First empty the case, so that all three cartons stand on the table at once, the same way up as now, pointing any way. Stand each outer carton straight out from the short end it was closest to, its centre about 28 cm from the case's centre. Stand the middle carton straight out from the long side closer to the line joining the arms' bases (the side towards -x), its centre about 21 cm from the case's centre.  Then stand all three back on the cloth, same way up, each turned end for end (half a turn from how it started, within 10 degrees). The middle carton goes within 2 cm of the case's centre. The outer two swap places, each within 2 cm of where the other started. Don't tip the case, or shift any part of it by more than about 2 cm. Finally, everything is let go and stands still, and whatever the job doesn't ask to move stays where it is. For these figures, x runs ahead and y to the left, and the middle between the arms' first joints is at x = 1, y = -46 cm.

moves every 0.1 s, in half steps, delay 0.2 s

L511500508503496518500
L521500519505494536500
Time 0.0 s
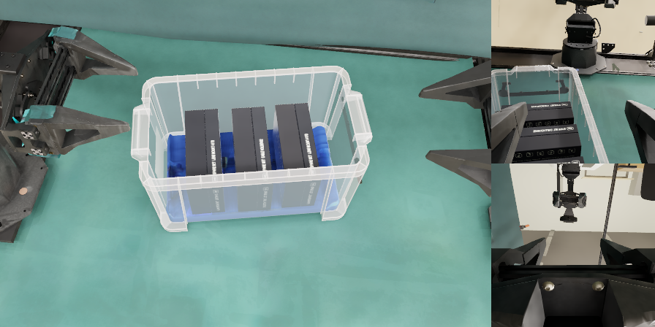C560 R550599321401497510490502400072 L469604333599503489489495401073

L542488538507488548500
L556482551506482554500
L558482552504482558500
L553482549506484560500
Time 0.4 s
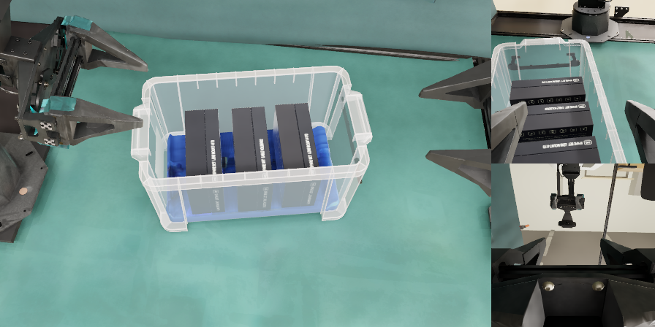C560 R550599321401497510490502400072 L475605338595530495496497400073

L540484539506488554500
L528482528503490548500
L516480516502494528500
L507480509499496510500
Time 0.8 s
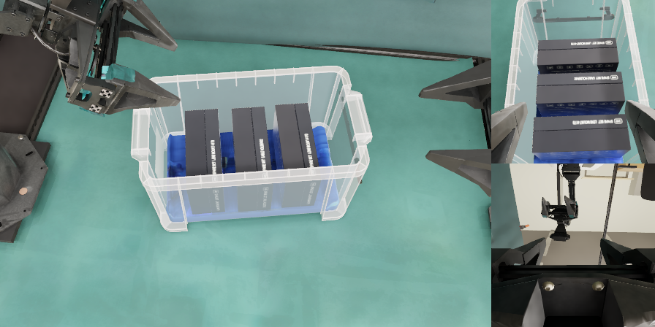C560 R550599321401497510490502400072 L483606345578562504504501400073

L505480505
L505480503
L504482501
L504482501
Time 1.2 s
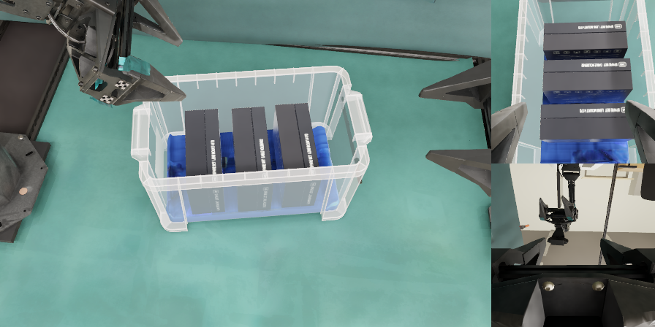C560 R550599321401497510490502400072 L483606346574567505505501400073

L502486500
L500490502
L500492502
L500494500
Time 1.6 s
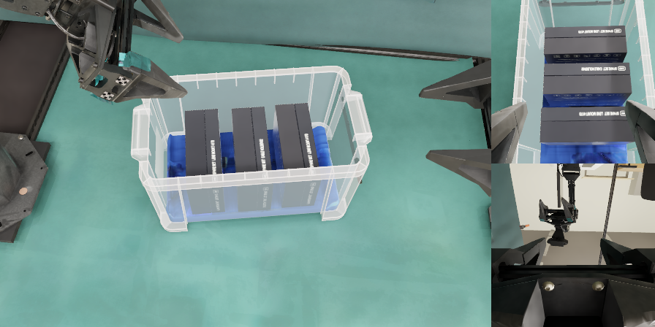C560 R550599321401497510490502400072 L484604346575566505506501400073

hold
hold
hold
hold
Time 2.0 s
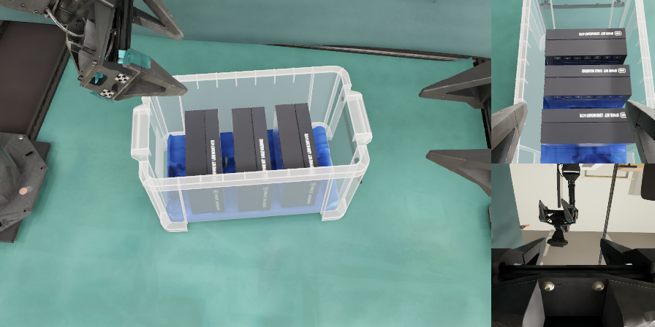C560 R550599321401497510490502400072 L484603346575565505506501400073

L506506501491480509500
L514510500480458517500
L525518494475446526500
L533522493476444528500
L540528494476442530500
L544534496474440530500
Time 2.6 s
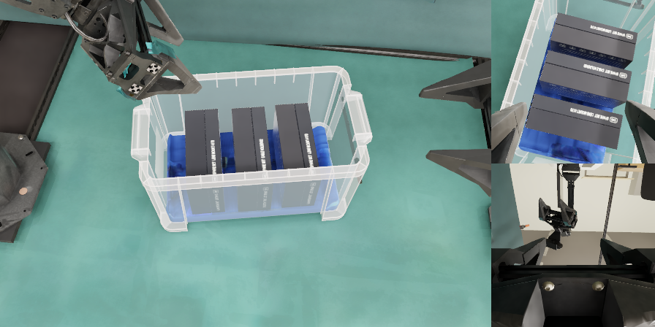C560 R550599321401497510490502400072 L487605347564576515538486409073

L550540495474440530500
L550544495472440530500
L549546493472440530495
L544552494472438530495
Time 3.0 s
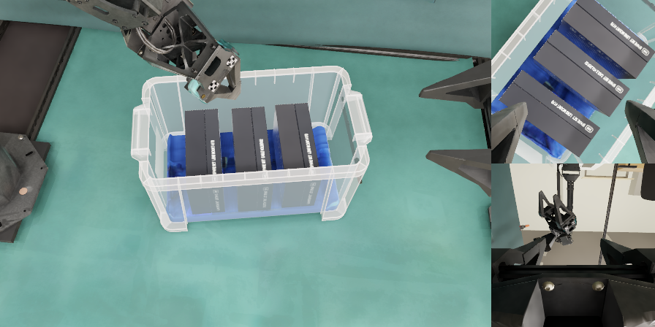C560 R550599321401497510490502400072 L496612346543588520572480434073

L536556497472436528495
L528560500470438529500
L516562502470438529500
L510564501470438529500
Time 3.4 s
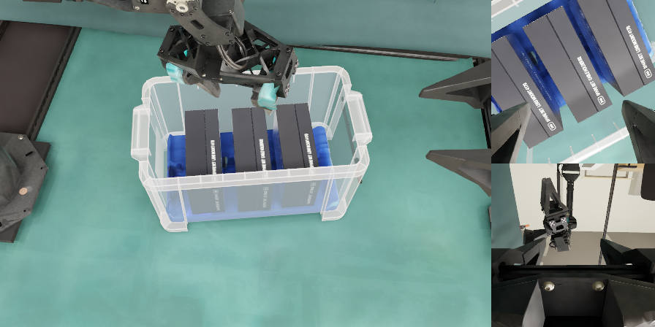C560 R550599321401497510490502400072 L504622344520597515594485471067

L502572500477450523500
L498580500482466517500
L494568501491484509500
L490560499497494507500
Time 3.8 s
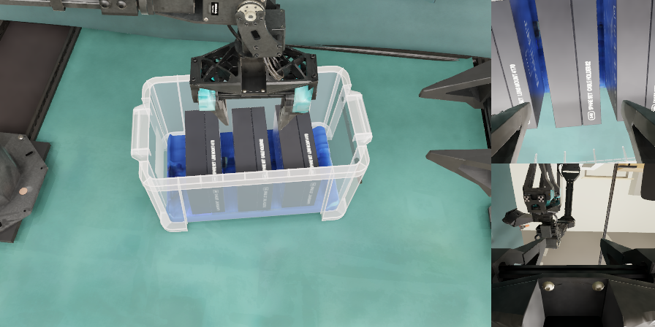C560 R550599321401497510490502400072 L507634345504600503600496504067

L488544500499498504495
L488536502499498504495
L488522500
L488512502
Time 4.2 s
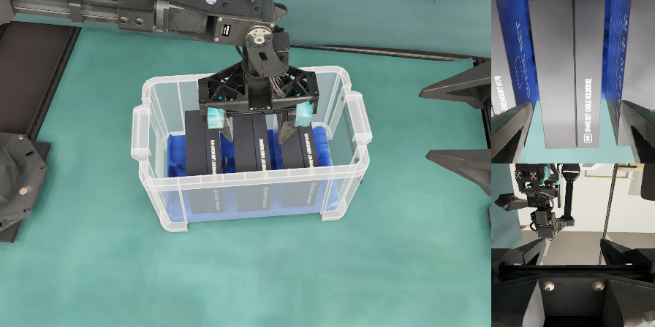C560 R550599321401497510490502400072 L507642345503600501600497506063

L486508502
L486506502
L486506502
L486504502
L490502501
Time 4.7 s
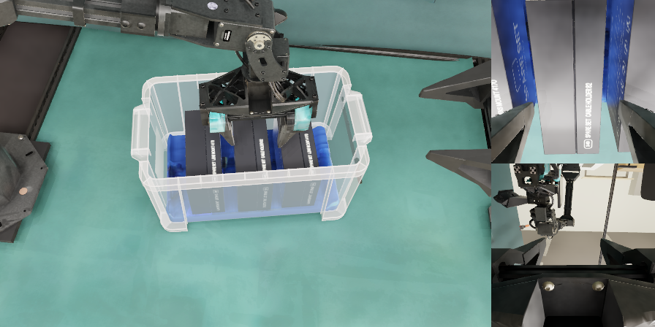C560 R550599321401497510490502400072 L506643345502600501600497506063

L494500503
hold
L498496500
L500496500
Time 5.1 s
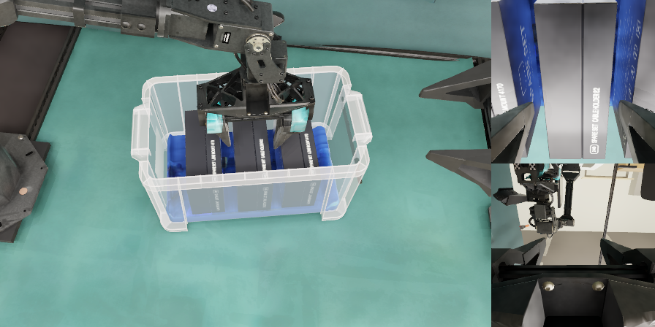C560 R550599321401497510490502400072 L505644345501600501600499507063

hold
L502496500
hold
L500494500
hold
L500478500
L500456500
L502426500502502498505
L506404499502502498505
L508414497500502498506
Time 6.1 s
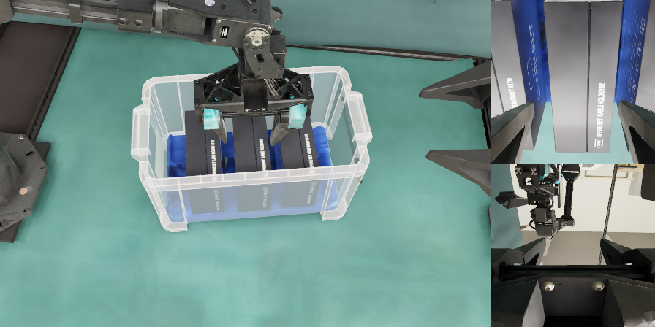C560 R550599321401497510490502400072 L504639345500600501600500507064

L506430499
L506450497499500496505
L506462497
L506476497
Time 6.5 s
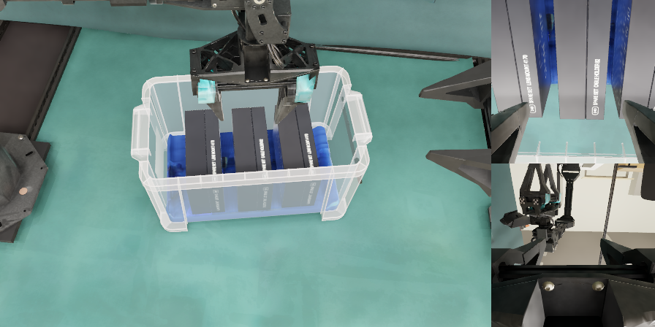C560 R550599321401497510490502400072 L504627345499600501600501507071

L506484497
L505490495
L506490497
L505492495
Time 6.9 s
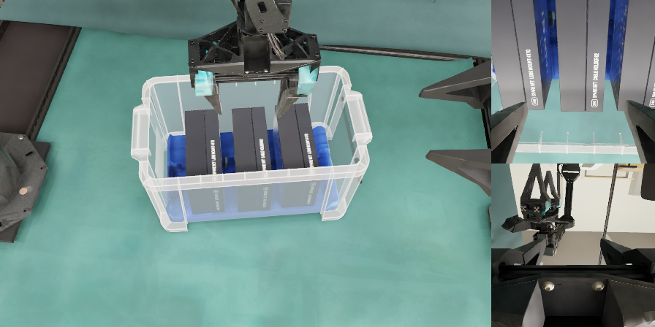C560 R550599321401497510490502400072 L505625345500600501600500507072

L506496497
L502498498
hold
hold
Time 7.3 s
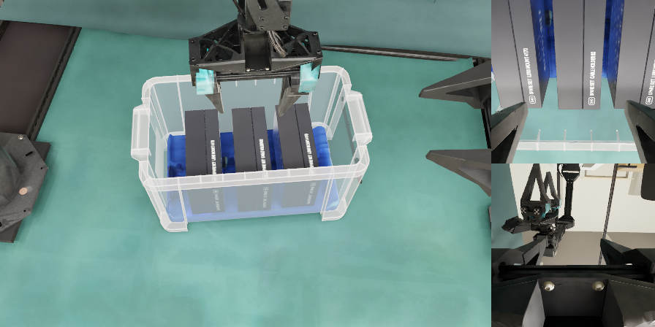C560 R550599321401497510490502400072 L505624345501600501600499507072

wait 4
L502520498
L501542496
L499572496500502502495
L497594494500502502495
L497590496501502504494
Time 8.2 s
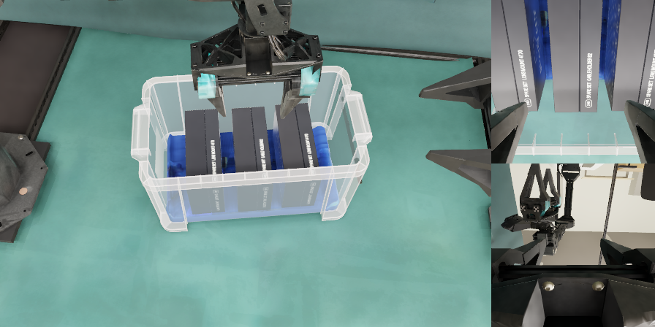C560 R550599321401497510490502400072 L506628345502600501600498507071

L495576497
L496560499501502504495
L496552499
L496540499501502506500
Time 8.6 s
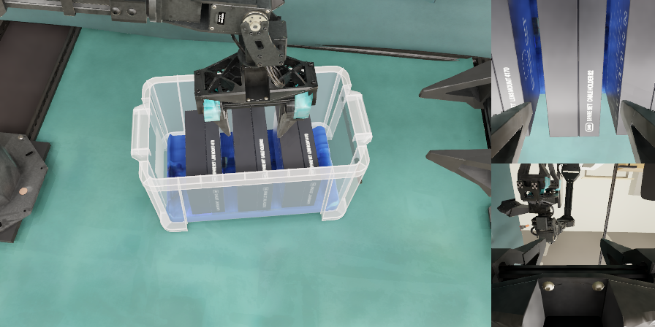C560 R550599321401497510490502400072 L506639345504600501600496507064

L494532499501502508500
L494526499501502508500
L494524499501502506500
L494522499501502506500
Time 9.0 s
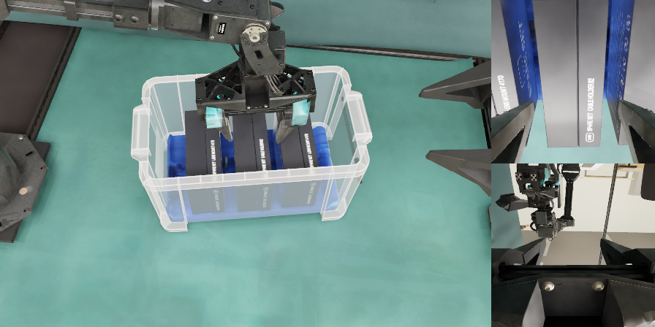C560 R550599321401497510490502400072 L506641345504600501600496507062

L496522499
L494518499
L496512499
L498506500
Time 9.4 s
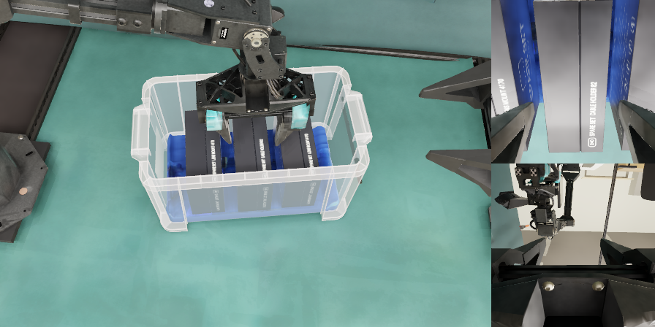C560 R550599321401497510490502400072 L506643345502600501600498506062

hold
hold
hold
hold
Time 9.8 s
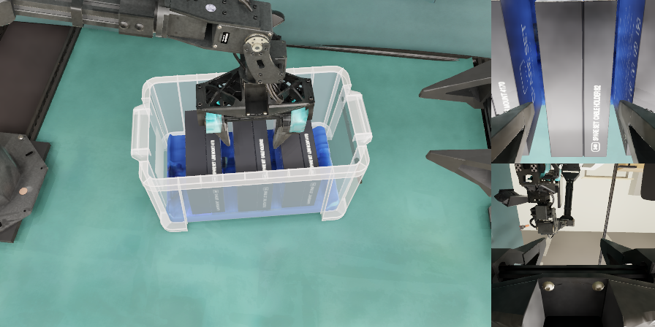C560 R550599321401497510490502400072 L505644345501600501600499506062

hold
L500514500
L504526499
L502536502
L502536500
L500530502
L500522502
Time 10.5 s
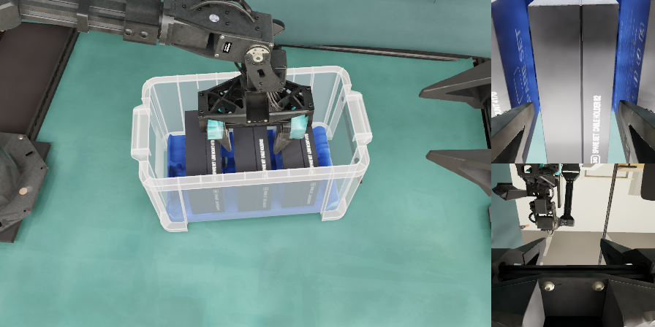C560 R550599321401497510490502400072 L506649345501600501600499506062

L498514502
L500506500
L500502500500500500460
L500502502500500500460
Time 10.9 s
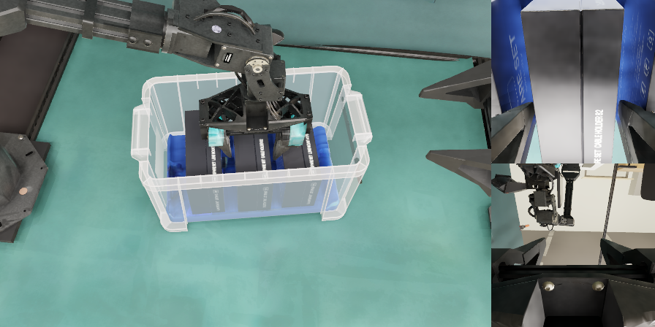C560 R550599321401497510490502400072 L506652345501600501600499506062

L500502502500498500460
L500500502500500500460
L500482502500500500460
L501462504
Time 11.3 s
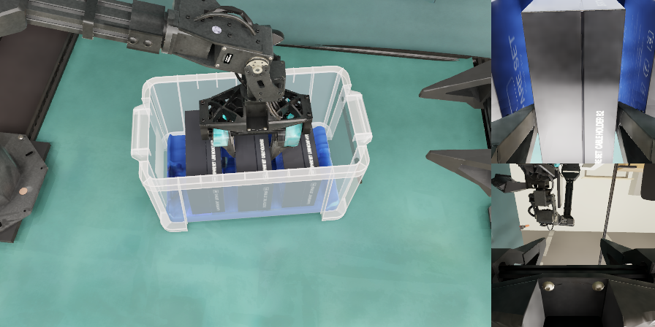C560 R550599321401497510490502400072 L506652345501600501600499506050

L501420504
L505382505
L509350507499498494490
L509332507499500492490
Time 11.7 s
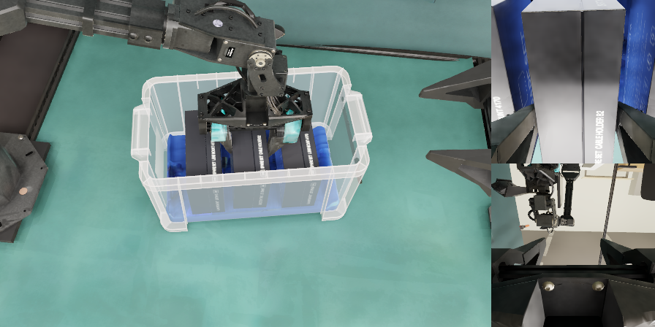C560 R550599321401497510490502400072 L505645345497600501600502505050

L505330505499500492490
L503330506499500492490
L501356467501512492490
L504386427499528494490
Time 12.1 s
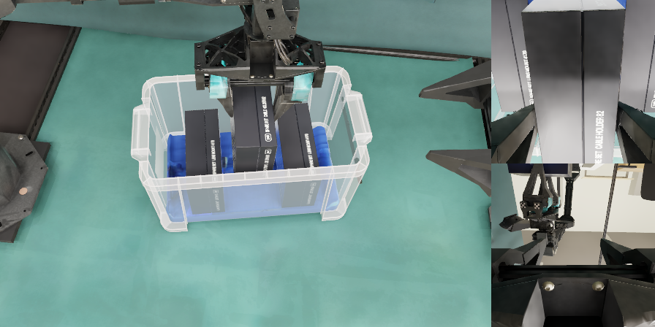C560 R550599321401497510490502400072 L506619345498600501600502505050

L510434383499550496490
L510462357499564496490
L509480353499570496490
L508484355499572496490
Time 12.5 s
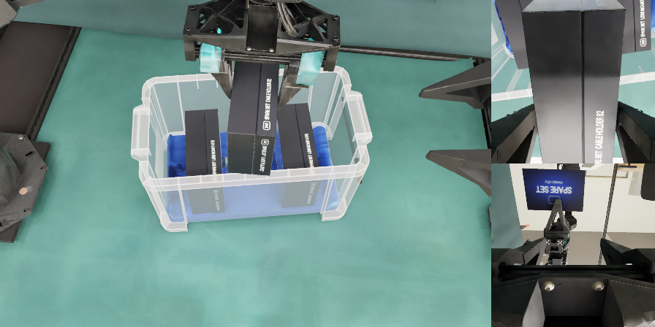C560 R550599321401497510490502400072 L507606329500600501598501480050

L509500361497570496490
L507512364497570496490
L507550392497570496490
L504584417497570496490
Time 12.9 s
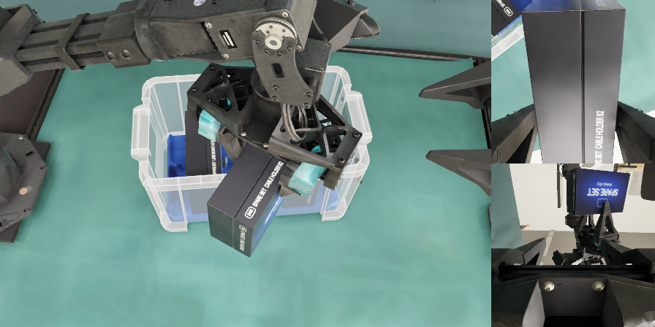C560 R550599321401497510490502400072 L508608305500600501580501440050

L504614457497568496490
L500616484497568496490
L500610498495566495490
L500608500495566493490
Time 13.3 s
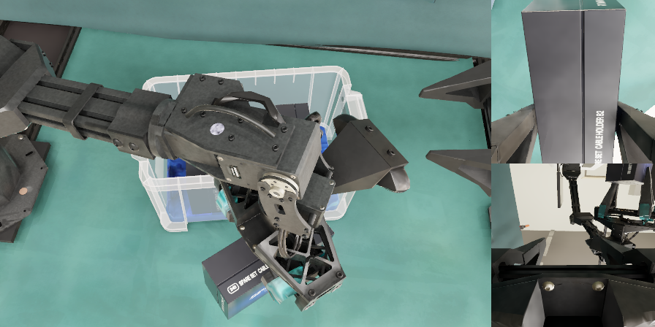C560 R550599321401497510490502400072 L509630293499600502544502410050

L502590500495554493490
L502576500495542493490
L502552500497522494490
L502540500497508494490
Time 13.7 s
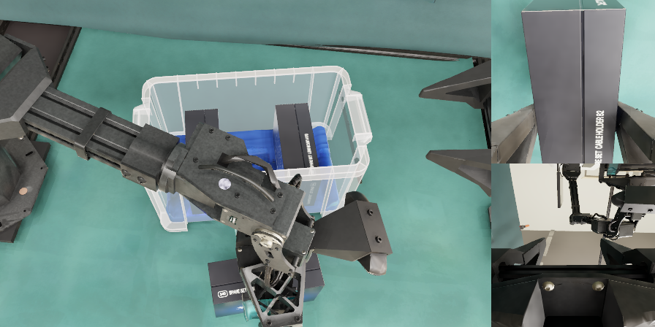C560 R550599321401497510490502400072 L509650293500600501509501400050

L504526499
L502520500
L504508499
L504500499
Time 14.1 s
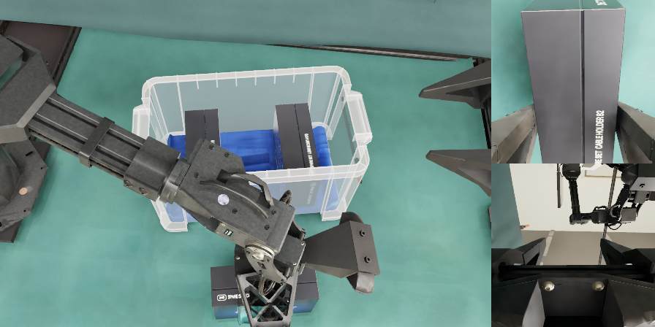C560 R550599321401497510490502400072 L509657293501600500506500400050

L504500501500500498524
L502500502500500498524
L504498499498500498519
hold
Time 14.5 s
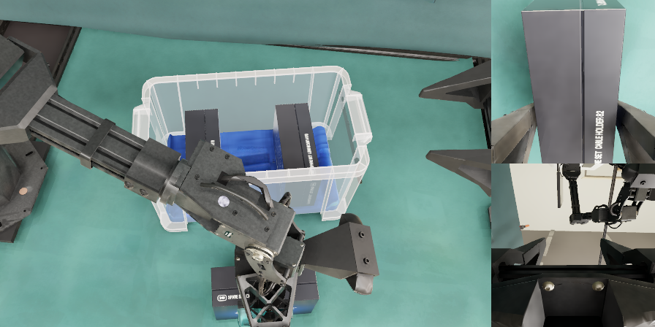C560 R550599321401497510490502400072 L509657293502600500506500400070

L500494498
L502496500
L502496502
hold
hold
hold
hold
L502496500
hold
hold
L502496500
L502496500
hold
L502496498
hold
hold
L502496500
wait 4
L500478500
L500460500
L500420500500498500500
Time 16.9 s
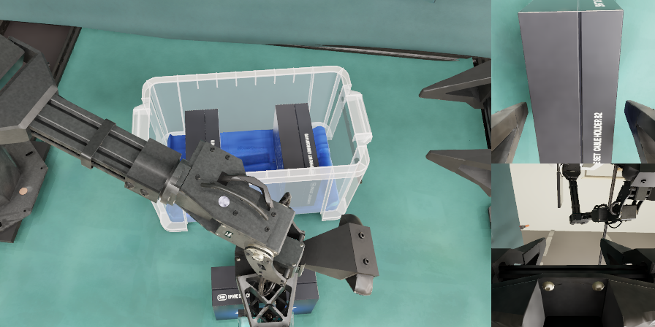C560 R550599321401497510490502400072 L509657293501600500505500400072

L500386498500496500500
L497366505500470498500
L495362509500446498500
L481382539500432498500
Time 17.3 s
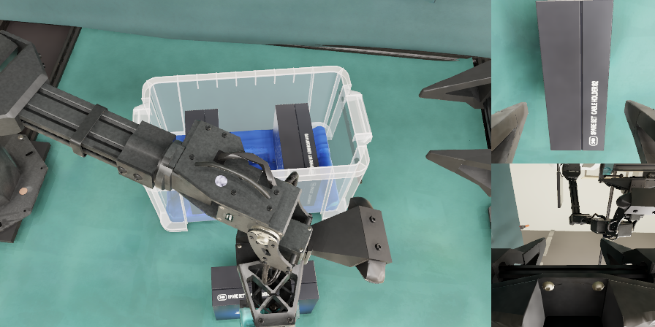C560 R550599321401497510490502400072 L509641294501600500512500401072

L470406571500428500500
L460442601500426500500
L450478618500424502500
L447500621502424502500
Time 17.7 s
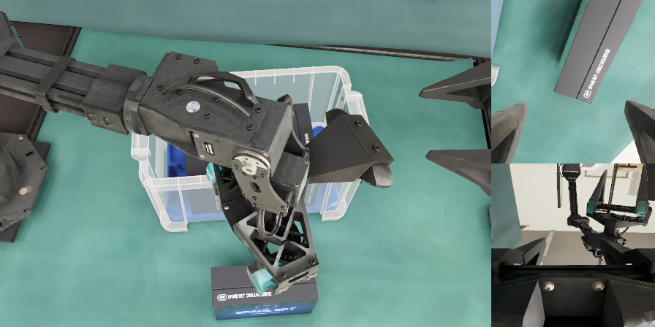C560 R550599321401497510490502400072 L505623303503600499553498415072

L444510619501424504500
L442512619501424504500
L442514619501424504500
L445538611501424506496
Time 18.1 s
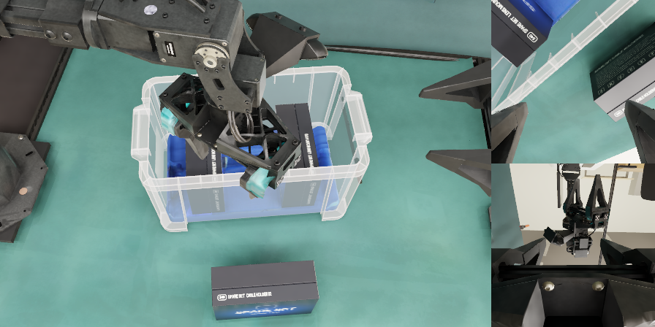C560 R550599321401497510490502400072 L498621321504600500583497444072

L450560602501424506500
L465586566501436506495
L477600536501446506500
L487592510501470506500
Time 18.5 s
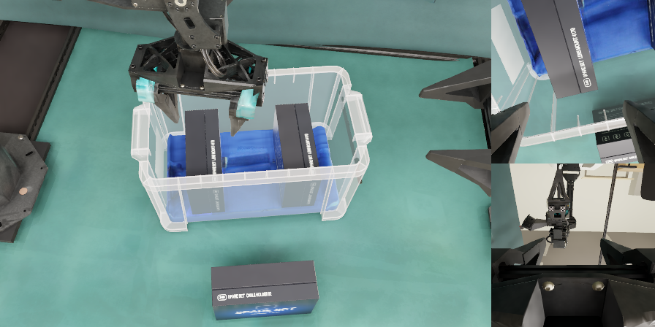C560 R550599321401497510490502400072 L489627342504600501600496494068

L490578499501488506500
L490562501499496508500
L490556499499500510500
L488544500499500510500
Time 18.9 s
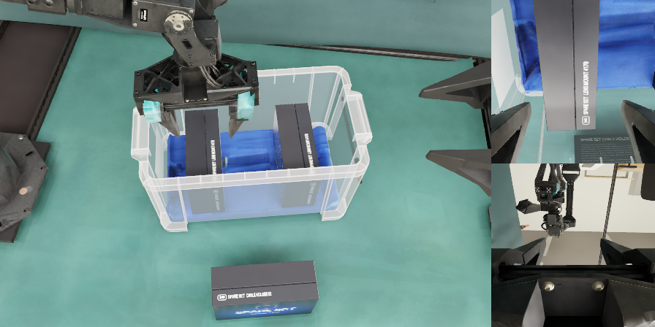C560 R550599321401497510490502400072 L489636343506600501600494507067

L488536500501500510500
L488530502501500510500
L490528501501498510500
L490528501501500510500
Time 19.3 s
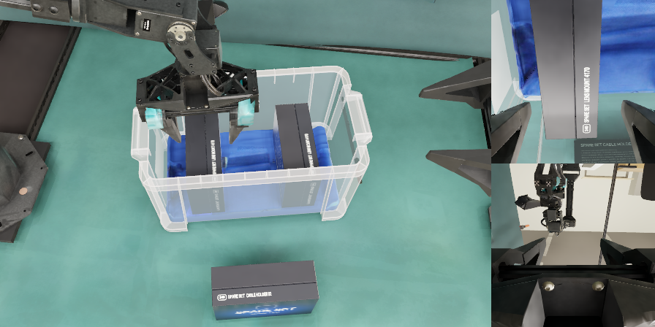C560 R550599321401497510490502400072 L489638343505600501600495507067

L490526501501500510500
L490522501499500508500
L494514501
L496506501
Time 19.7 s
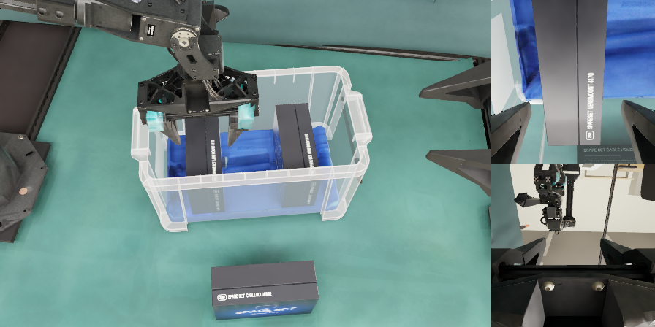C560 R550599321401497510490502400072 L488641343502600501600498507067

hold
hold
hold
hold
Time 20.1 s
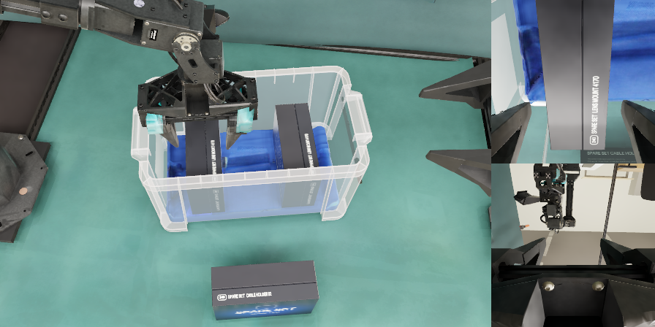C560 R550599321401497510490502400072 L487642343501600501600499507067

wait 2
L500516500
L499534504
L502542502
L501542504
L502534500
L500526500
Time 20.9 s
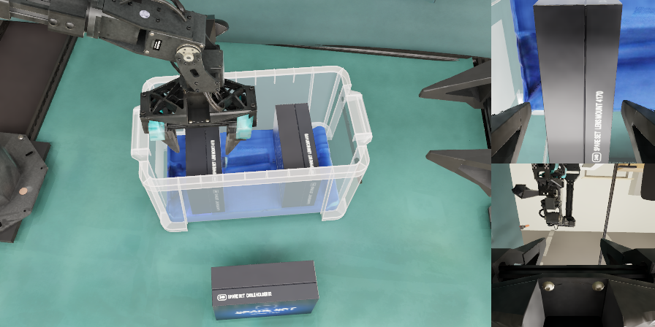C560 R550599321401497510490502400072 L487648344501600501600499507067

L502516500
L502506500
L500502500502502500460
L500500500502502498460
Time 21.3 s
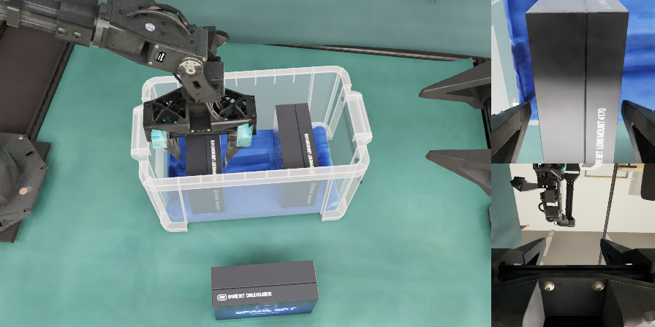C560 R550599321401497510490502400072 L487652344501600501600499507067

L500500500500502498460
L500498500500500498460
L500480500500502500460
L498462500500500500460
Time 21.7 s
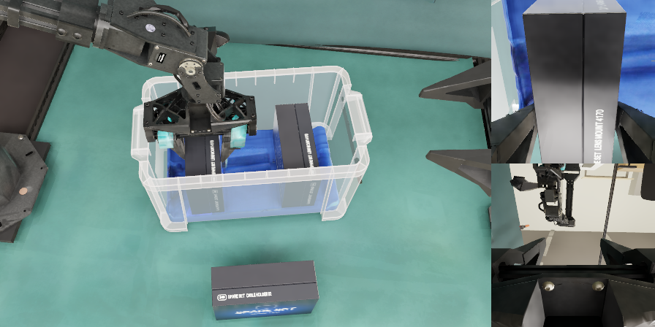C560 R550599321401497510490502400072 L487652344501600501600499507050

L496420503
L502384502
R493506505518502481500 L502358502501500492490
R488506512535502465500 L500348502501500492490
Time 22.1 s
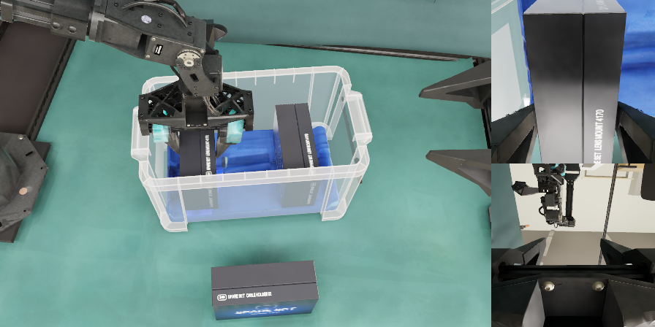C560 R550599321401497510490502400072 L485646344498600501600502507050

R480508519548500451500 L496342503501500494490
R477508523551500446500 L492342501
R470508529549496445500 L457364498499504494490
R466510533546492443500 L425384497499506494490
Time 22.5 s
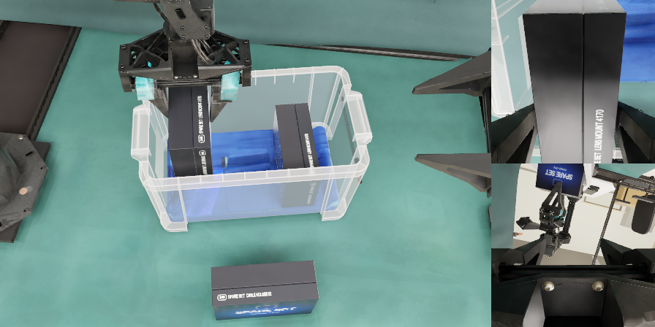C560 R547602323403520512494531405072 L484620345498600501600502508050

R461512538542490441500 L394420491501508494490
R459514540540486442500 L375452490501510496490
R457512540538480442500 L365480487500512498490
R458512542534478443500 L363492485500514500490
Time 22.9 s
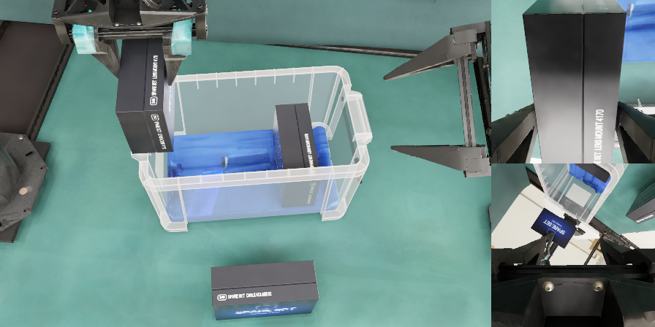C560 R540605329415550516518556419072 L468605344501600501600499504050

R457512540530472443500 L367514487500514500490
R459512538528468443500 L373532488500514500490
R461514538524464444500 L404572491500514500490
R463518536520462443500 L432606491500514502490
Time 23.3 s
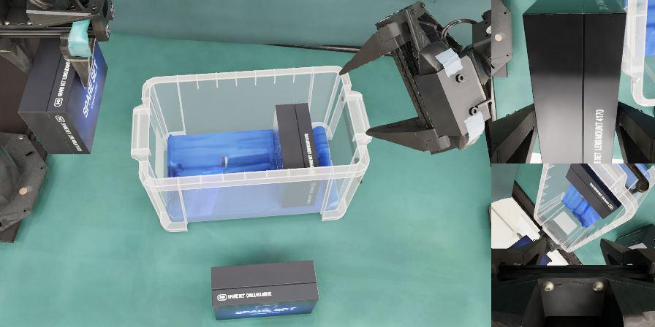C560 R532610336436575516554559439072 L443606342502600501600498497050

R466524533514456445500 L467628493500514502490
R468528531510454446500 L487636496500514502490
R475534524505452449495 L500638498500514502490
R482536519501450449495 L502638498500514502490
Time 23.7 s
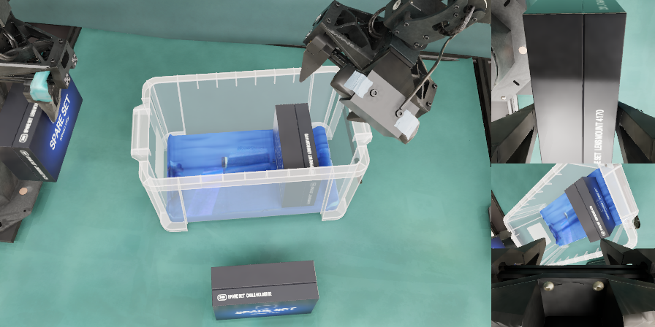C560 R526618342464593511586538465072 L435626341502600501599498489050

R487540510495446452500 L504622499500510502490
R495544507491446453500 L502606500498508502490
R496556503492460469500 L502580500
R498568500493476481500 L502560500
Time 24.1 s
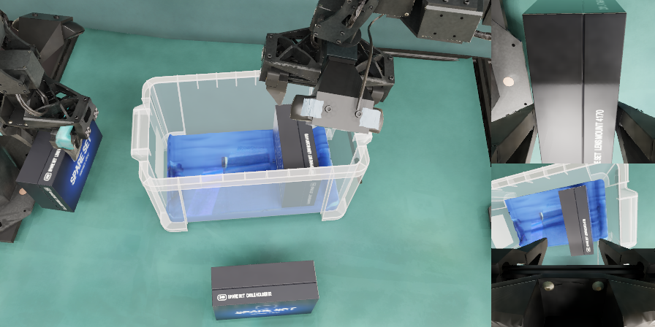C560 R523628344494600503600507498068 L435647341503600501598497481050

R496556501497490494500 L500540500
R502544498 L500530500
R505526495 L500518500
R508516497 L500512500
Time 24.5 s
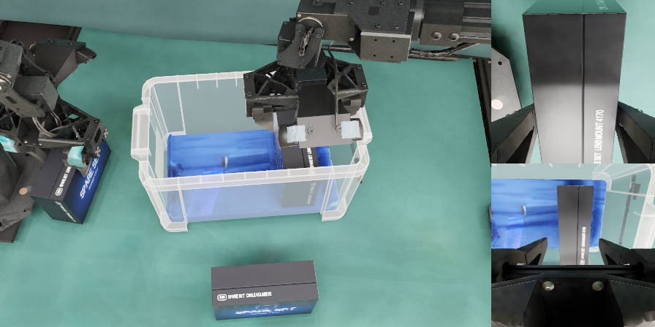C560 R521640345502600500600498508068 L435655341503600501598497480050

R508504497 L498508498501500504524
R508496497 L500506500501498504524
R508490497 L500504500501500504519
R508488497
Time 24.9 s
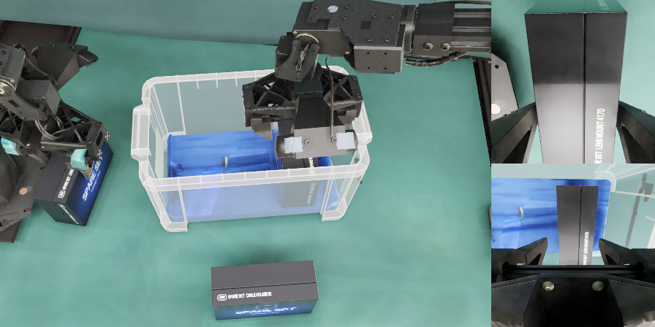C560 R521644345502600500600498508068 L435656341503600501598497480070

R508488497
R506486497
R504488497
R502488500
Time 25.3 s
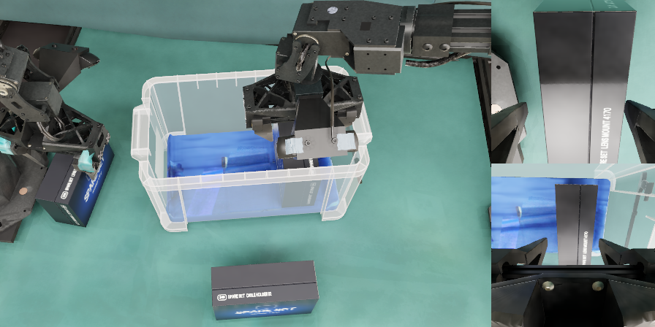C560 R522644345502600500600498508068 L435657341501600501598499481072

R500494498
R502496500
hold
hold
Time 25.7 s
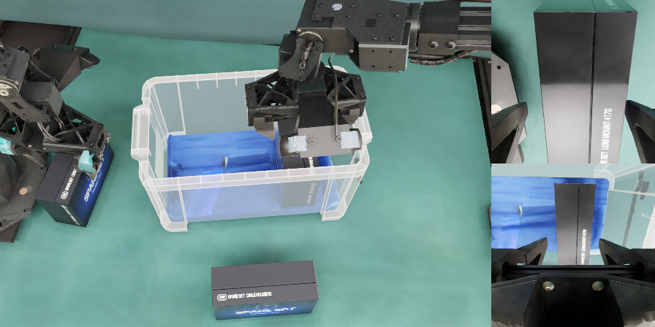C560 R522643345502600500600498508068 L435657341501600501598499481072

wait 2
R496514501
R494528499
R496540501
R498548500
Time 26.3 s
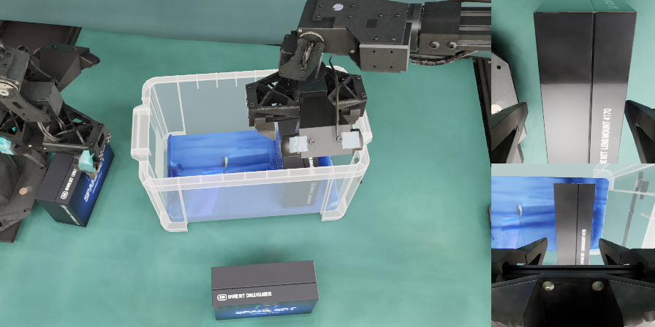C560 R522643345501600500600499508068 L435657341501600501598499481072

R500544498
R500538498
R499528496
R502520498
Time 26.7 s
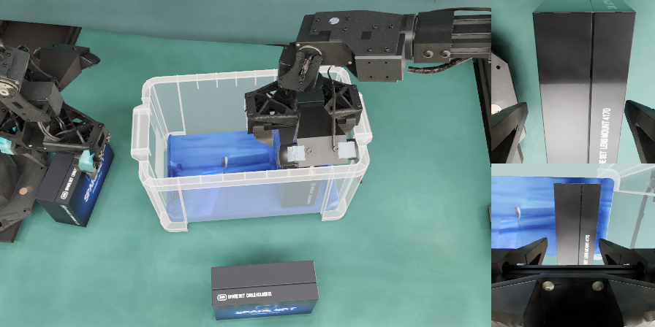C560 R521649345500600500600500508068 L435657341501600501598499481072

R502514498500500498460
R502514498499500496460
R499514496499500496460
R500512498500500498460
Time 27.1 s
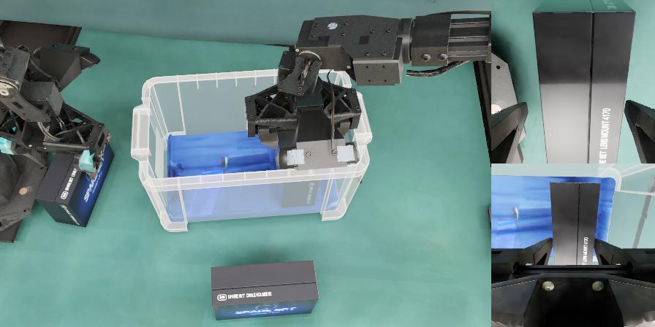C560 R521650345500600500600500508050 L435657341501600501598499481072

R502494500500500498460
R504476499499500496460
R506432501
R503392504
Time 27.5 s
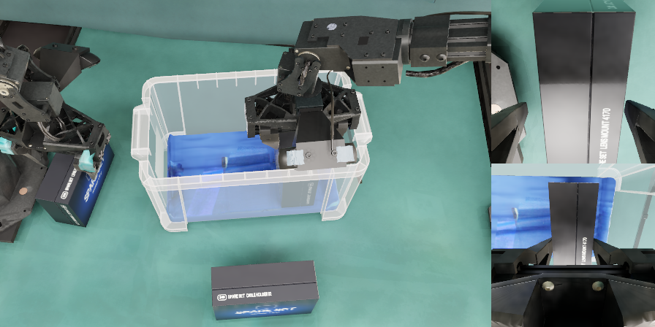C560 R522649345502600500600498508050 L435657341501600501598499481072

R501360506
R501344506503500508490
R507340509503500508490
R516338510501500508490
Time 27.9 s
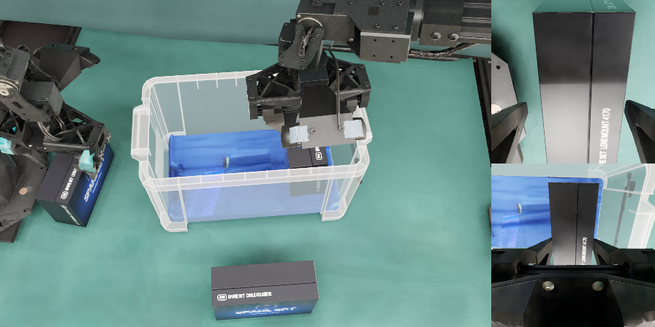C560 R523632344505600499600495508050 L435657341501600501598499481072

R550362511501512508490
R585384512503524508490
R613422512503546506490
R631456512503562504490
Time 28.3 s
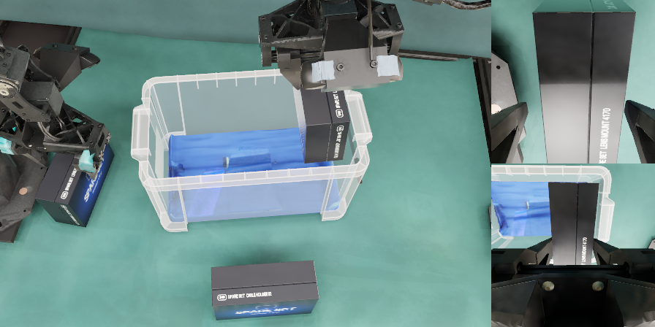C560 R530610346503600499600497503050 L435657341501600501598499481072

R637482515502572502490
R639488512502572502490
R633512511500572502490
R627532510500572502490
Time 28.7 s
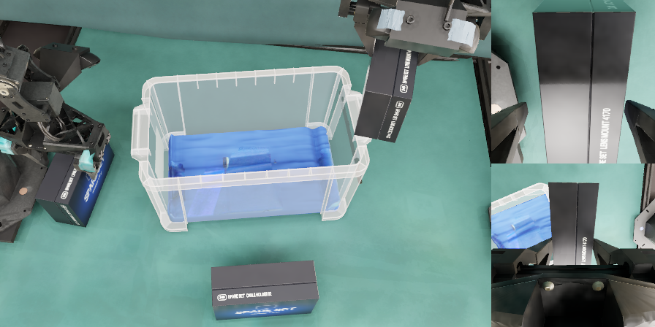C560 R553605348502600499593498462050 L435657341501600501598499481072

R594574507500572500490
R565604505500572500490
R531626502500570500490
R512632502500570502490
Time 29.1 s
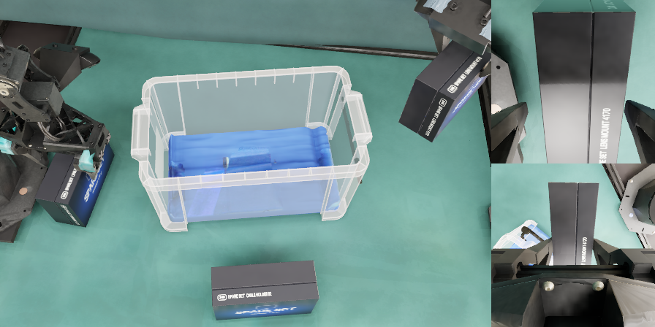C560 R572615350501600499566499425050 L435657341501600501598499481072

R502634502500570500490
R498634502500572500490
R498620502500556500490
R498602502500542500490
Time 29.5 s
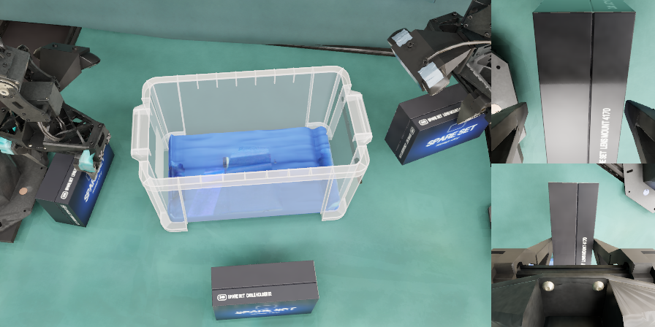C560 R573638350501600500527499404050 L435657341501600501598499481072

R498576502500522500490
R498558500500510500490
R498540500
R500530502
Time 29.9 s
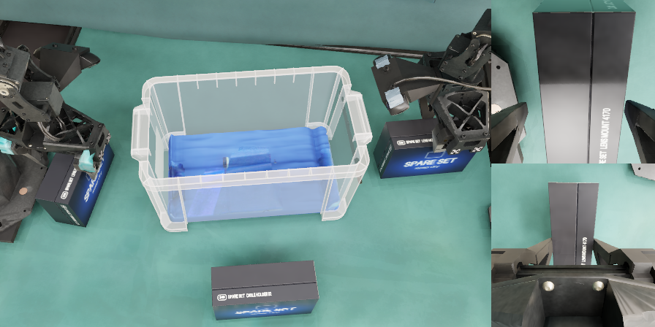C560 R573652350500600500510500400050 L435657341501600501598499481072

R500518500
R500510500
R500508500498502498524
R498508502498502498524
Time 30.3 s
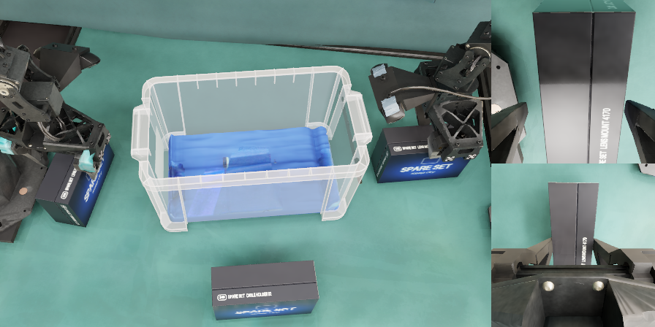C560 R573655350500600500510500400050 L435657341501600501598499481072

R500510502500502498519
hold
R500500500
hold
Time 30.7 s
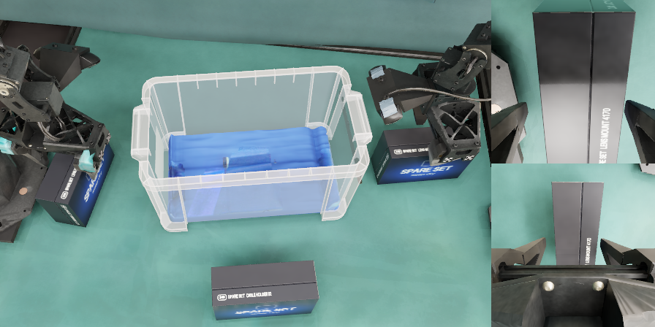C560 R573656350501600500509500400072 L435657341501600501598499481072

hold
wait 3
R498498500500500500460
R498500500500500500460
R498500500500500502460
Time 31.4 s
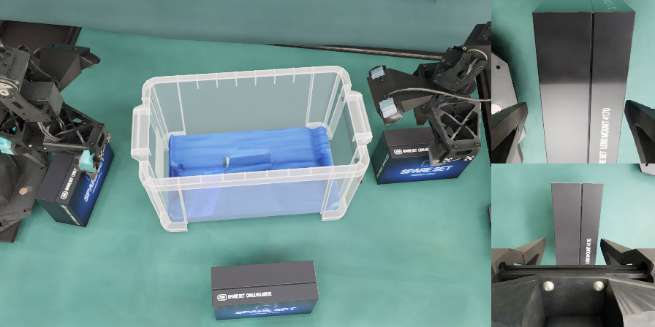C560 R573656350501600500508500400060 L435657341501600501598499481072

R498500502500500502460
R498482500500500502460
R496462501500500502460
R494422501500508502490
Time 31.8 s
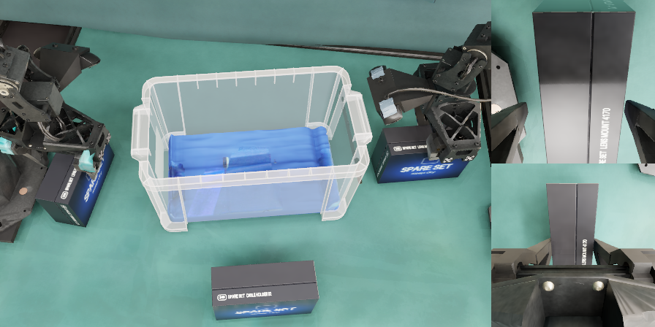C560 R574656350501600500508499400050 L435657341501600501598499481072

R490390503500516502490
R488368504502538502490
R488360502502554502490
R490354501503560504490
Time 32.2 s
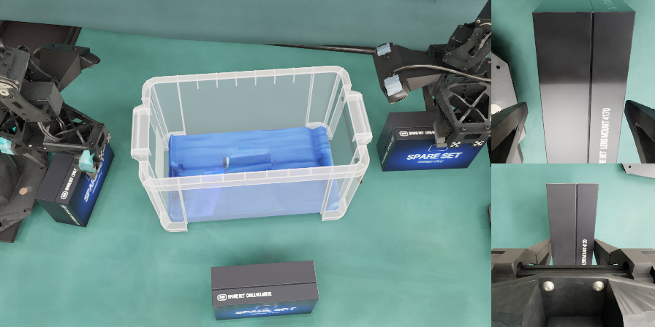C560 R573641350502600499496499400050 L435657341501600501598499481072

R488352500503560504490
R461364495503560504490
R434376493503560504490
R402418490500560502490
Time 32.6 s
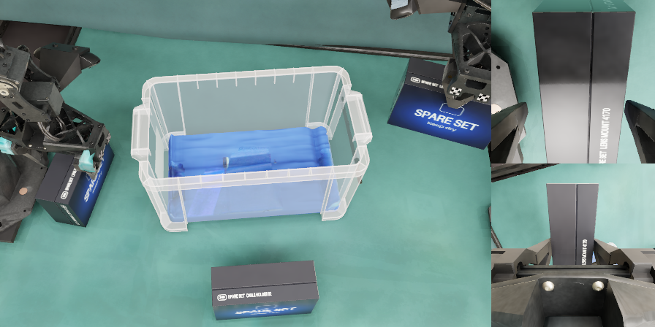C560 R571617351502600499455500410050 L435657341501600501598499481072

R379452487500560502490
R365478487502560502490
R361490486502558502490
R361494486502558502490
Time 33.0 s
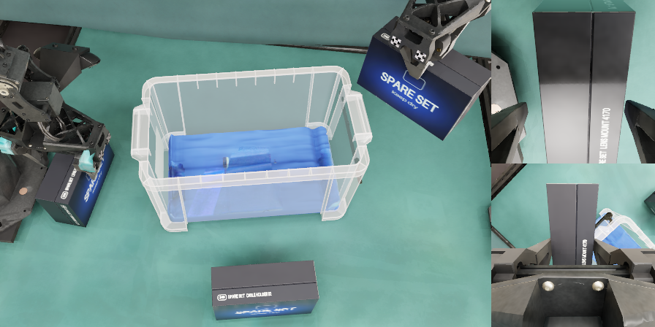C560 R552608350502600499423501436050 L435657341501600501598499481072

R361494488502560502490
R365494487503560504490
R369494486503560504490
R389490488503542504490
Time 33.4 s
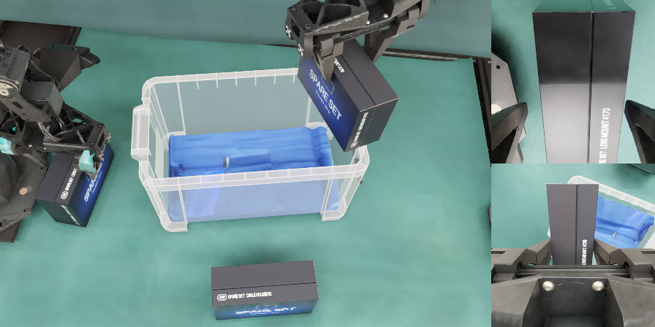C560 R527610348503600499404503471050 L435657341501600501598499481072

R405488487503524504490
R434486491503510506490
R454482492503502506490
R477480495
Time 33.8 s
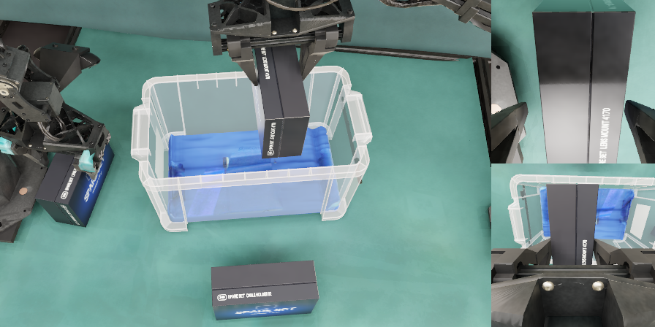C560 R510612347504600499400503492050 L435657341501600501598499481072

R491478495
R499478496
R501478496
R503478493
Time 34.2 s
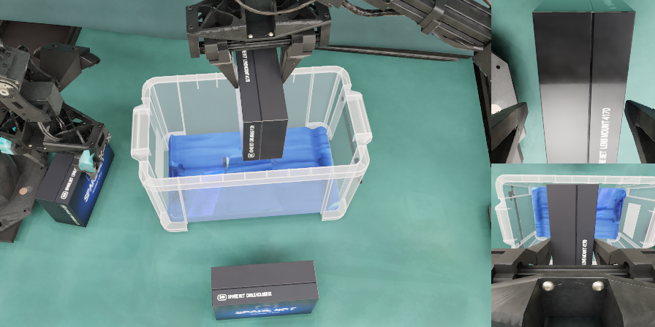C560 R506612347503600499400503492050 L435657341501600501598499481072

R504478497
R503478495
R502478498
R504482497
R502488498
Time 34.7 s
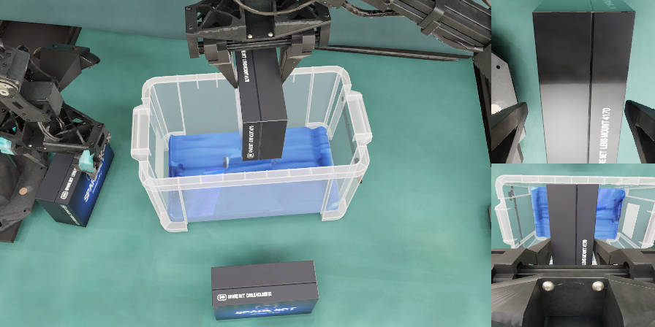C560 R506611346503600500400503492050 L435657341501600501598499481072

R502494500
hold
hold
hold
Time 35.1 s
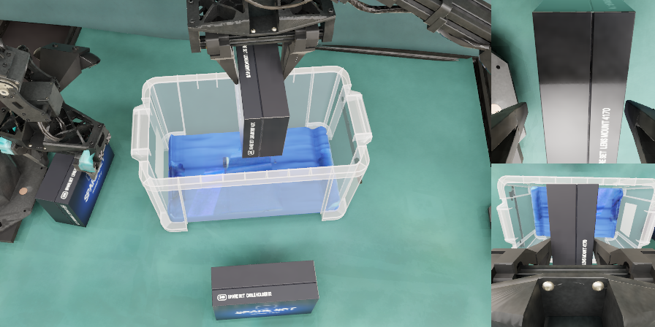C560 R507609346501600501400501491050 L435657341501600501598499481072

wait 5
R498516502
R497532505
R476560503
R460582502
R443602498 L504500499500500500494
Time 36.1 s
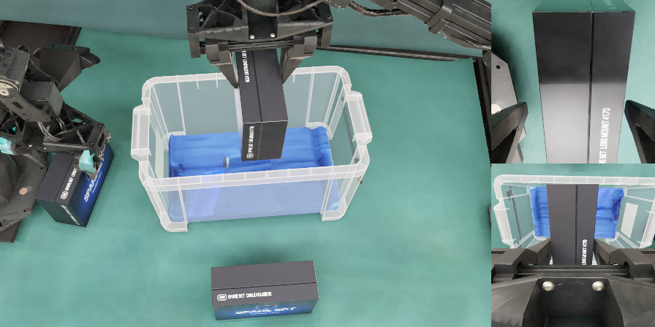C560 R505614347501600501400501491050 L435657341501600501598499481072

R432622493 L508500499500498500494
R430628490 L508498499500500498460
R428620490 L506498499500500498460
R439600495 L506498499500500498460
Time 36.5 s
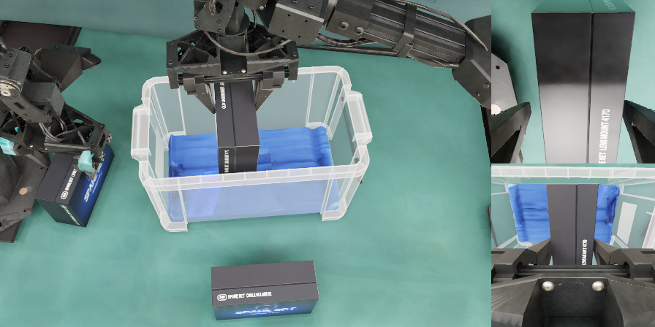C560 R496631346501600501400501492050 L436657341501600501598500481054

R453586495 L504498499500500498460
R471564496 L506480499500500498460
R481554497 L506460497500500498460
R490540497 L506424497500514498490
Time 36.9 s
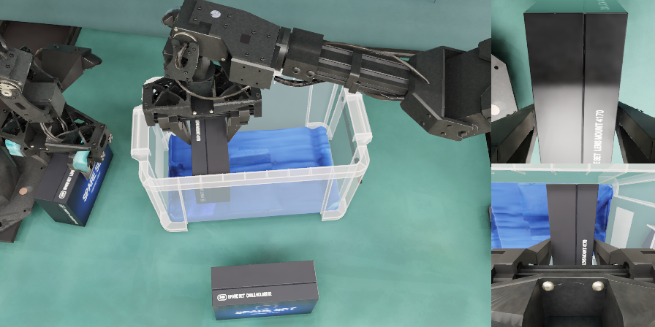C560 R488645346501600501400501492050 L436656341501600501598499481050

R498540498 L506398499500530498490
R499530496 L508394499500552498490
R501524496 L506400499500564498490
R500518498500500498516 L504406499500570498490
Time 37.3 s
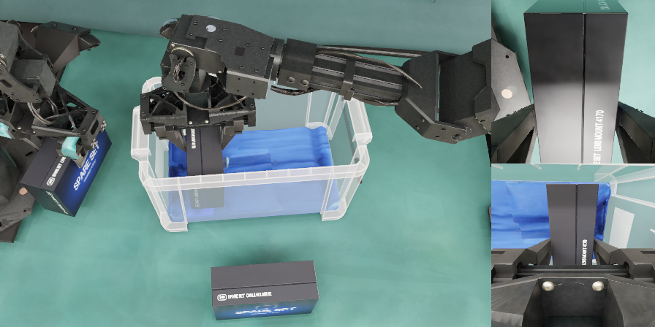C560 R487649346500600501400500492050 L437642341501600501593500464050

R499516496498500498516 L504408499500572498490
R499514496497500496513 L506408499500572498490
R501512496 L506408499500572498490
R499494496 L512410500500570498490
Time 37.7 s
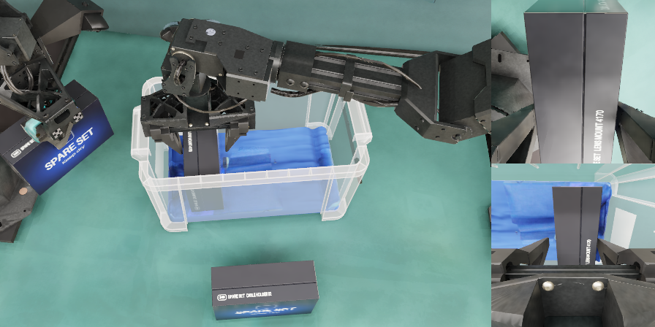C560 R487650346500600501400500492065 L437627341501600501568500427050

R498466500500500502500 L518410501500572498490
R516430500 L537422503500572498490
R534402499 L553430503500572498490
R565380503 L569450504500572498490
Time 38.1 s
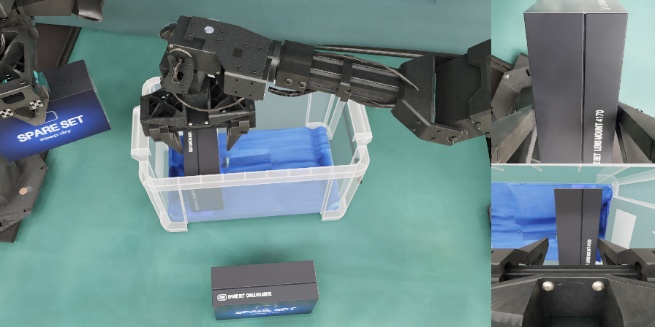C560 R488648345502600500400502492065 L440612341502600501528500404050

R590378509 L578464507500570498490
R609392511 L584480506498570498490
R617404516 L586488510498568498490
R625422514500492500500 L588492510500570498490
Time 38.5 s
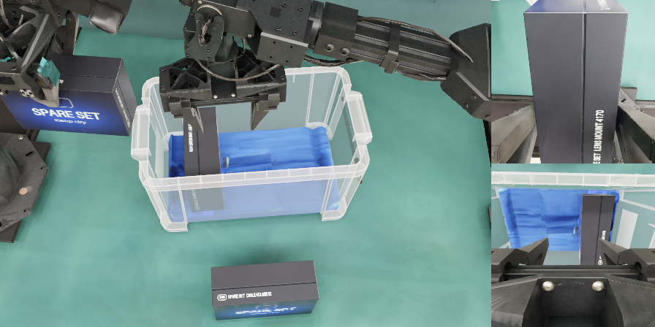C560 R501629344501600500400501491065 L453606341501600500480500402050

R631438514500482498500 L588494510499568496490
R637456515500472498506 L588494510497568496490
R642468518500466500506 L587494512497568496490
R642478518500462500506 L587492512497570494490
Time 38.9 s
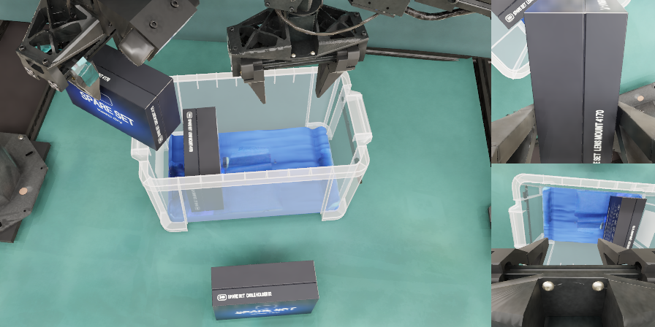C560 R523616346501600500402501481068 L468606342499600500439500421050

R644486516500460498500 L586492510497570494490
R641488514500462498500 L586490510497570494490
R637492513500462498500 L586490510499568496490
R617496512500462498500 L596494510499564496490
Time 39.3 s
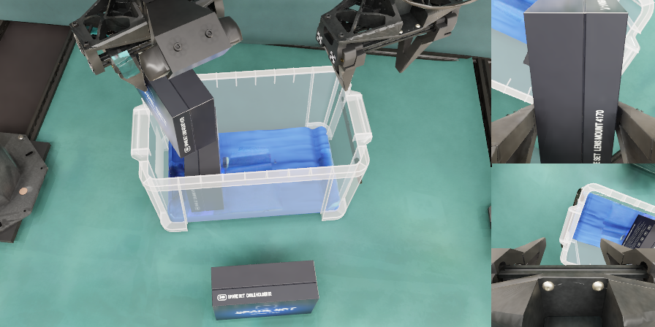C560 R548611349500600501410500456072 L483607343499600500410499457050

R600498510497460496500 L605500511497558496490
R572502508497464494500 L605530513497536494490
R551506507497470494500 L597558514497512494490
R527510504497482496500 L585582512
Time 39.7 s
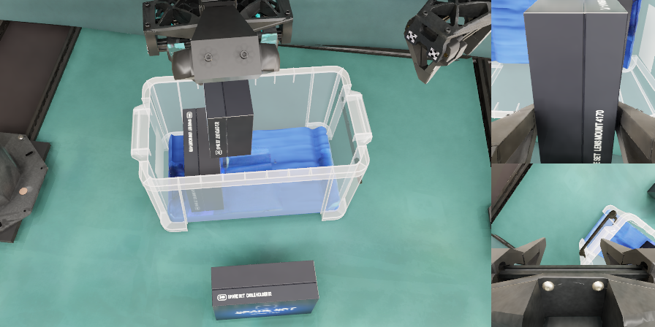C560 R566608350499600501424500435072 L501611345498600500400498492050

R511510505497494496500 L574594510
R503512504495500495500 L568598509499500494490
R499514504495500495500 L564598509499500494490
R499512504 L550590509499500494490
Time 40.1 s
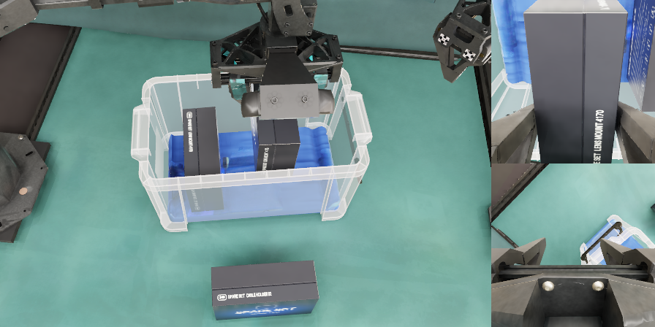C560 R569607350499600501429500430072 L515631346498600500400498493050

R497512507 L536574509497498492490
R499510504 L517550508497498494490
R500508502 L505538505
R500504500 L499518506
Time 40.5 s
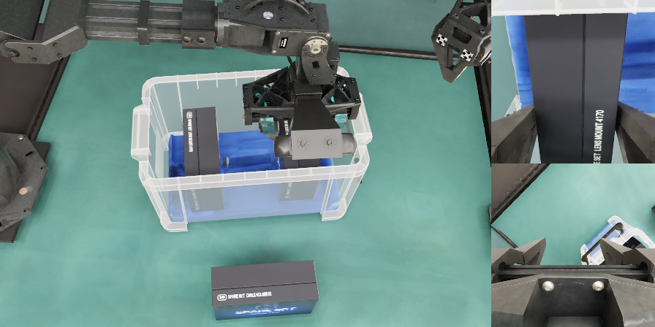C560 R569609351500600500429501430072 L522648346499600500400499493050

L498508502
L497498505
L498494502
L497492505499498496516
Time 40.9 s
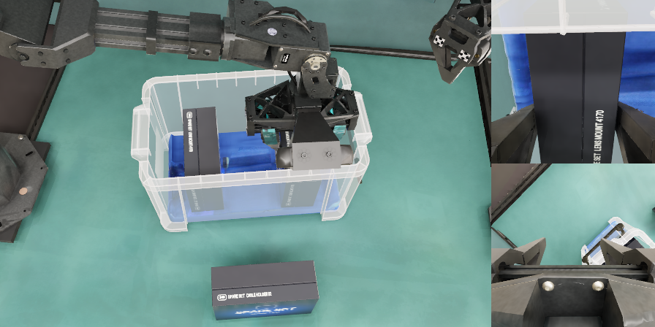C560 R569609351501600500429501430072 L522652346499600500400499494050

L499488504499498496516
L496490503497500496513
L496486503
L498482502
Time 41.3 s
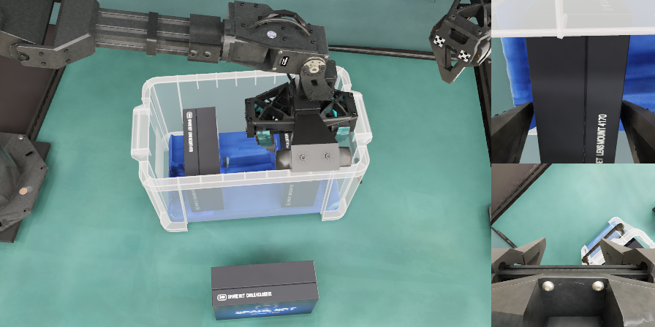C560 R569609351501600500429501430072 L522654347499600500400499494064

L501480504
L502480502
L502486502
L500494500
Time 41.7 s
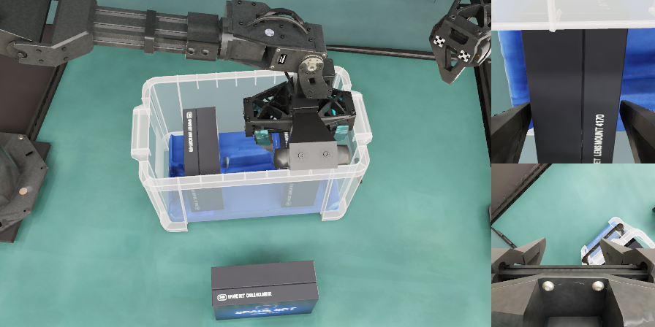C560 R569609351501600500429501430072 L522653347500600499400500493065

hold
hold
hold
hold
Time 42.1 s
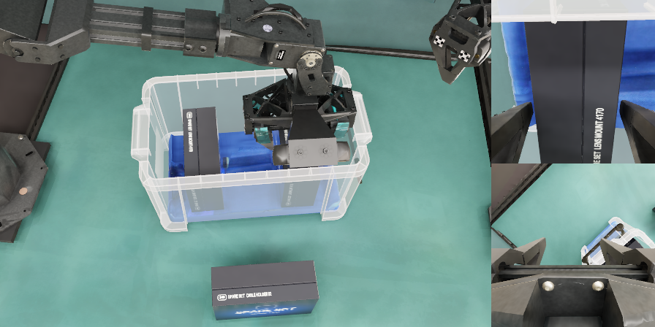C560 R569609351501600500429501430072 L522652347501600499400501493065

L500480500
L500464500
L504422499
L508390501
L503370490500494498500
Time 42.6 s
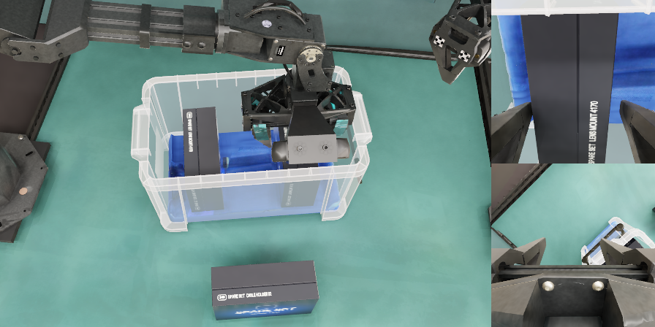C560 R569609351501600500429501430072 L521647347499600499400499493065

L499362478502490498500
L490394441502466498500
L481430406502446498500
L479468382500436498500
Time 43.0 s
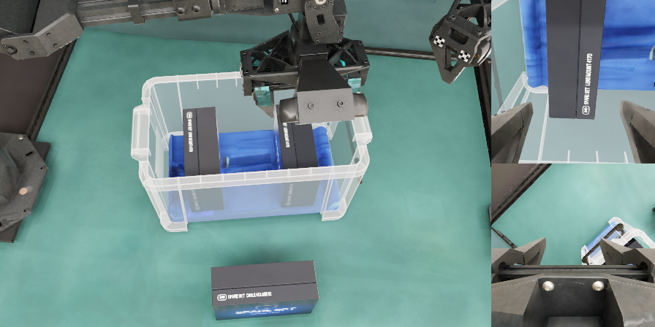C560 R569609351501600500429501430072 L520626346500600499402499482065

L476482374501434496500
L472498377500434500506
L471504381500432500506
L471506383500432500506
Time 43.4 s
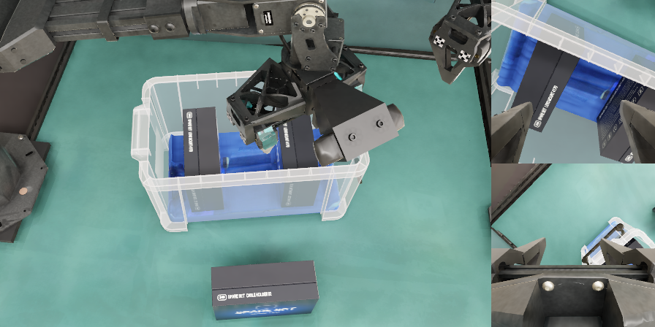C560 R569609351501600500429501430072 L516621326501600499418500442067

L471506383500432500500
L472520387500432500500
L474534389502432500500
L479568412502432500500
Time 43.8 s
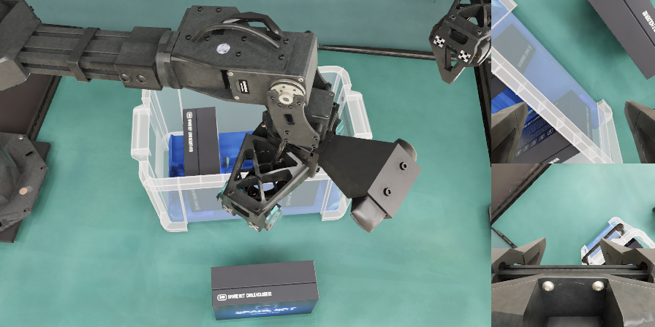C560 R569609351501600500429501430072 L512622306502600499453500412072

L484594434502432502500
L495602464502442502500
L500602486502450502500
L499592494503472504500
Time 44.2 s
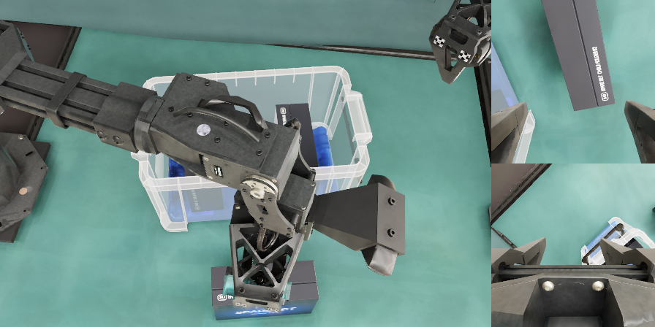C560 R569609351501600500429501430072 L509632294503600499493499400072

L499578496503490504500
L499560496
L502550498
L499536496
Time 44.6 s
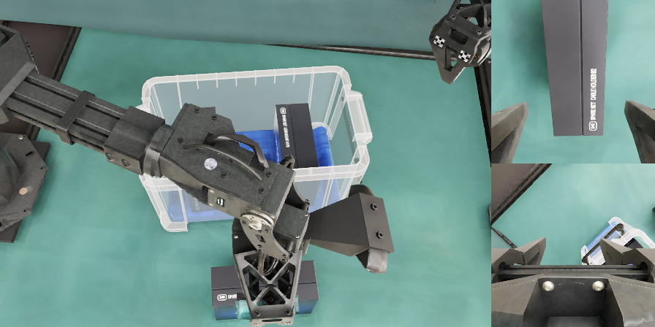C560 R569609351501600500429501430072 L509643294503600498505498400072

L500530498
L498526498
L500524500
L500522498
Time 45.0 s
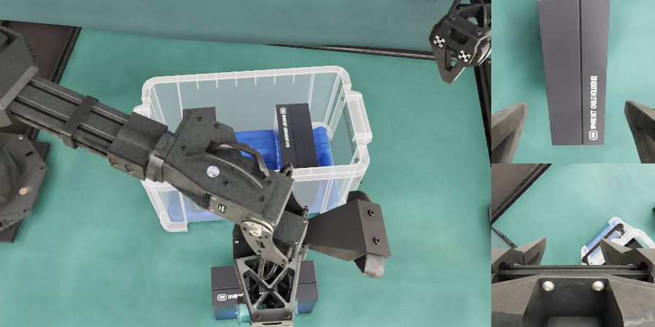C560 R569609351501600500429501430072 L509645294503600498505498400072

L500522498
L500518498
L500510498
L500504500
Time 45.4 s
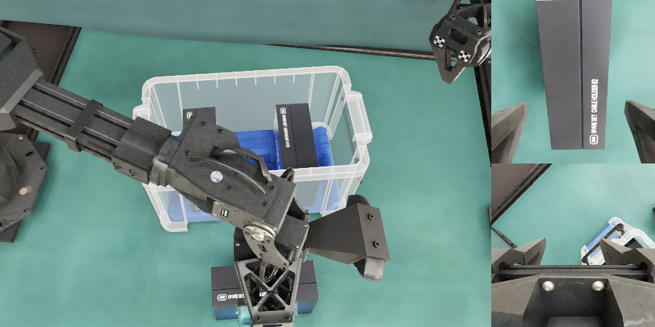C560 R569609351501600500429501430072 L509647294502600499505499400072

hold
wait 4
L500516500
L500532500
L498544500500500500494
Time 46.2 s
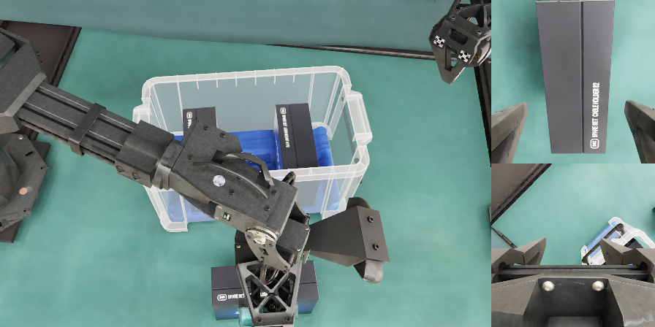C560 R569609351501600500429501430072 L509648294502600500505499400072

L496546501500500500494
L498534500
L500528500
L500518500
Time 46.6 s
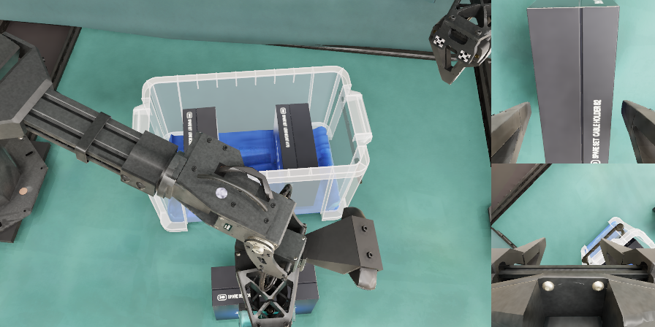C560 R569609351501600500429501430072 L509655293502600499506499400067

L498506498
L498502500500500502460
L500502502500500500460
L500500502500500500460
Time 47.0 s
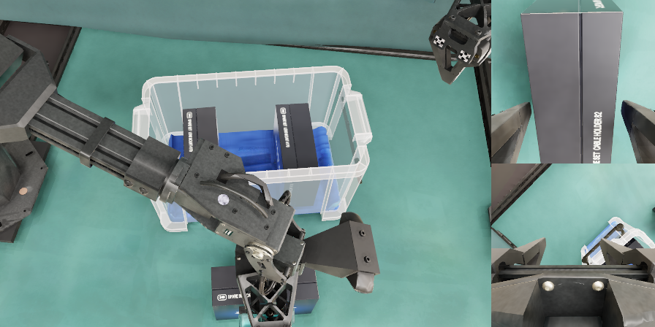C560 R569609351501600500429501430072 L509657293502600500506499400053

L500500500500500500460
L500482500500500500460
L500462502500500500460
L500420500500514500490
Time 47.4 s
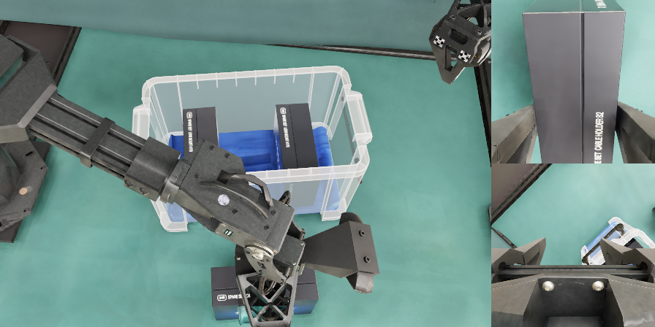C560 R569609351501600500429501430072 L509657294502600500506500400050

L506378499497526496490
L508346497497548494490
L506330497497564492490
L504326497495572493490
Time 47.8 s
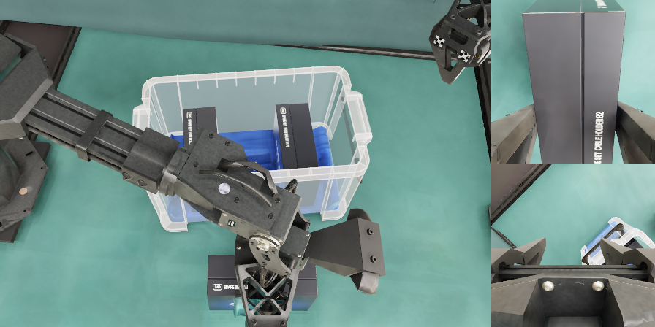C560 R569609351501600500429501430072 L508645294498600501491501400050

L500326498495574495490
L498336527497574492490
L495360551497574494490
L495406592498572498490
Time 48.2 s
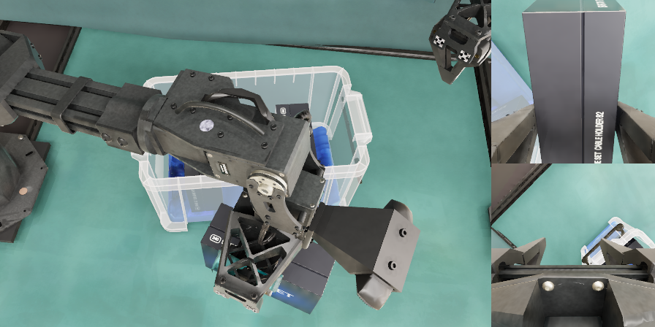C560 R569609351501600500429501430072 L508617294501600500446500416050

L496438628500570500490
L493460652500568498490
L486468656497568496490
L483478652497568494490
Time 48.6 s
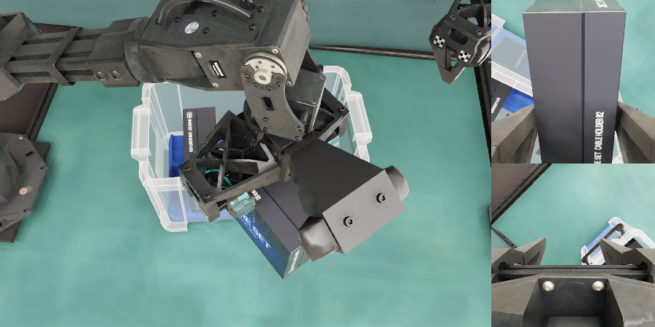C560 R569609351501600500429501430072 L508607312499600500413499451050

L482486646497568496490
L484518632497544496490
L486548615498522498490
L489586566497508496490
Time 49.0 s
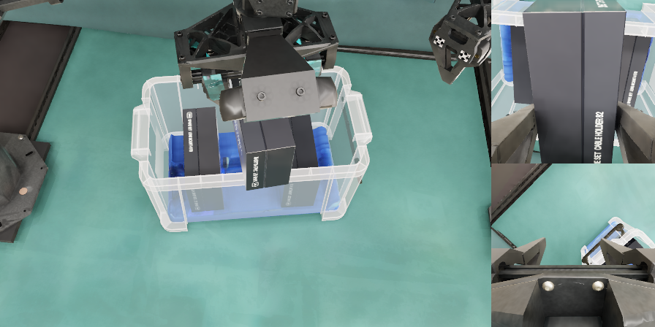C560 R569609351501600500429501430072 L506607337499600500401499490050

L492612529
L494626503
L495628497
L496614499
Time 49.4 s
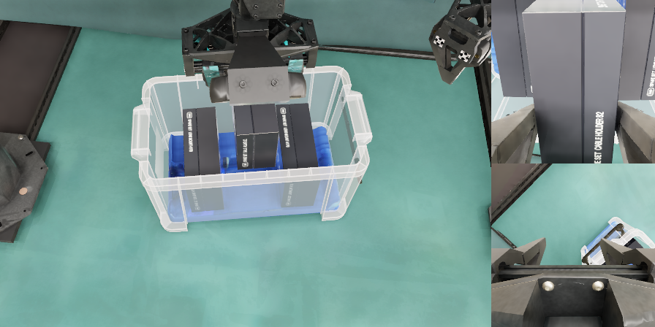C560 R569609351501600500429501430072 L505627346499600500400499492050

L498598498
L498578498
L498564498
L496544501
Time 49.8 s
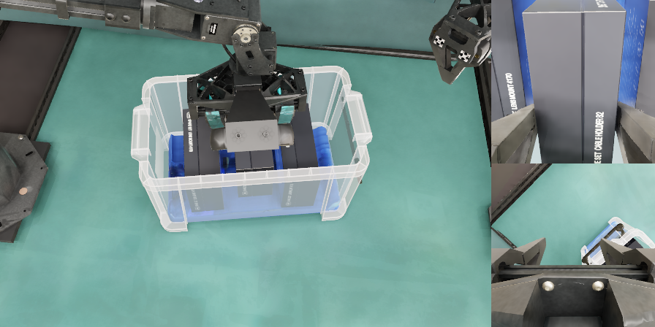C560 R569609351501600500429501430072 L504645346501600500400501493050

L498532500
L496520501
L498512500
L496508501498500502514
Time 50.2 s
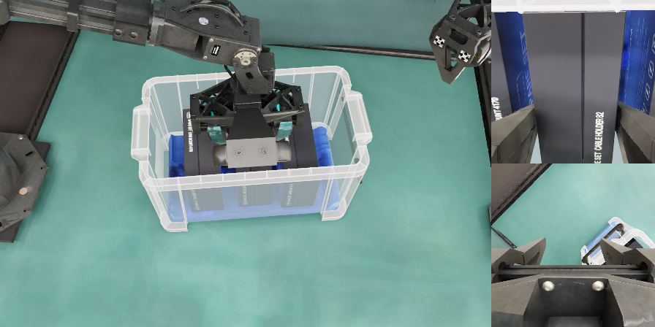C560 R569609351501600500429501430072 L505650346502600500400502493050

L496508501498500502511
L496506501498500502509
L496506499
L496504503
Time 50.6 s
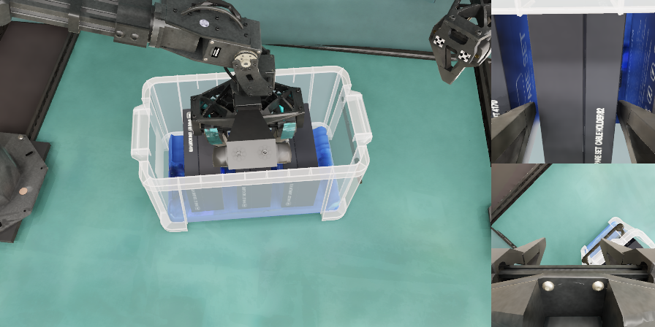C560 R569609351501600500429501430072 L505650346502600500400502493060

L496504501
hold
hold
hold
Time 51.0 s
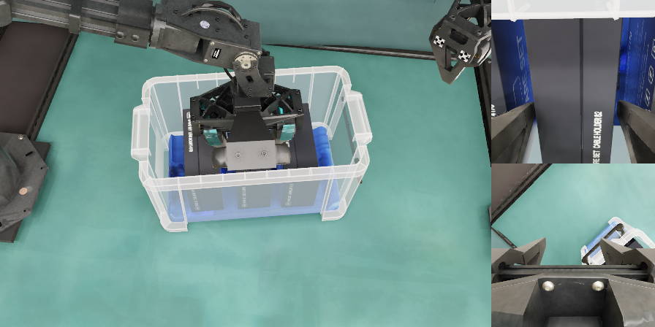C560 R569609351501600500429501430072 L504651346501600499400501493060

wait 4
L500484500
L502466500
L504430499
L508396501
L508372501501500494500
L508364499501500492500
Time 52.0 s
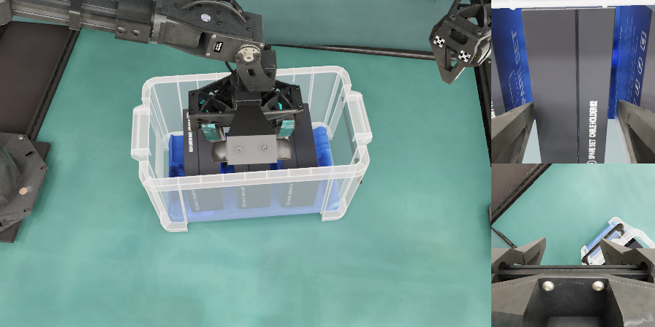C560 R569609351501600500429501430072 L503645346497600499400497493060

L508374499501500492508
L506388497501500492508
L504414497501500494510
L503432495501500494506
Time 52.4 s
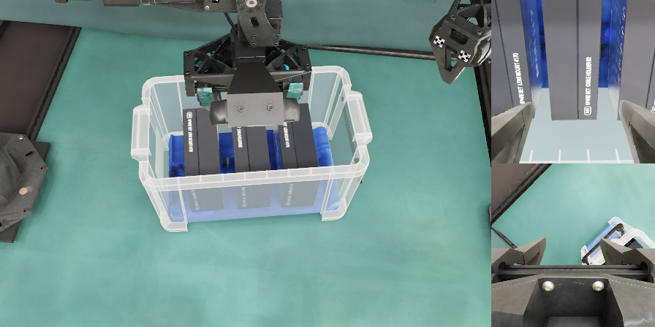C560 R569609351501600500429501430072 L504627346497600499400497493067

L504454497501500494500
L503470495501502494500
L504478497501500494500
L504480497501500494500
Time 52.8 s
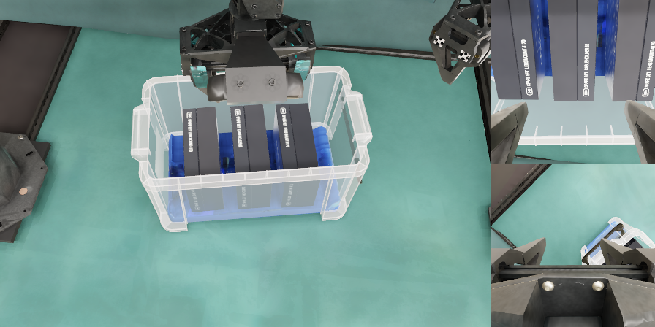C560 R569609351501600500429501430072 L504621346497600499400497492072

L503480495501502494500
L504480497501500494500
L503482495501500494500
L499486496
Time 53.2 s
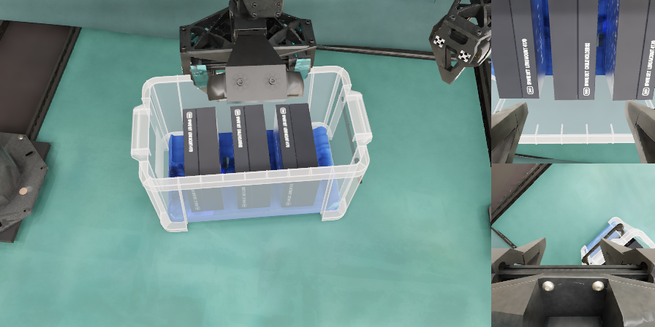C560 R569609351501600500429501430072 L504620346498600499400498492072

L501492496
L501498496
hold
hold
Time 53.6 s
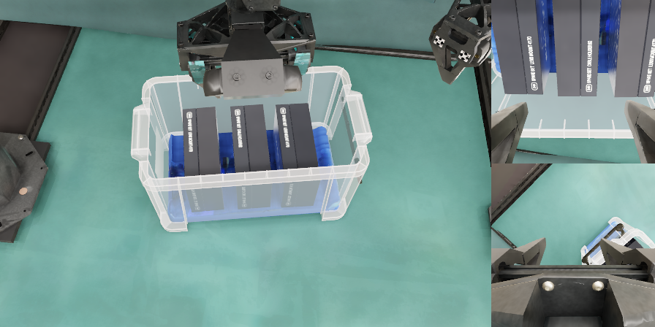C560 R569609351501600500429501430072 L504618346500600500400500493072

hold
hold
hold
hold
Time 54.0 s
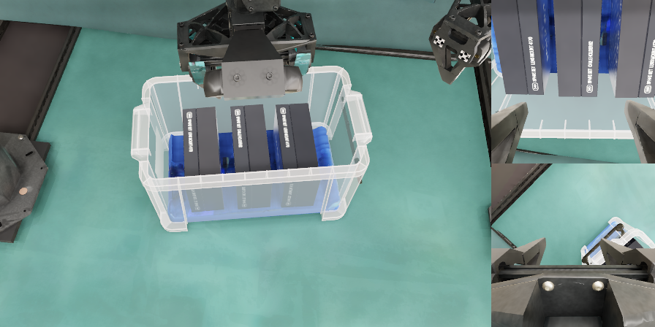C560 R569609351501600500429501430072 L504618346500600500400500492072

hold
hold
hold
hold
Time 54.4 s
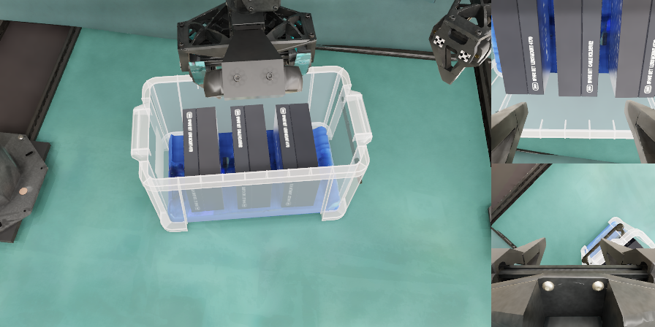C560 R569609351501600500429501430072 L504618346500600500400500492072

hold
hold
hold
hold
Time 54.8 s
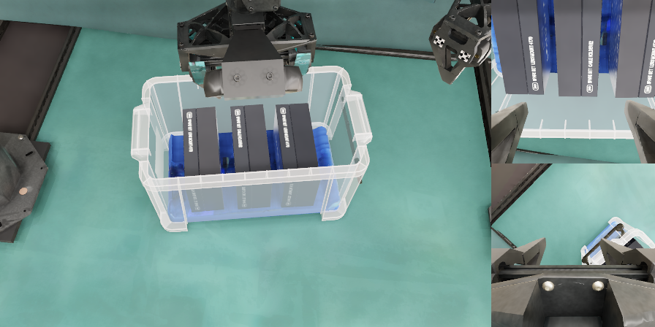C560 R569609351501600500429501430072 L504618346501600500400500492072

done
